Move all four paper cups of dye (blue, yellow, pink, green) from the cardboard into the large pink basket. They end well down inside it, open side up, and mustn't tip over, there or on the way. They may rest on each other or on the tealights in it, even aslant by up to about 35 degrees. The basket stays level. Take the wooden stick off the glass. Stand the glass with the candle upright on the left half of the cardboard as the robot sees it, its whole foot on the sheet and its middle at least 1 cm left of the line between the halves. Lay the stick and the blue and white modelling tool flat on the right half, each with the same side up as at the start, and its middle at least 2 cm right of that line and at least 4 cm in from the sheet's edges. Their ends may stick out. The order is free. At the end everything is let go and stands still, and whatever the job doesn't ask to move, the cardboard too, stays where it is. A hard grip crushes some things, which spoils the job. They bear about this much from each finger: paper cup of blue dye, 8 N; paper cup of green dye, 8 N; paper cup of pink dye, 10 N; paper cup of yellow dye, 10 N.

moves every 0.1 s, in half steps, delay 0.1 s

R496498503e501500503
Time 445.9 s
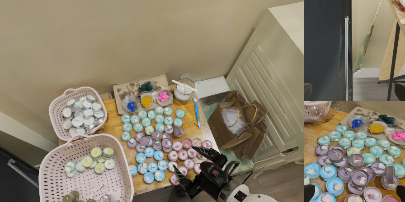C564 R525657280447558562574496567083e566648169 L390661209482560578597499523083e456646108

R484494510503498504500e499502511
R465486520504496509500e499506520
R449480530506496514500e500508531
R434474538508496515500e499510542
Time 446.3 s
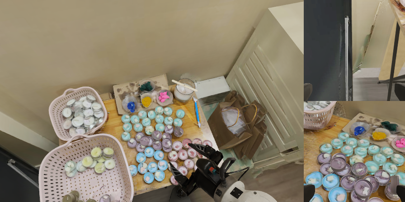C564 R519654284442553563573499568083e566648173 L390661209482560578597499523083e456646108

R423472541507494517500e499510551
R414466541508492520500e497508559
R407466542505492521500e496506565
R402468542502494519500e497504572
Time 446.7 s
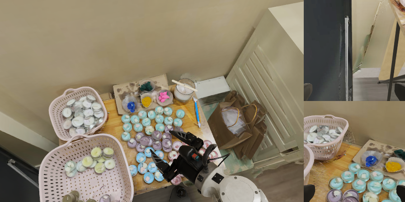C564 R501647293433541562570505571083e566650184 L390661209482560578597499523083e456646108

R401470539501494516500e497500577
R403478536497494514500e496494579
R408488534495498511500e498490580
R416498533493500505500e498484580
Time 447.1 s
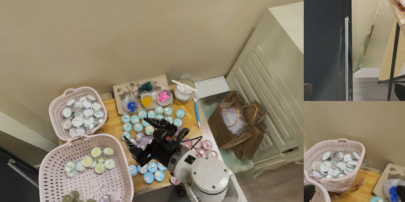C564 R482643301428534561568515572083e565649200 L390661209482560578597499523083e456646108

R425508529489500499500e498478580
R440520530487504495500e498474578
R455532531487506491500e500470574
R471542530488508485500e501466568
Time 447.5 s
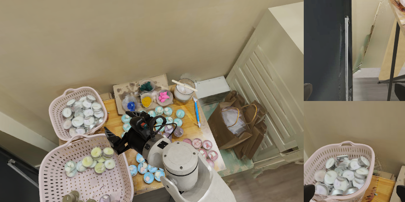C564 R469648308432543560572520567083e565643217 L390661209482560578597499523083e456646108

R490548533488512480500e501464564
R505552534487514478500e501462559
R523552534488516476500e504462554
R536548534489516477500e506462546
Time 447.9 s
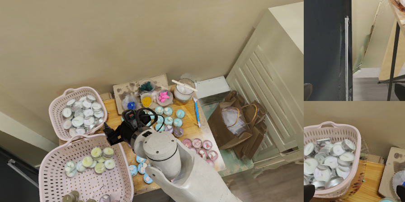C564 R471658314446558561580515558083e566637228 L390661209482560578597499523083e456646108

R544544532491516478500e505464539
R548538529492518476500e503468533
R547530526493516478500e502472528
R541522521495512484500e505476521
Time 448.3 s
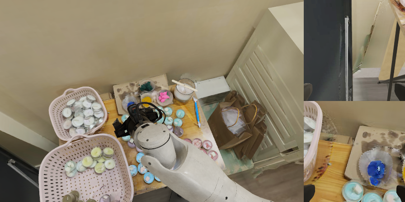C564 R481666320464569563588505547083e567630234 L390661209482560578597499523083e456646108

R535518515497508487500e504482513
R521510508499504493500e503490508
R509504505e501496503
hold
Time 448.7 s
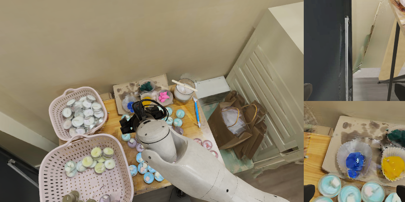C564 R485668322470572563590500543083e567627237 L390661209482560578597499523083e456646108

hold
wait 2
R495508511495500497489
R490518520489500495489
R485524530483502494494
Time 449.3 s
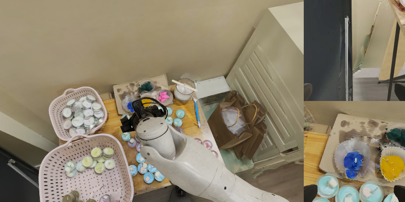C564 R485670324472575560590500543073e564626239 L390661209482560578597499523083e456646108

R485526535479502492500e449468543
R487516529487500495500e467462539
R494510529492500494500
R492516521489500495500
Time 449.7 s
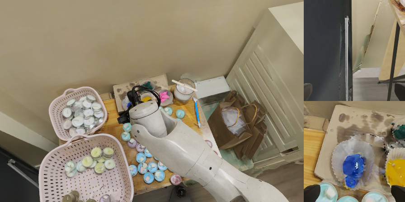C564 R482675330476582551590500543072e556621245 L390661209482560578597499523083e456646108

R491514518491500495500
R496510516493500496500e477468522
R495508511493500496500e485466521
R503502513
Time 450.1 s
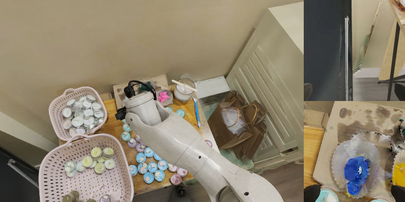C564 R481678333478586546590500543072e550618249 L390661209482560578597499523083e456646108

R496504507
R495506506496500498500
R496506507e485476512
R495504509496500498500e488472514
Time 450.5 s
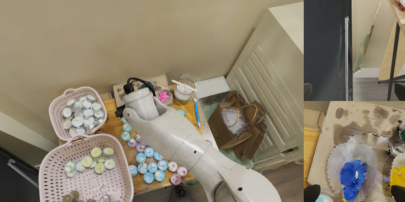C564 R480679334478587544591501542072e548615251 L390661209482560578597499523083e456646108

R502504510
R497502505
R500502500
hold
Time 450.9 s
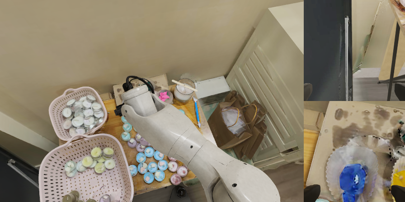C564 R480679336480588543591500542072e545612252 L390661209482560578597499523083e456646108

hold
R495512511
R488524523
R489532526
R494534526
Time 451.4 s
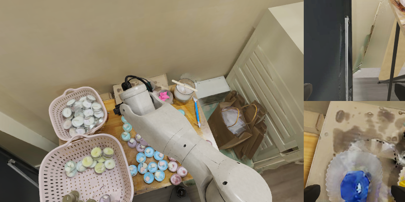C564 R478684339479588543590501543072e540611253 L390661209482560578597499523083e456646108

R497528519e452484502
R500522513e459486501
R504508509499500497495
R503502504499500497495
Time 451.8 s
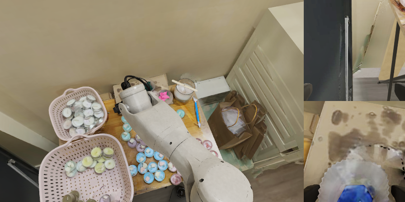C564 R477688341480588542590500543070e533609253 L390661209482560578597499523083e456646108

R499498502500500500495
R498500499500500500495
R498500499500500500495
R498500499500500500495
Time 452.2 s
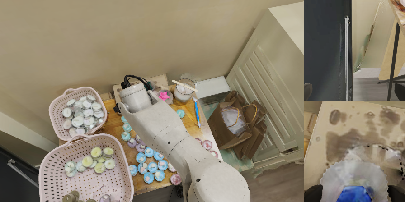C564 R477688342480588543590500543063e532609253 L390661209482560578597499523083e456646108

R498500499500500500495
R498500499500500500495
R498500499500500500495
R498500499500500500495
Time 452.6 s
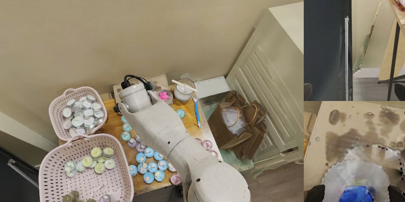C564 R477688342480588543590500543061e532609253 L390661209482560578597499523083e456646108

R498502499500500500508
hold
R502486501
R504470502
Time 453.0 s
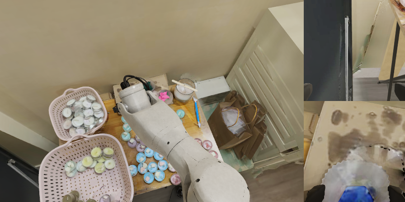C564 R477688341480588542590500543061e533608253 L390661209482560578597499523083e456646108

R498446495
R494432486
R485426468
R482426452
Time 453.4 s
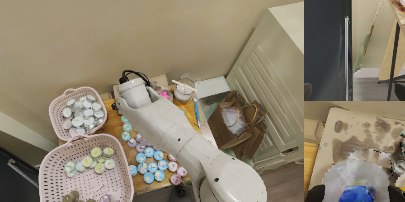C564 R477675338482588543591499541061e541607254 L390661209482560578597499523083e456646108

R482436451e545484505
R485446459e537476507
R495460475
R493472483
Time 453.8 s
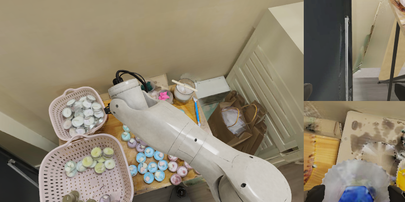C564 R474664329480588542591500542061e548605255 L390661209482560578597499523083e456646108

R497486492
R498492499
hold
R501498503
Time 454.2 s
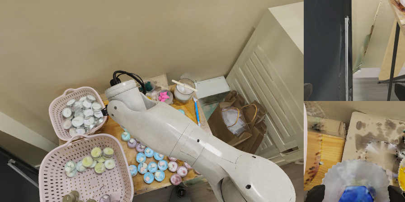C564 R474662328480588543590500543061e549604255 L390661209482560578597499523083e456646108

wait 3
R496496500e500498500
R475486492502500505500e496494503
R447476480506502510500e491488504
R426468465507502513500e486484506
R413462447506500514500e480478508
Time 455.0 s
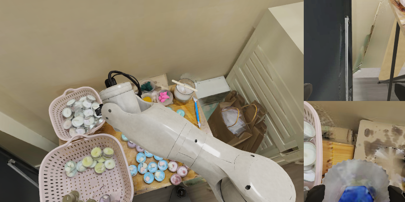C564 R463657324474585547592506540061e547601256 L390661209482560578597499523083e456646108

R409460431504502513500e478472509
R413464415501504512500e473468509
R425474401500506509500e474466507
R446486390495508504500e475464505
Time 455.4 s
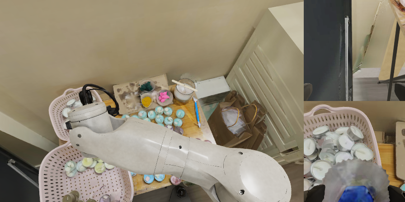C564 R448650309470582549593514534061e542596257 L390661209482560578597499523083e456646108

R465500379491510500500e475462505
R489510380491514495500e476460503
R511520382489514490500e479460503
R530526388488514485500e479462501
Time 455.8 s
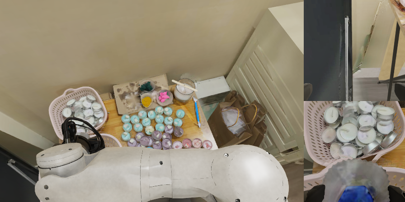C564 R445652284477586545597514522061e538588258 L390661209482560578597499523083e456646108

R545528399489514481500e482464500
R553526415491514482500e485468499
R552522432495512484500e489474499
R542516452496508487500e492482498
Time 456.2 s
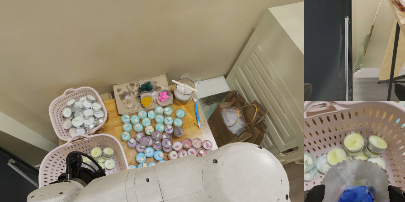C564 R456658265494592540600503509061e535582258 L390661209482560578597499523083e456646108

R524510470497504492500e494488499
R511504488e496494500
R503502495
hold
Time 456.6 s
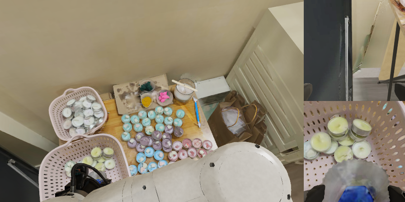C564 R458659263496592539600501507061e534580258 L390661209482560578597499523083e456646108

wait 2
R501518498
R502536501
R501558503
R499570502e479512496
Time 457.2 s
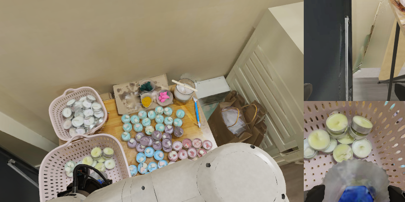C564 R458665263496592540600501507061e533582258 L390661209482560578597499523083e456646108

R503548499e481498497
R504540505
R497554505
R501566498
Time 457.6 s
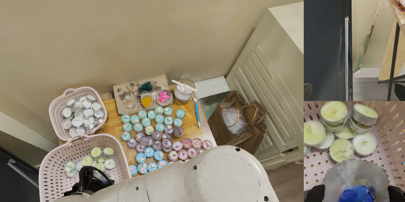C564 R458676263496592539600501507061e530585257 L390661209482560578597499523083e456646108

R503562499
R503548499
R503536499
R498526499
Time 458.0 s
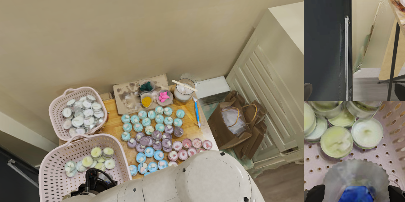C564 R458685263497592539600500507061e528590257 L390661209482560578597499523083e456646108

R498522499
R500512500500500500514
R501504498500500500507
hold
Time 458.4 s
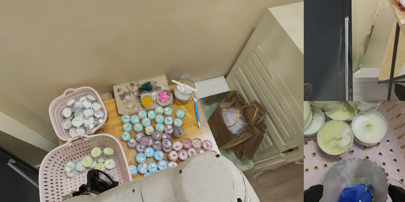C564 R458688263497592539600500507070e527592256 L390661209482560578597499523083e456646108

hold
hold
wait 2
R500486500
R500468500
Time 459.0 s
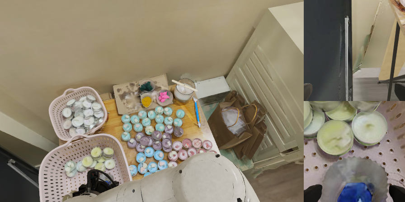C564 R459687263497592539600500507068e528590257 L390661209482560578597499523083e456646108

R499440502
R497424501
R503414517
R511412531
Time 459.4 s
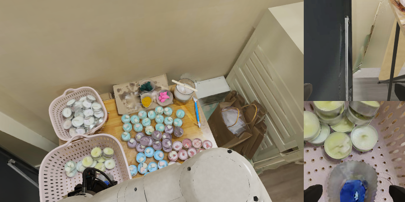C564 R459674264497592539600500508068e531584257 L390661209482560578597499523083e456646108

R516424539
R515438541e533458501
R513458531e522468500
R510470525
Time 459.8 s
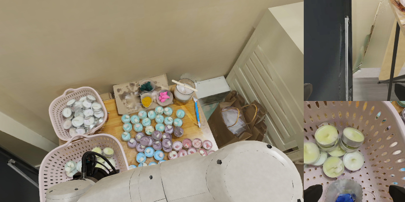C564 R463661272497592539600500507068e537577258 L390661209482560578597499523083e456646108

R506488510
R501494503
hold
hold
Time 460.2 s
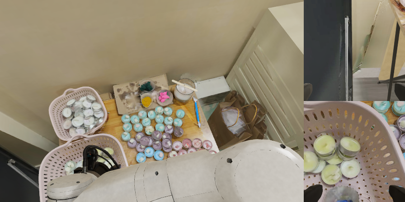C564 R463660273497592539600500507068e539576258 L390661209482560578597499523083e456646108

R493496510499498502500e502504501
R476492535503496508500e505516503
R460490574507496517500e512534504
R459490607509494518500e517548502
R476494636510496516500e521560502
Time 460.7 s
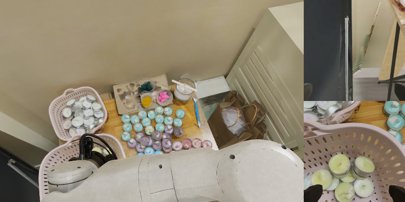C564 R456657286486589543599509514068e541581258 L390661209482560578597499523083e456646108

R507506654509500513500e528566498
R550524662508504506500e532568494
R594544658506506496500e534568490
R628562637501508489500e536564487
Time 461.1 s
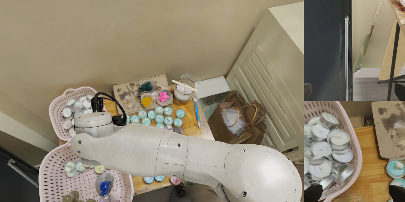C564 R463660319482585550598511517068e546594257 L390661209482560578597499523083e456646108

R649574608496512487500e535556484
R646574574494512486500e531544484
R624562547491510487500e524532488
R578540524493506492500e513520493
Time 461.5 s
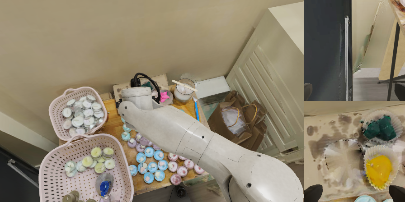C564 R492674337494588548599501510068e552603255 L390661209482560578597499523083e456646108

R531516509e506508496
R506504501
hold
hold
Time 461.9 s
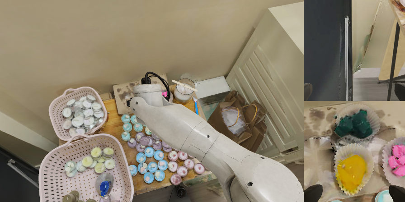C564 R495676338496588547600500509068e552605254 L390661209482560578597499523083e456646108

hold
R502514510500500500495
R501526521500500500495
R502536528
R502540535
R504536531
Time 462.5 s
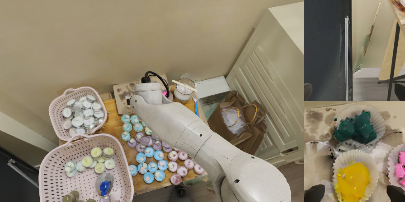C564 R495683344495588547600501510064e545606254 L390661209482560578597499523083e456646108

R504530522
R503524515
R503518513
R503508508501500498495
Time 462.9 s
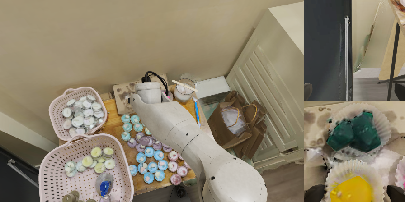C564 R495688347495588547600501509064e539607254 L390661209482560578597499523083e456646108

R503500504501500498495
R501498503500500500495
R499498502500500500495
R500498500500500500495
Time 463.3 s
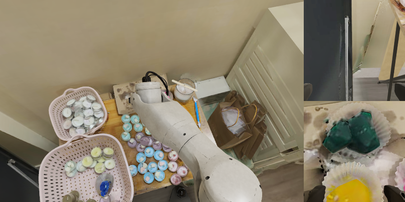C564 R495688347495588547600500509056e537607254 L390661209482560578597499523083e456646108

R500498500500500500495
R502500501500500500495
R502500501500500500495
R500500500500500500495
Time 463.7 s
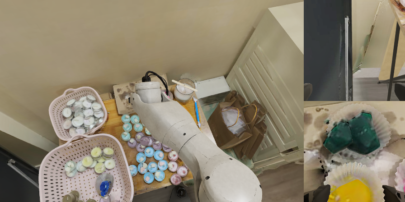C564 R495688347495588547600500509051e537607254 L390661209482560578597499523083e456646108

R500500500500500500495
R500500500500500500495
R500500500500500500508
hold
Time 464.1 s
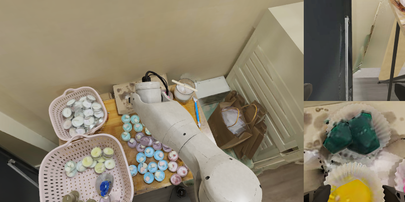C564 R495688347495588547600500509051e537607254 L390661209482560578597499523083e456646108

R500486500
R500470500
R493448496
R488438489
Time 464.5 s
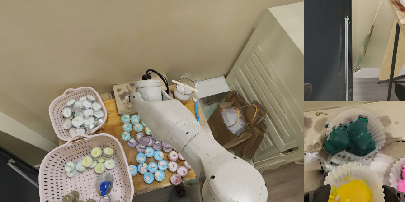C564 R496683347497589546600499509051e541605255 L390661209482560578597499523083e456646108

R480440481
R477448475
R478462477
R483472485
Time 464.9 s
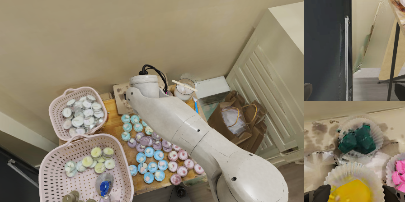C564 R492673342496588547600500509051e546603255 L390661209482560578597499523083e456646108

R493486492
R496494498
hold
hold
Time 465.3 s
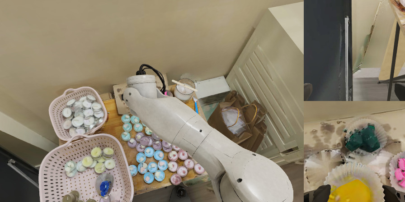C564 R492671341496588547600500509051e547602256 L390661209482560578597499523083e456646108

R486494497502496501500e497498501
R448478483504486502500e496490503
R399458460506472505500e492478507
R357444427510456507500e489470508
R343442395509446505500e489462508
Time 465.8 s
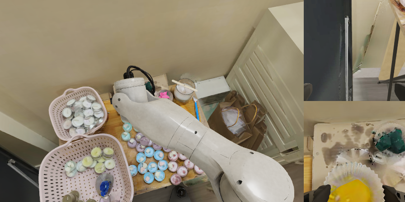C564 R474664333484586549596502528051e546598257 L390661209482560578597499523083e456646108

R345450360507442504500e487456509
R364462334504438500500e489452508
R395480314502438496500e490452506
R429494309499442493500e491454504
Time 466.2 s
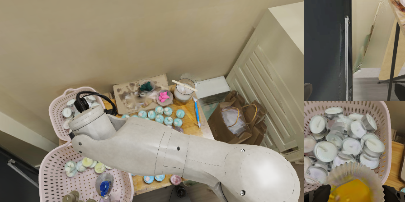C564 R446656300464584540576502565051e544590258 L390661209482560578597499523083e456646108

R464508320497448492500e492456503
R489516346496458491500e495462502
R505516384496470491500e496472500
R507510429498482495500e497482501
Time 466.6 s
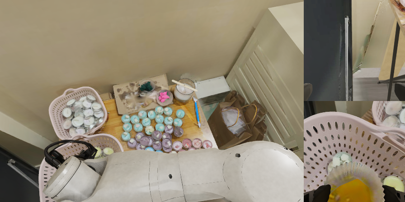C564 R441658268459588525553500585051e543583259 L390661209482560578597499523083e456646108

R503504472499492497500e498492499
R499502493
hold
hold
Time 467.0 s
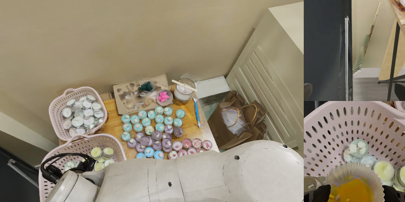C564 R442659265459588523550500587051e542582259 L390661209482560578597499523083e456646108

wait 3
R500518500
R502536501
R502558501
R502570501
R503550499
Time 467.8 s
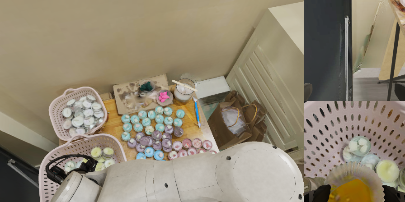C564 R441668265459588523550500587051e541585258 L390661209482560578597499523083e456646108

R503548499
R499556502
R505568498
R503562499
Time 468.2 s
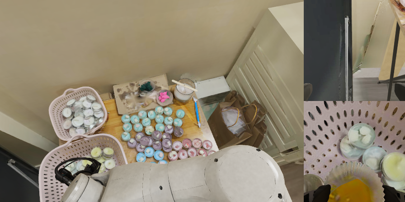C564 R442679266459588523550500587051e539591258 L390661209482560578597499523083e456646108

R503548499
R503538499
R500526500
R501522498
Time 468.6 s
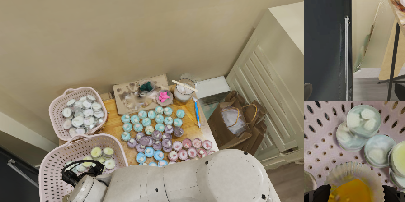C564 R442687265459588523550500587051e537595257 L390661209482560578597499523083e456646108

R500512500500500500514
R503506499500500500507
hold
hold
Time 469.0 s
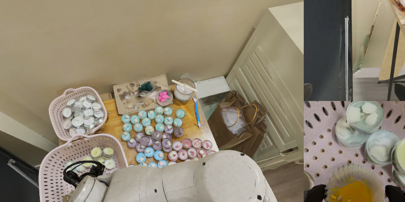C564 R442688265459588523550500587059e537596257 L390661209482560578597499523083e456646108

hold
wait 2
R500482500
R500464500
R506438514502500501523
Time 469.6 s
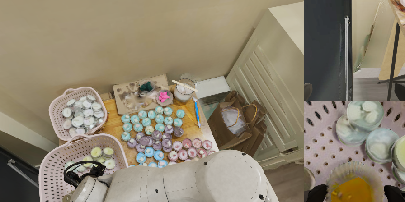C564 R442686265459588523550500587059e539593258 L390661209482560578597499523083e456646108

R517426524502500501523
R527418539502500501513
R535416545
R532424543
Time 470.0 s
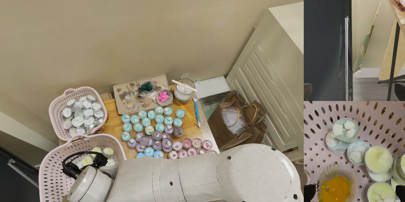C564 R449671272460589523549500587082e546586258 L390661209482560578597499523083e456646108

R527432536
R519452525
R512466520
R506482505
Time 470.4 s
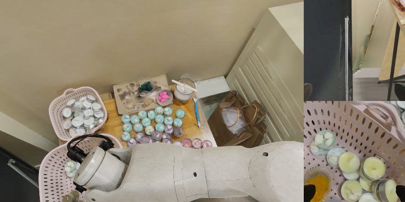C564 R453661278460588524550499587082e553581258 L390661209482560578597499523083e456646108

R499490502
R498496499
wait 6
R497498514501506503500e500504500
R497492555504520506500e500516500
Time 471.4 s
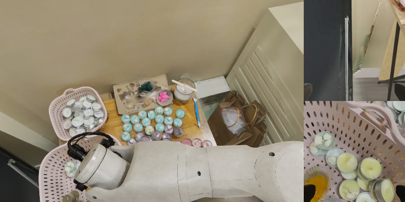C564 R453659279459588524551500586082e554581258 L390661209482560578597499523083e456646108

R505490608506538510500e500530500
R524492651507556513500e498542499
R558500678505572512500e499552497
R599518681502584510500e501560494
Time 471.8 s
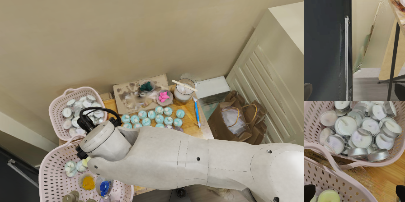C564 R461657313468582547584502554082e554590257 L390661209482560578597499523083e456646108

R641540664497588505500e505562491
R672562630491588500500e506560488
R687574591486584497500e507554486
R674578551484572496500e509546487
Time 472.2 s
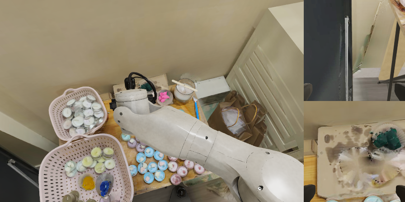C564 R492667337496585553600503501082e555599256 L390661209482560578597499523083e456646108

R644568522485556495500e506536488
R589544505488534496500e504522493
R534518499496514500500e502510496
R505506498
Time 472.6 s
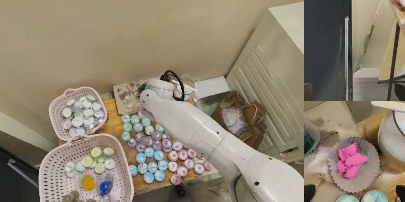C564 R512676340512588545597501474082e556604254 L390661209482560578597499523083e456646108

hold
hold
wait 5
R503512513
R506522523501504498500
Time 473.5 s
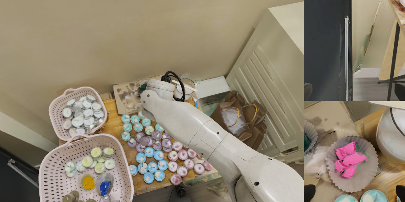C564 R512677341512588546597501474082e553605254 L390661209482560578597499523083e456646108

R509532531501508498500
R510536539500508500500
R511536531
R512532524
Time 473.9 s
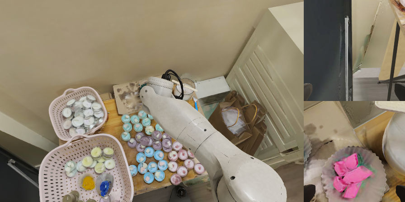C564 R513684347514588545595500470082e545607254 L390661209482560578597499523083e456646108

R507524517
R507518513
R504508506500502500495
R504502502500502500495
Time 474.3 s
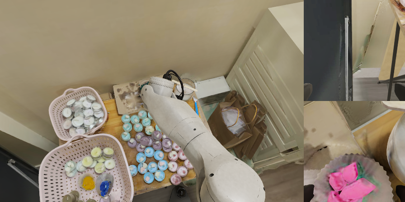C564 R514688349514588545595500469080e538607254 L390661209482560578597499523083e456646108

R499498502500500500495
R497498501500500500495
R497498501500500500495
R497498501500500500495
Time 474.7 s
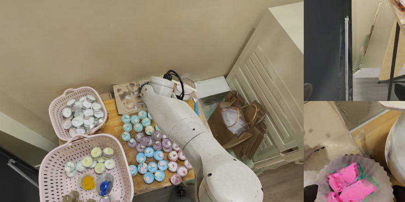C564 R514688350515588545595500469072e537607254 L390661209482560578597499523083e456646108

R500498500500500500495
R500500500500498500495
R500500500500500500495
R500500500500500500495
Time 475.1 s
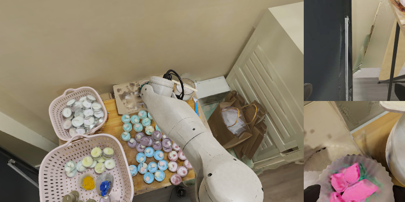C564 R514688350514588545595500469070e537607254 L390661209482560578597499523083e456646108

R500500500500500500508
hold
R500486500
R500470500
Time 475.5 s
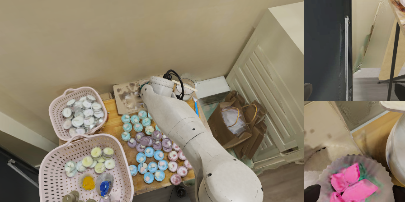C564 R515687349515588545595499469070e539606254 L390661209482560578597499523083e456646108

R495450497
R488438492
R480440483
R476448477
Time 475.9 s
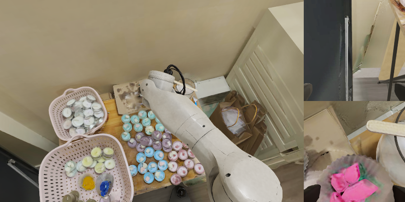C564 R514677347515588544595499469070e545604255 L390661209482560578597499523083e456646108

R480462478
R485472486
R492488494
R497496501
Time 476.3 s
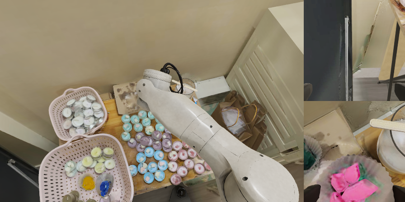C564 R511671344515588545595500469070e550603255 L390661209482560578597499523083e456646108

hold
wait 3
R487494498e499498502
R456484489503498504500e492494503
R413472476506496510500e484488505
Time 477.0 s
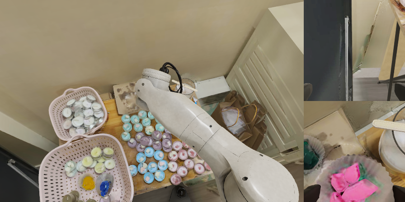C564 R507670343514588545595501469070e548602256 L390661209482560578597499523083e456646108

R376462457507494513500e474480507
R355454433505494512500e464474509
R344452405503492511500e460468509
R350456381501492512500e459464506
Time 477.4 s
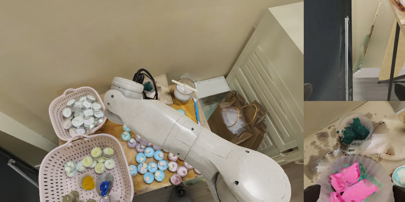C564 R479661330504587549595512471070e542597257 L390661209482560578597499523083e456646108

R368466359498492508500e457460505
R394478343495494502500e456458502
R425488334491494495500e455456500
R457498337490496493500e461456498
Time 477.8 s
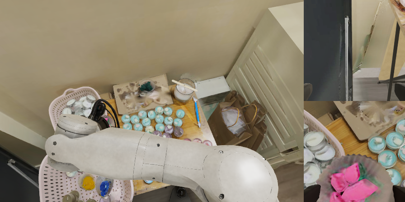C564 R455656293500590543595513473070e533588258 L390661209482560578597499523083e456646108

R488506348490498488500e466458496
R510510366492498485500e469462495
R521510392494500486500e474468494
R527510421497502487500e482476495
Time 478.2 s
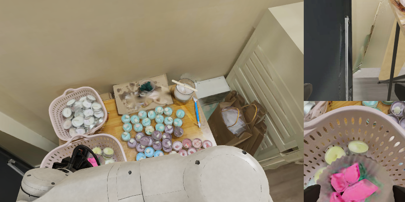C564 R456658269508592538596504471070e528582257 L390661209482560578597499523083e456646108

R520506456499500493500e490486497
R509502482e496494498
R504500497
hold
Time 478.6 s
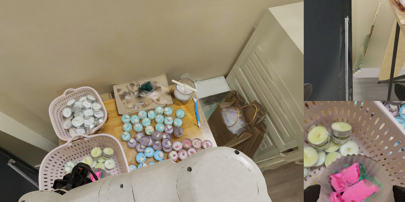C564 R458658264510592538596501471070e526580257 L390661209482560578597499523083e456646108

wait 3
R501522498
R499542497
R503562495
R500570496e482526495
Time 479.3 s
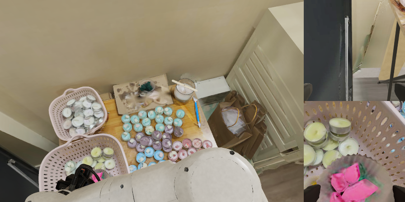C564 R458666263510592538596501471070e525582256 L390661209482560578597499523083e456646108

R502550496e484512496
R503544499
R500556500
R504558497
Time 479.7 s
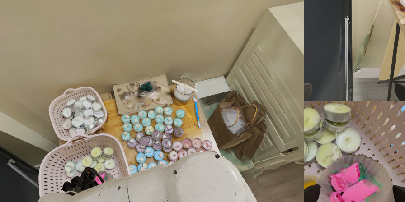C564 R458677263510592538596501471070e523587256 L390661209482560578597499523083e456646108

R504546497
R500532500
R500524500
R500512500501500498514
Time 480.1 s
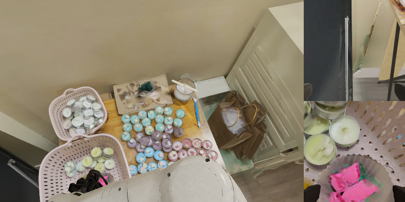C564 R459684263511592537596501471070e522591255 L390661209482560578597499523083e456646108

R500504500501500498508
hold
hold
hold
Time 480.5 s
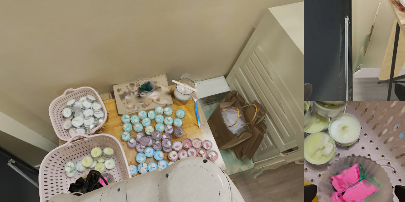C564 R459684263511592538596500471079e522590255 L390661209482560578597499523083e456646108

hold
R500482500
R500460500
R506432519
R515418537
R522410554
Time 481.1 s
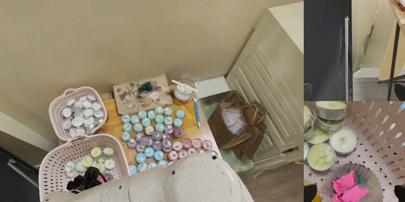C564 R461673266512592538596499471079e525585256 L390661209482560578597499523083e456646108

R524410559
R524416559
R521424551
R515444537
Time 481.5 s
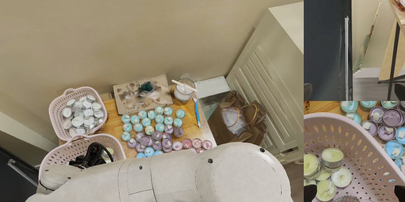C564 R466656278512592538596500471079e533576258 L390661209482560578597499523083e456646108

R510460525
R505480512
R500492504
hold
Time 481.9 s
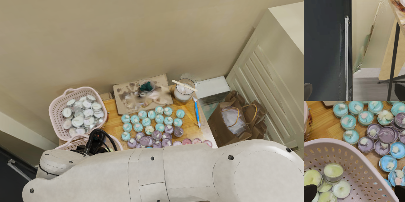C564 R468652281511592538596500471079e537574258 L390661209482560578597499523083e456646108

hold
R497500510501500503500e504502500
R493504541507496508500e510508503
R487510583516494513500e519518503
R492516617524492515500e523528503
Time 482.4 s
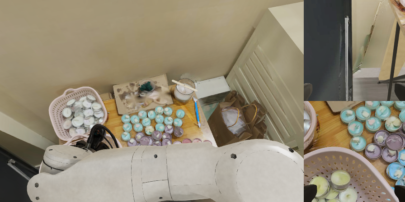C564 R465652290505590544596507474079e539576258 L390661209482560578597499523083e456646108

R499520639530488515500e532534503
R515524651533484515500e539538502
R532528653534480508500e543542499
R553534646533476501500e544544498
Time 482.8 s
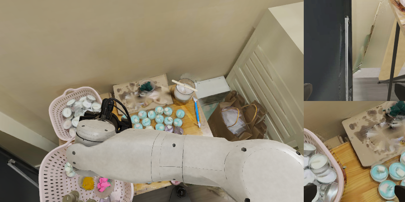C564 R466655322488575565597522492079e546583258 L390661209482560578597499523083e456646108

R570542628530474495500e547542495
R585552606523472489500e547540492
R591562580515472483500e544536489
R601570558510474480500e539532489
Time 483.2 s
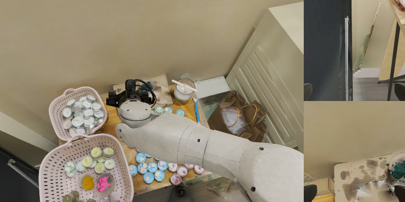C564 R481664345476563574597515519079e555590257 L390661209482560578597499523083e456646108

R595570537504476479500e537528490
R588564520499482479500e531522489
R569550510498488486500e522516491
R543530504500492491500e514508494
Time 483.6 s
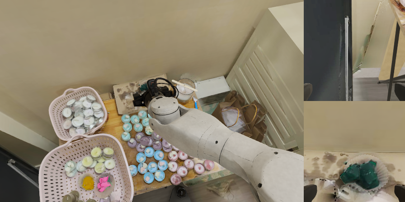C564 R497676351474565571594502533079e561595255 L390661209482560578597499523083e456646108

R520514501e506504496
R503504499
hold
hold
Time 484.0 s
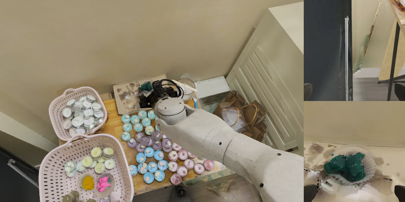C564 R500678351474565571594500534079e559597255 L390661209482560578597499523083e456646108

hold
R494510512
R489520526
R488528537
R489532544
R491530540
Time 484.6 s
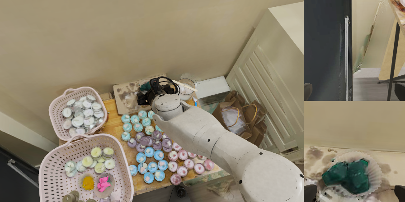C564 R497683357473565571594500535079e552601255 L390661209482560578597499523083e456646108

R496526534
R498520526
R499518520
R502510510500502500495
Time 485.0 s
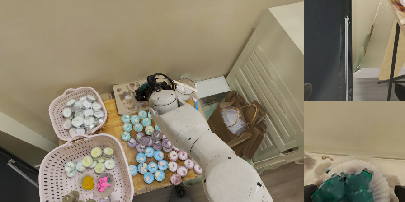C564 R495688363473565571594500535079e541606254 L390661209482560578597499523083e456646108

R505504503500502500495
R504498502499500502495
R502498501499500502495
R504500502500502500495
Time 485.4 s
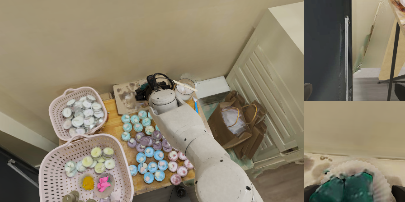C564 R495688363473565571594500535071e538608254 L390661209482560578597499523083e456646108

R502500501500502500495
R498500499500500500495
R498500499500500500495
R500500500500500500495
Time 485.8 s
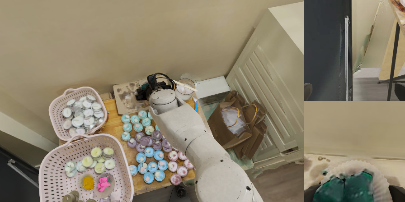C564 R495688363474565571594500534067e538608254 L390661209482560578597499523083e456646108

R500500500500500500495
R500500500500500500495
R500500500500500500508
hold
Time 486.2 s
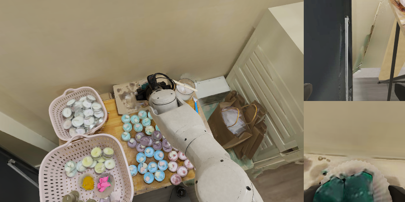C564 R495688363474565571594500534066e539607254 L390661209482560578597499523083e456646108

R500482500
R500462500
R493436492
R484424478
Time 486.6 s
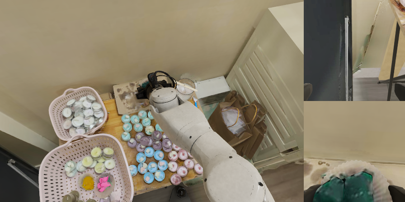C564 R496682363475566571594499533067e545602255 L390661209482560578597499523083e456646108

R473424466
R467432459
R473452466
R481464477
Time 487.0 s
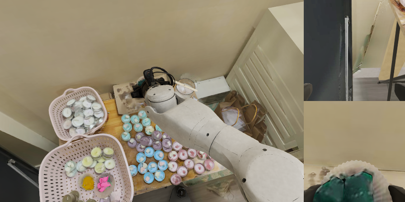C564 R491668355474566571594500534067e555594257 L390661209482560578597499523083e456646108

R492482489
R496492498
hold
hold
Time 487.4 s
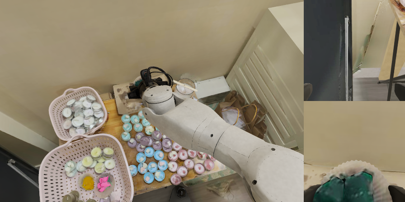C564 R491667354474565571594500535067e556592257 L390661209482560578597499523083e456646108

R489496495500498500500e499498502
R458488476499492502500e495490502
R415478447498482504500e489482503
R381468417495474504500e484472505
R364462388495470504500e481464506
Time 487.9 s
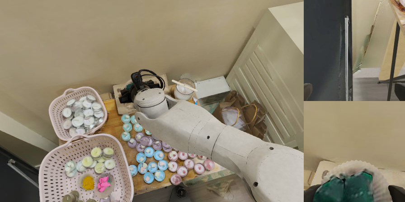C564 R476663344465566566590503544067e555588257 L390661209482560578597499523083e456646108

R360458361496464500500e479458505
R368462336495460497500e478454504
R388466324495460497500e479450503
R415474315495460493500e480450499
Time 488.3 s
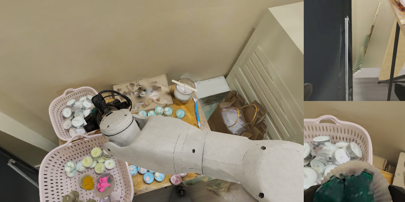C564 R447655307449570550573505569067e550578258 L390661209482560578597499523083e456646108

R443482316496462491500e481450497
R469490327497466489500e484452496
R491496350497470487500e485458495
R505500377497476487500e488464494
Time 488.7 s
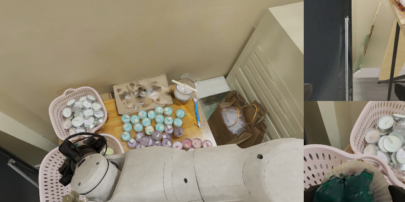C564 R441653276444575536557502582067e548571257 L390661209482560578597499523083e456646108

R511502412498482490500e491472495
R508502448501488494500e495484497
R504500479e496494498
R501500494
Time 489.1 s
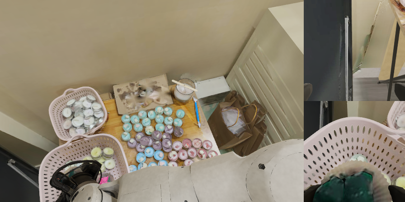C564 R443653264445578531550500587067e546566257 L390661209482560578597499523083e456646108

hold
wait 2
R499518502
R499536502
R501560503
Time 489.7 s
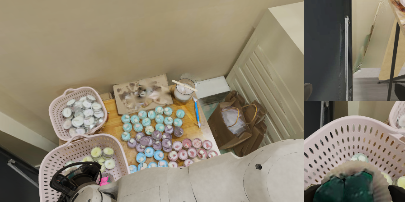C564 R443656264445577532549499587067e545568257 L390661209482560578597499523083e456646108

R501572503
R504550500
R503548499
R496558503
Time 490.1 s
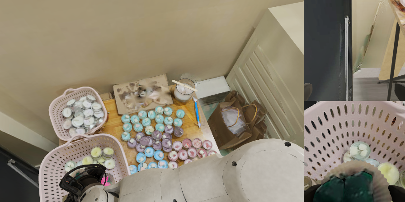C564 R443669264445577532549500587067e541575258 L390661209482560578597499523083e456646108

R503568499
R503562499
R503550499
R503540499
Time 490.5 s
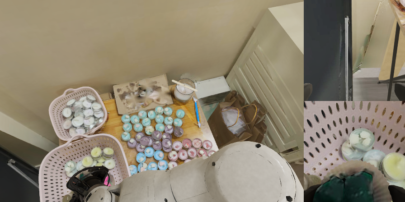C564 R443680264445578531550500587067e538580258 L390661209482560578597499523083e456646108

R499528502
R500522500
R500512500500500500514
R500504500500500500508
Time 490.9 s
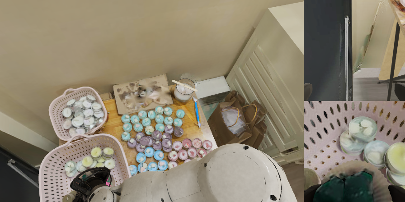C564 R443683264446578531550500587072e537583258 L390661209482560578597499523083e456646108

hold
hold
hold
hold
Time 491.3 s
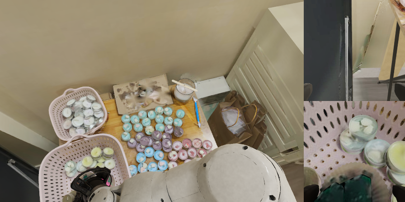C564 R443683264446578532550500587075e538582258 L390661209482560578597499523083e456646108

hold
R498484499
R500466500
R511442510499500502495
R521428520499500502495
R528428525500500500495
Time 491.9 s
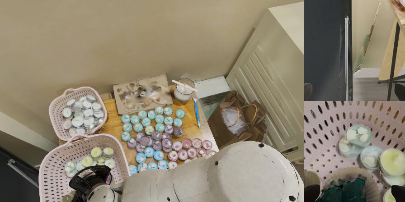C564 R446674266446578531550500587071e542577258 L390661209482560578597499523083e456646108

R529436526502500501495
R523454521
R518470514
R511484505
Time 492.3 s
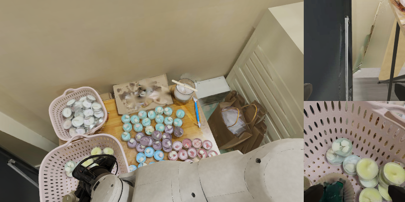C564 R450664270445577532549500587066e550571257 L390661209482560578597499523083e456646108

R504494500
hold
hold
hold
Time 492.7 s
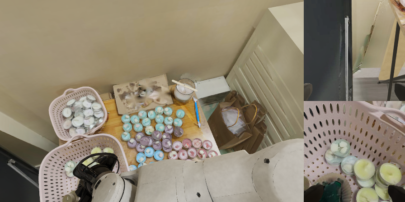C564 R451663270445577531549500587066e552570257 L390661209482560578597499523083e456646108

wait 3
R499498506e502500501
R493494519500500504500e504502500
R484484541502498510500e509506500
R481478560505498512500e513510500
R482472579509498513500e516514499
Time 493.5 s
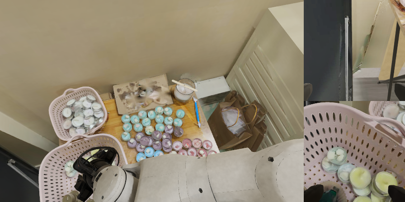C564 R448660277441574532548501588066e553571257 L390661209482560578597499523083e456646108

R489470593510496516500e521516499
R499468607511496514500e523516498
R516468618512496511500e524518497
R534470623512494508500e527518496
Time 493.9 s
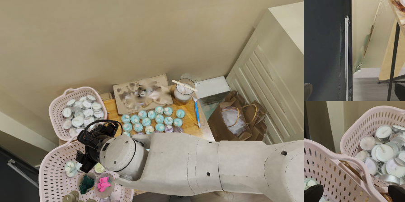C564 R448653298432565534543499590066e558574256 L390661209482560578597499523083e456646108

R558478628512496504500e530520495
R579484630512498499500e530520493
R603492624512500495500e530520493
R626500618510502489500e531518491
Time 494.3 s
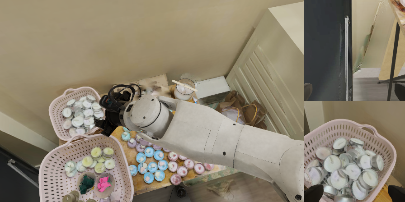C564 R463650323430562536539491592066e564578255 L390661209482560578597499523083e456646108

R644510605504502484500e530518490
R660516591500504482500e530518490
R670520576497508480500e531516489
R677524559493510478500e528516489
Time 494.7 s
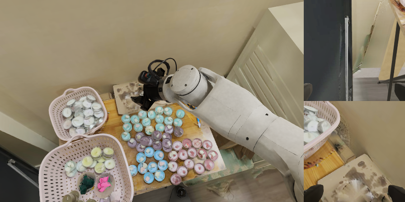C564 R496653341440571537538485591066e570581253 L390661209482560578597499523083e456646108

R674522542492510480500e526514489
R669522525489510481500e523512489
R654520511488512485500e521510490
R633516503488512487500e518508491
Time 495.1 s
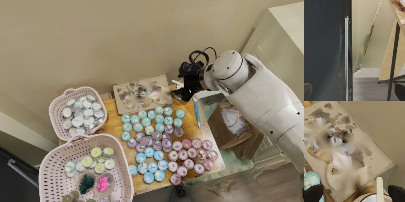C564 R533658346454582533543488590066e576584250 L390661209482560578597499523083e456646108

R610512496490510488500e513506493
R579508495493508492500e509504496
R545504496496504495500e504504497
R517502497e500502500
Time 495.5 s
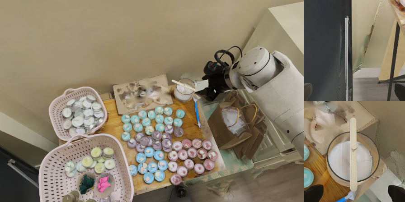C564 R547659345460586532546489588066e578584249 L390661209482560578597499523083e456646108

R504502500
hold
hold
hold
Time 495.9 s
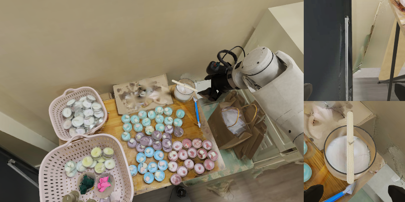C564 R547660345460586532546489588066e577585250 L390661209482560578597499523083e456646108

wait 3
R496514503500500500460
R491528504500500500460
R490536506498498499473
R492536507500498500492
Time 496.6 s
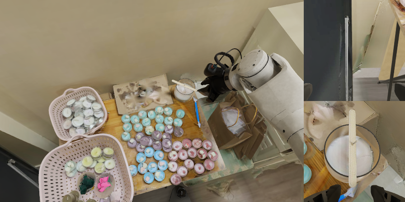C564 R545665346459586531545490589026e574587251 L390661209482560578597499523083e456646108

R494530508
R495524509
R492518507
R495514506
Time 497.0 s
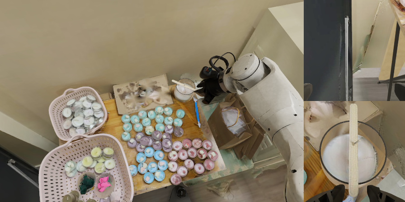C564 R544670347459586531545490589025e570590253 L390661209482560578597499523083e456646108

R498506504500500500475
R499502502500500500475
R502500501500502500489
R500500500500502500493
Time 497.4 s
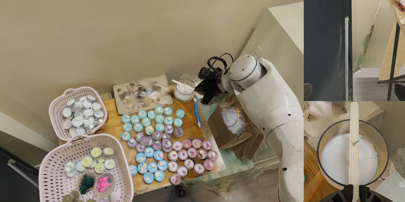C564 R544671348459586531545490589008e568591253 L390661209482560578597499523083e456646108

R500500500500500500493
R500500500500500500493
hold
hold
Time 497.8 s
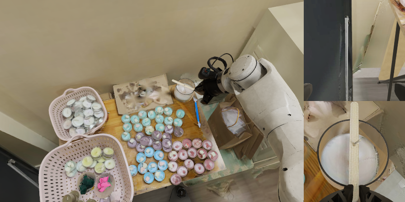C564 R544671348459586531545490588008e569591253 L390661209482560578597499523083e456646108

R500482500
R500464500
R499458502
R499464502
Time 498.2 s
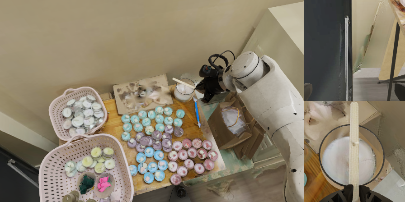C564 R544665348460586531546490588008e571589253 L390661209482560578597499523083e456646108

R499480502
R500494500
hold
hold
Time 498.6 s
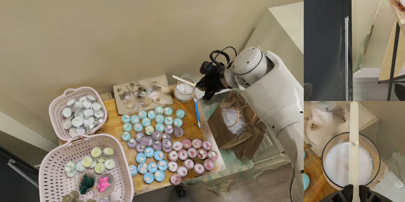C564 R543663348459586531545490589008e572587252 L390661209482560578597499523083e456646108

hold
hold
R482492500501506498493
R463486497499514497493
R438490493499518502493
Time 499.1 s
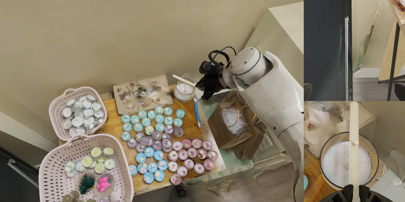C564 R541662348463587533551489586008e573586252 L390661209482560578597499523083e456646108

R429498493499520502493
R427510490498520499493
R426516491500520500493
R428528488497520501493
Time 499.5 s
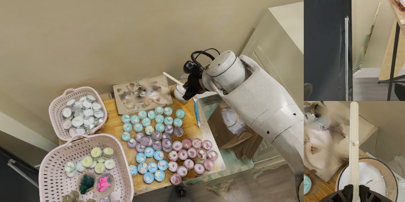C564 R528663347470587539565488575008e573586252 L390661209482560578597499523083e456646108

R434532489497520501493
R436536490497520501493
R437540491497522501493
R440546490497522501493
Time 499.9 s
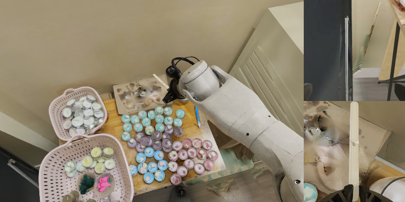C564 R516670346477587543577489563008e567591254 L390661209482560578597499523083e456646108

R445550490497522501493
R459554493496522498493
R468558493496520498493
R484552496497512501493
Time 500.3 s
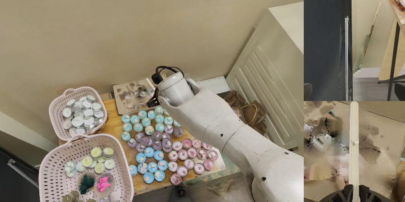C564 R507680345485588545586489550008e558597255 L390661209482560578597499523083e456646108

R496546498e477510502
R504532500e486502502
R503522499
R497510501500500500516
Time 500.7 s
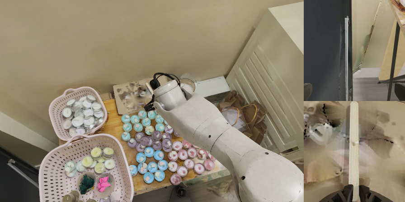C564 R506687345486588545587490549008e554600256 L390661209482560578597499523083e456646108

R499506497500500500516
R498502499500500500511
hold
hold
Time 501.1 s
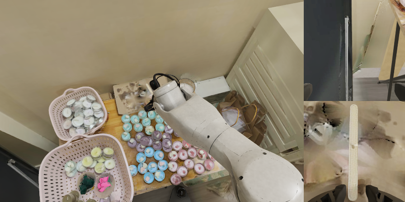C564 R506688345486588545587489549023e554600256 L390661209482560578597499523083e456646108

hold
R499486497
R498468499
R498440504501500503540
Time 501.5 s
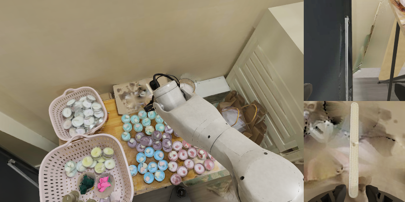C564 R507686344486589544587489549023e555598256 L390661209482560578597499523083e456646108

R496424503501500503540
R495422504502500501540
R492428503502498501526
R496446503502500501513
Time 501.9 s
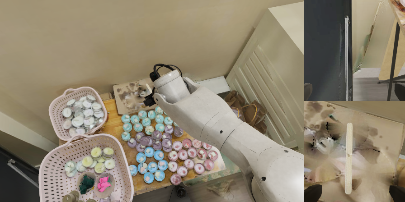C564 R506670344486589544586489549080e559592256 L390661209482560578597499523083e456646108

R498460504e505468503
R497480501e501476503
R503490504
hold
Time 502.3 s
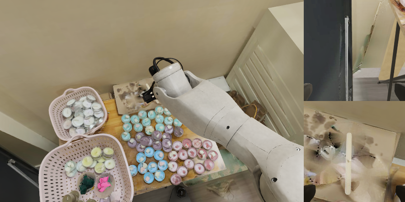C564 R506667345486588545587489549081e561589256 L390661209482560578597499523083e456646108

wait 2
R506496505502500501500e507496499
R524488515510500503500e522488496
R547480522519502503500e544478489
R569476519522504505500e562472480
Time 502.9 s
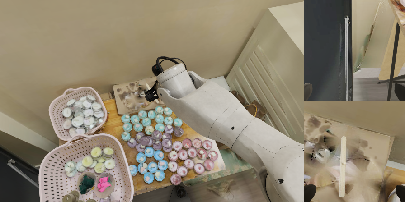C564 R511664348485584551587487547081e566587254 L390661209482560578597499523083e456646108

R579480509523506507500e571470471
R586488494521508511500e577472463
R583498477518508514500e579478455
R575508462515510519500e577486450
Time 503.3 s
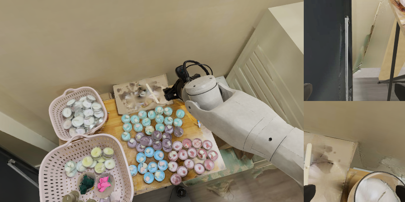C564 R530661347481572567592489538081e582582246 L390661209482560578597499523083e456646108

R561514450511510522500e569492448
R547518448508510520500e556498452
R530514455505508516500e540502462
R515510470502506510500e523502476
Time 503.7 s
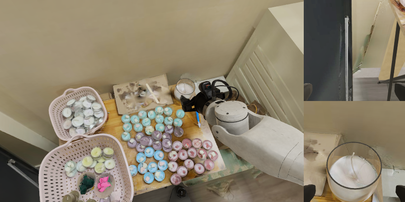C564 R539664338477565572595498532081e592581239 L390661209482560578597499523083e456646108

R504502488e509500491
hold
hold
hold
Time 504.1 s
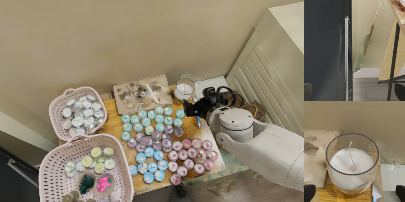C564 R540664337476564573595500531081e593581238 L390661209482560578597499523083e456646108

hold
R495508515
R489516530
R490526537
R490530542
R492530538
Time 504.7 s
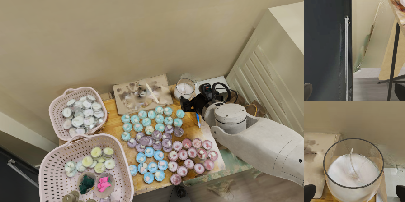C564 R537669344476564573595500531081e587581243 L390661209482560578597499523083e456646108

R492526534
R493518530
R493510528
R493504523
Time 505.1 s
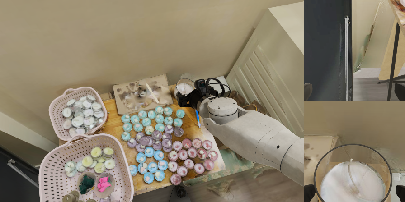C564 R535672350476564573595500531081e580583248 L390661209482560578597499523083e456646108

R494502521
R495502513500498500479
R498502504500498500479
R500502500500500500482
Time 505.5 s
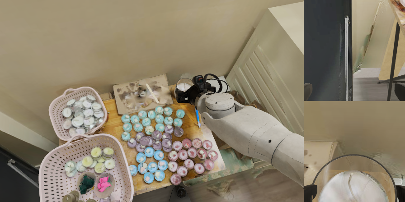C564 R534673353476564573595500531079e577583249 L390661209482560578597499523083e456646108

R500502500500500500482
R500502500500500500482
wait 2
R500484500
R498468499
R498456504
R497456505
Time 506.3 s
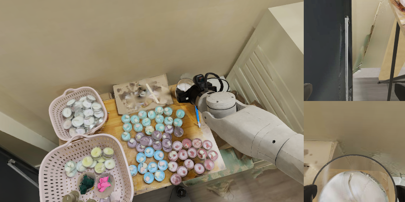C564 R535669352476565572595500531079e579582249 L390661209482560578597499523083e456646108

R497472505
R497484505
R498490504
R498492504
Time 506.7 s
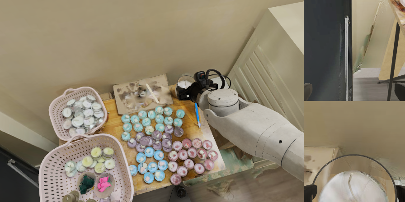C564 R534666352476565572595500531079e580581248 L390661209482560578597499523083e456646108

R500492504
R500492504
R500492504
R499496502
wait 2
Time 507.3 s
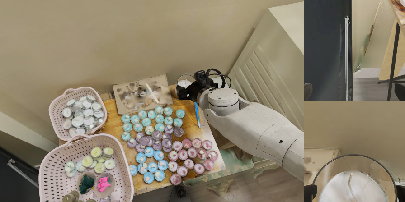C564 R534666353476564573595500531079e579581248 L390661209482560578597499523083e456646108

hold
R480498499
R459500497
R437502492
R434504489
R434504489
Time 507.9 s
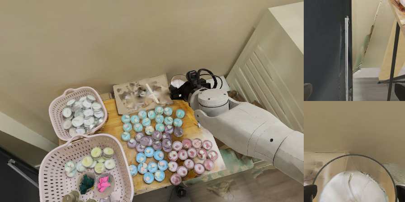C564 R525665352477564573595500531079e576581250 L390661209482560578597499523083e456646108

R433504491
R433506491
R432506488
R434506489
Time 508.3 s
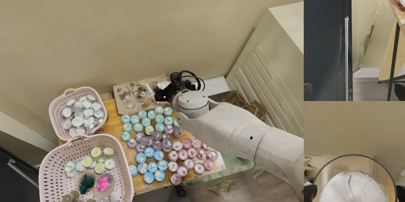C564 R511665351476564573595500531079e569581254 L390661209482560578597499523083e456646108

R433504491498502499490
R435504491
R435504491
R437504491
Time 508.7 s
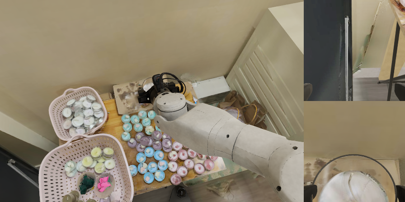C564 R497666349477564573595500530079e560582256 L390661209482560578597499523083e456646108

R437504492
R435504491
R437504492
R447510493
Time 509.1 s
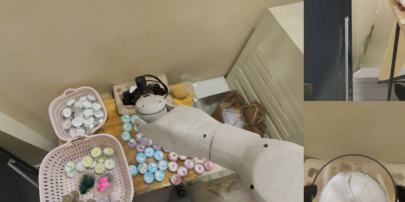C564 R484666347477564573595500530079e551583258 L390661209482560578597499523083e456646108

R456516493
R479524496
R494524499
R504522500
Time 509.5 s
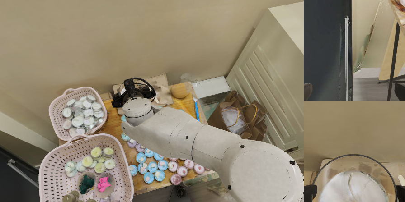C564 R479669347477564573595500530079e546586258 L390661209482560578597499523083e456646108

R501518498
R499512497500500500514
R500506500500500500505
R500504500
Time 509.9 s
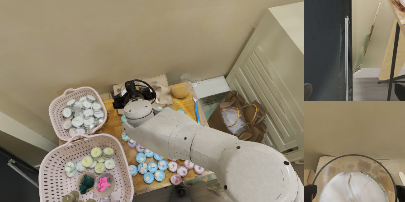C564 R479670347477564574596500529082e545587258 L390661209482560578597499523083e456646108

R499506497
R498508495
R500508496
R505506482
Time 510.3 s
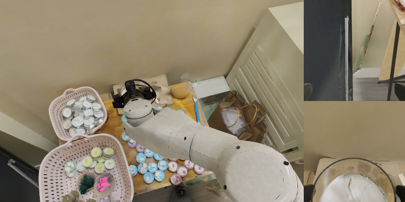C564 R478671347477564573596500530082e546587258 L390661209482560578597499523083e456646108

R509502473
R512492463
R515488458
R507492472
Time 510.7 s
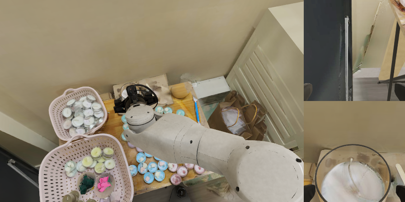C564 R481669339477564573595500530082e551584258 L390661209482560578597499523083e456646108

R512484472
R523472464
R523472473500500500460
R518476487500500500460
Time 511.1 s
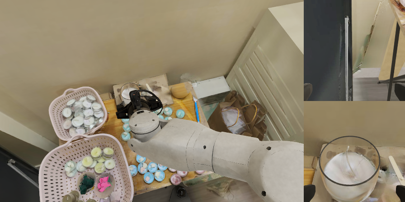C564 R484665334477564573595500530068e556581257 L390661209482560578597499523083e456646108

R513486497500500500460
R505496498500500500476
R501500498500500500488
R503500499
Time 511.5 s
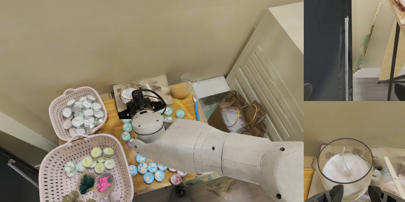C564 R485663334477564573595500530025e559580257 L390661209482560578597499523083e456646108

hold
hold
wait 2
R533504506499504497500e515494497
R617514513497512492500e553482484
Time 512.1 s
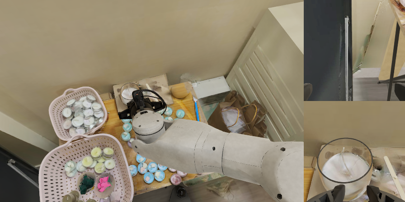C564 R492664335480565574596499528024e566578254 L390661209482560578597499523083e456646108

R710532506489522490500e597474464
R759552477481530493500e620476445
R746568437477532497500e618488432
R685570415478528504500e596502435
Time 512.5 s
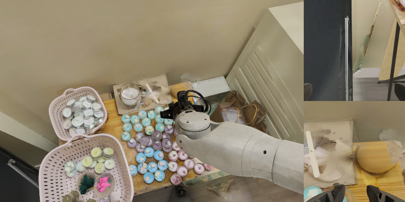C564 R536673330496573568599497510024e580576247 L390661209482560578597499523083e456646108

R603550431483518507500e559508454
R533520470494506504500e523504482
R502502496
hold
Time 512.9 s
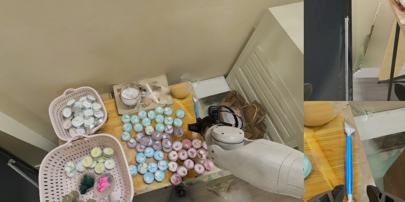C564 R549680321499577563600500502024e589576241 L390661209482560578597499523083e456646108

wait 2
R497508514
R496518529
R498526539500498500500
R501530543
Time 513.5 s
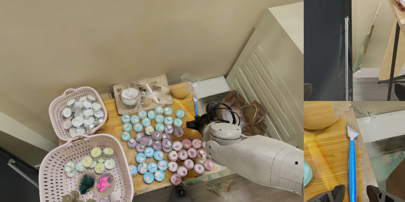C564 R548683327497577563600500504024e585577244 L390661209482560578597499523083e456646108

R503530538
R501530530498498499500
R501526516
R503522508
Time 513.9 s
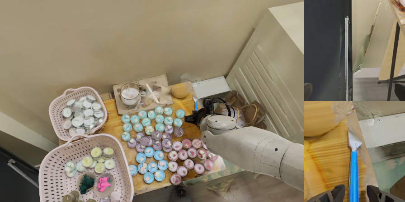C564 R548688333497578563600500505024e579579248 L390661209482560578597499523083e456646108

R501514503500502500476
R500506500500502500476
R500500500500500500490
R500500500500500500492
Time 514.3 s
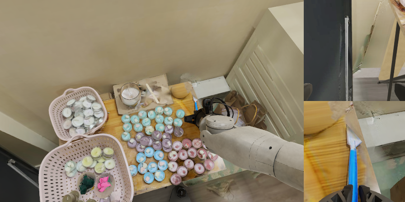C564 R548690333497578563600500504009e578580249 L390661209482560578597499523083e456646108

R500500500500500500492
R500500500500500500492
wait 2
R500480500
R500460500
R499454502
R499460502
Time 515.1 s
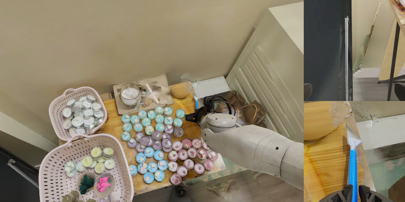C564 R548683333497578563600500504009e580578248 L390661209482560578597499523083e456646108

R500478500
R500492500
hold
hold
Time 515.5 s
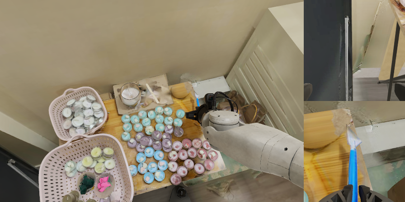C564 R547681334497578563600500505009e580576248 L390661209482560578597499523083e456646108

hold
R484502510500494500492
R466502519500490500492
R452500527500486500492
R449502530500484500492
R448500532500484500492
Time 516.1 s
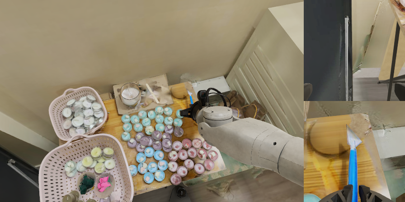C564 R539681338491578562599500514009e575577250 L390661209482560578597499523083e456646108

R448502532500484500492
R447500534502484501492
R447502534500484500492
R447502534500484500492
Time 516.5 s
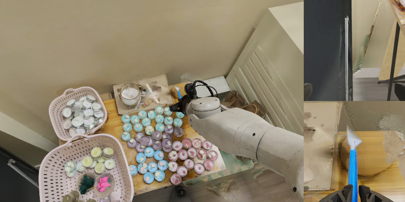C564 R528682344483578560596500526009e567579254 L390661209482560578597499523083e456646108

R447500534502484501492
R448502532500484500492
R448502532500484500492
R451500531503484499492
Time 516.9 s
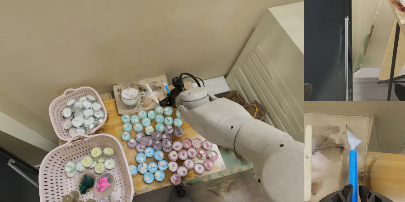C564 R516682351476578558592501538009e557583257 L390661209482560578597499523083e456646108

R460502527501488498492
R468502519500490500492
R483500511
R495512506
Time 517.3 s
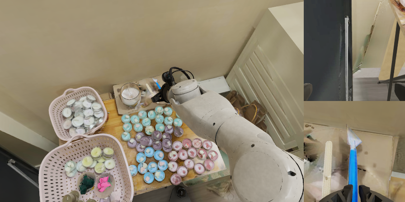C564 R510682355472578556589500545009e550587258 L390661209482560578597499523083e456646108

R491520504
R490520502
R493516501500498500492
R495510502
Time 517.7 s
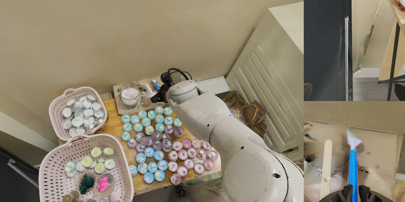C564 R509686356472578556589500545009e547590258 L390661209482560578597499523083e456646108

R497508501
R498508499
R496510498
R496510500
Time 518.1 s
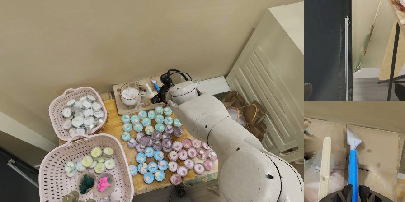C564 R509687355472578556589499545009e547592258 L390661209482560578597499523083e456646108

R496510500
R496506500
R496502500
hold
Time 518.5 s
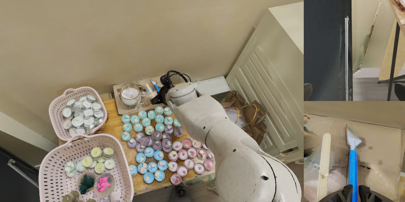C564 R509688356472578556589499546009e546593258 L390661209482560578597499523083e456646108

hold
R496500500
hold
hold
hold
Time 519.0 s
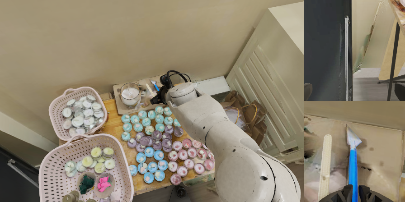C564 R509688356472578556589500546009e546594258 L390661209482560578597499523083e456646108

hold
R500500500500500500514
R500500500500500500514
R500500500500500500511
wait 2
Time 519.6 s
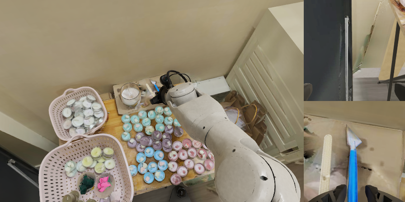C564 R509688356472578556589500546022e546593258 L390661209482560578597499523083e456646108

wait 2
R501480498
R501462498
R512436486
R518424469
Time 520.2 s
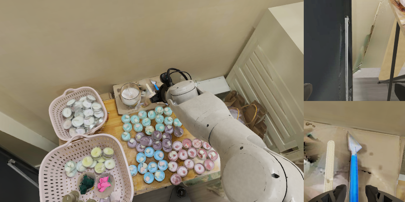C564 R510682354472578556589500545022e551586257 L390661209482560578597499523083e456646108

R519422458499500502540
R519428454499498502540
R516448463500498500540
R510464476500500500527
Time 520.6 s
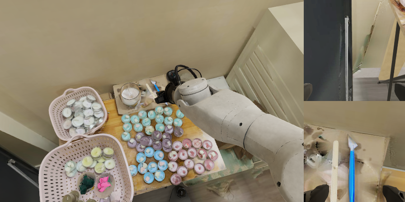C564 R514668346471578556589500545068e563573255 L390661209482560578597499523083e456646108

R505484487500500500514
R505496496
hold
hold
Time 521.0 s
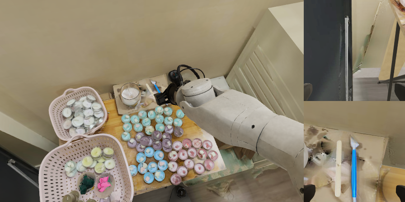C564 R514666344471578556589501546082e566570254 L390661209482560578597499523083e456646108

hold
hold
hold
hold
hold
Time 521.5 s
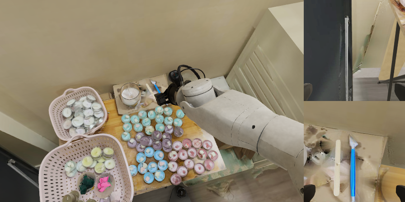C564 R514666344471578556589500545082e566570254 L390661209482560578597499523083e456646108

hold
hold
hold
hold
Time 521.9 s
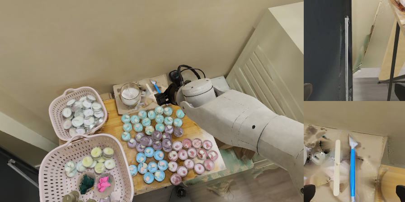C564 R514666344471578556589500545082e566570254 L390661209482560578597499523083e456646108

hold
hold
hold
hold
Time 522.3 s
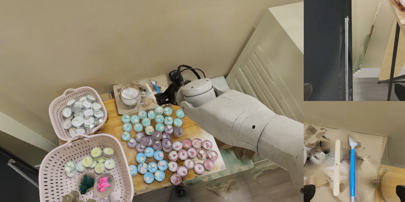C564 R514666344471578556589500545082e566570254 L390661209482560578597499523083e456646108

hold
hold
hold
hold
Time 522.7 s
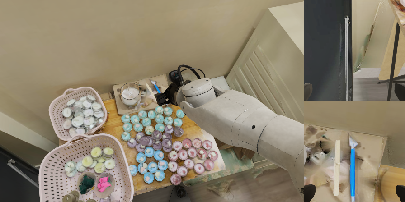C564 R514666344471578556589500545082e566570254 L390661209482560578597499523083e456646108

done
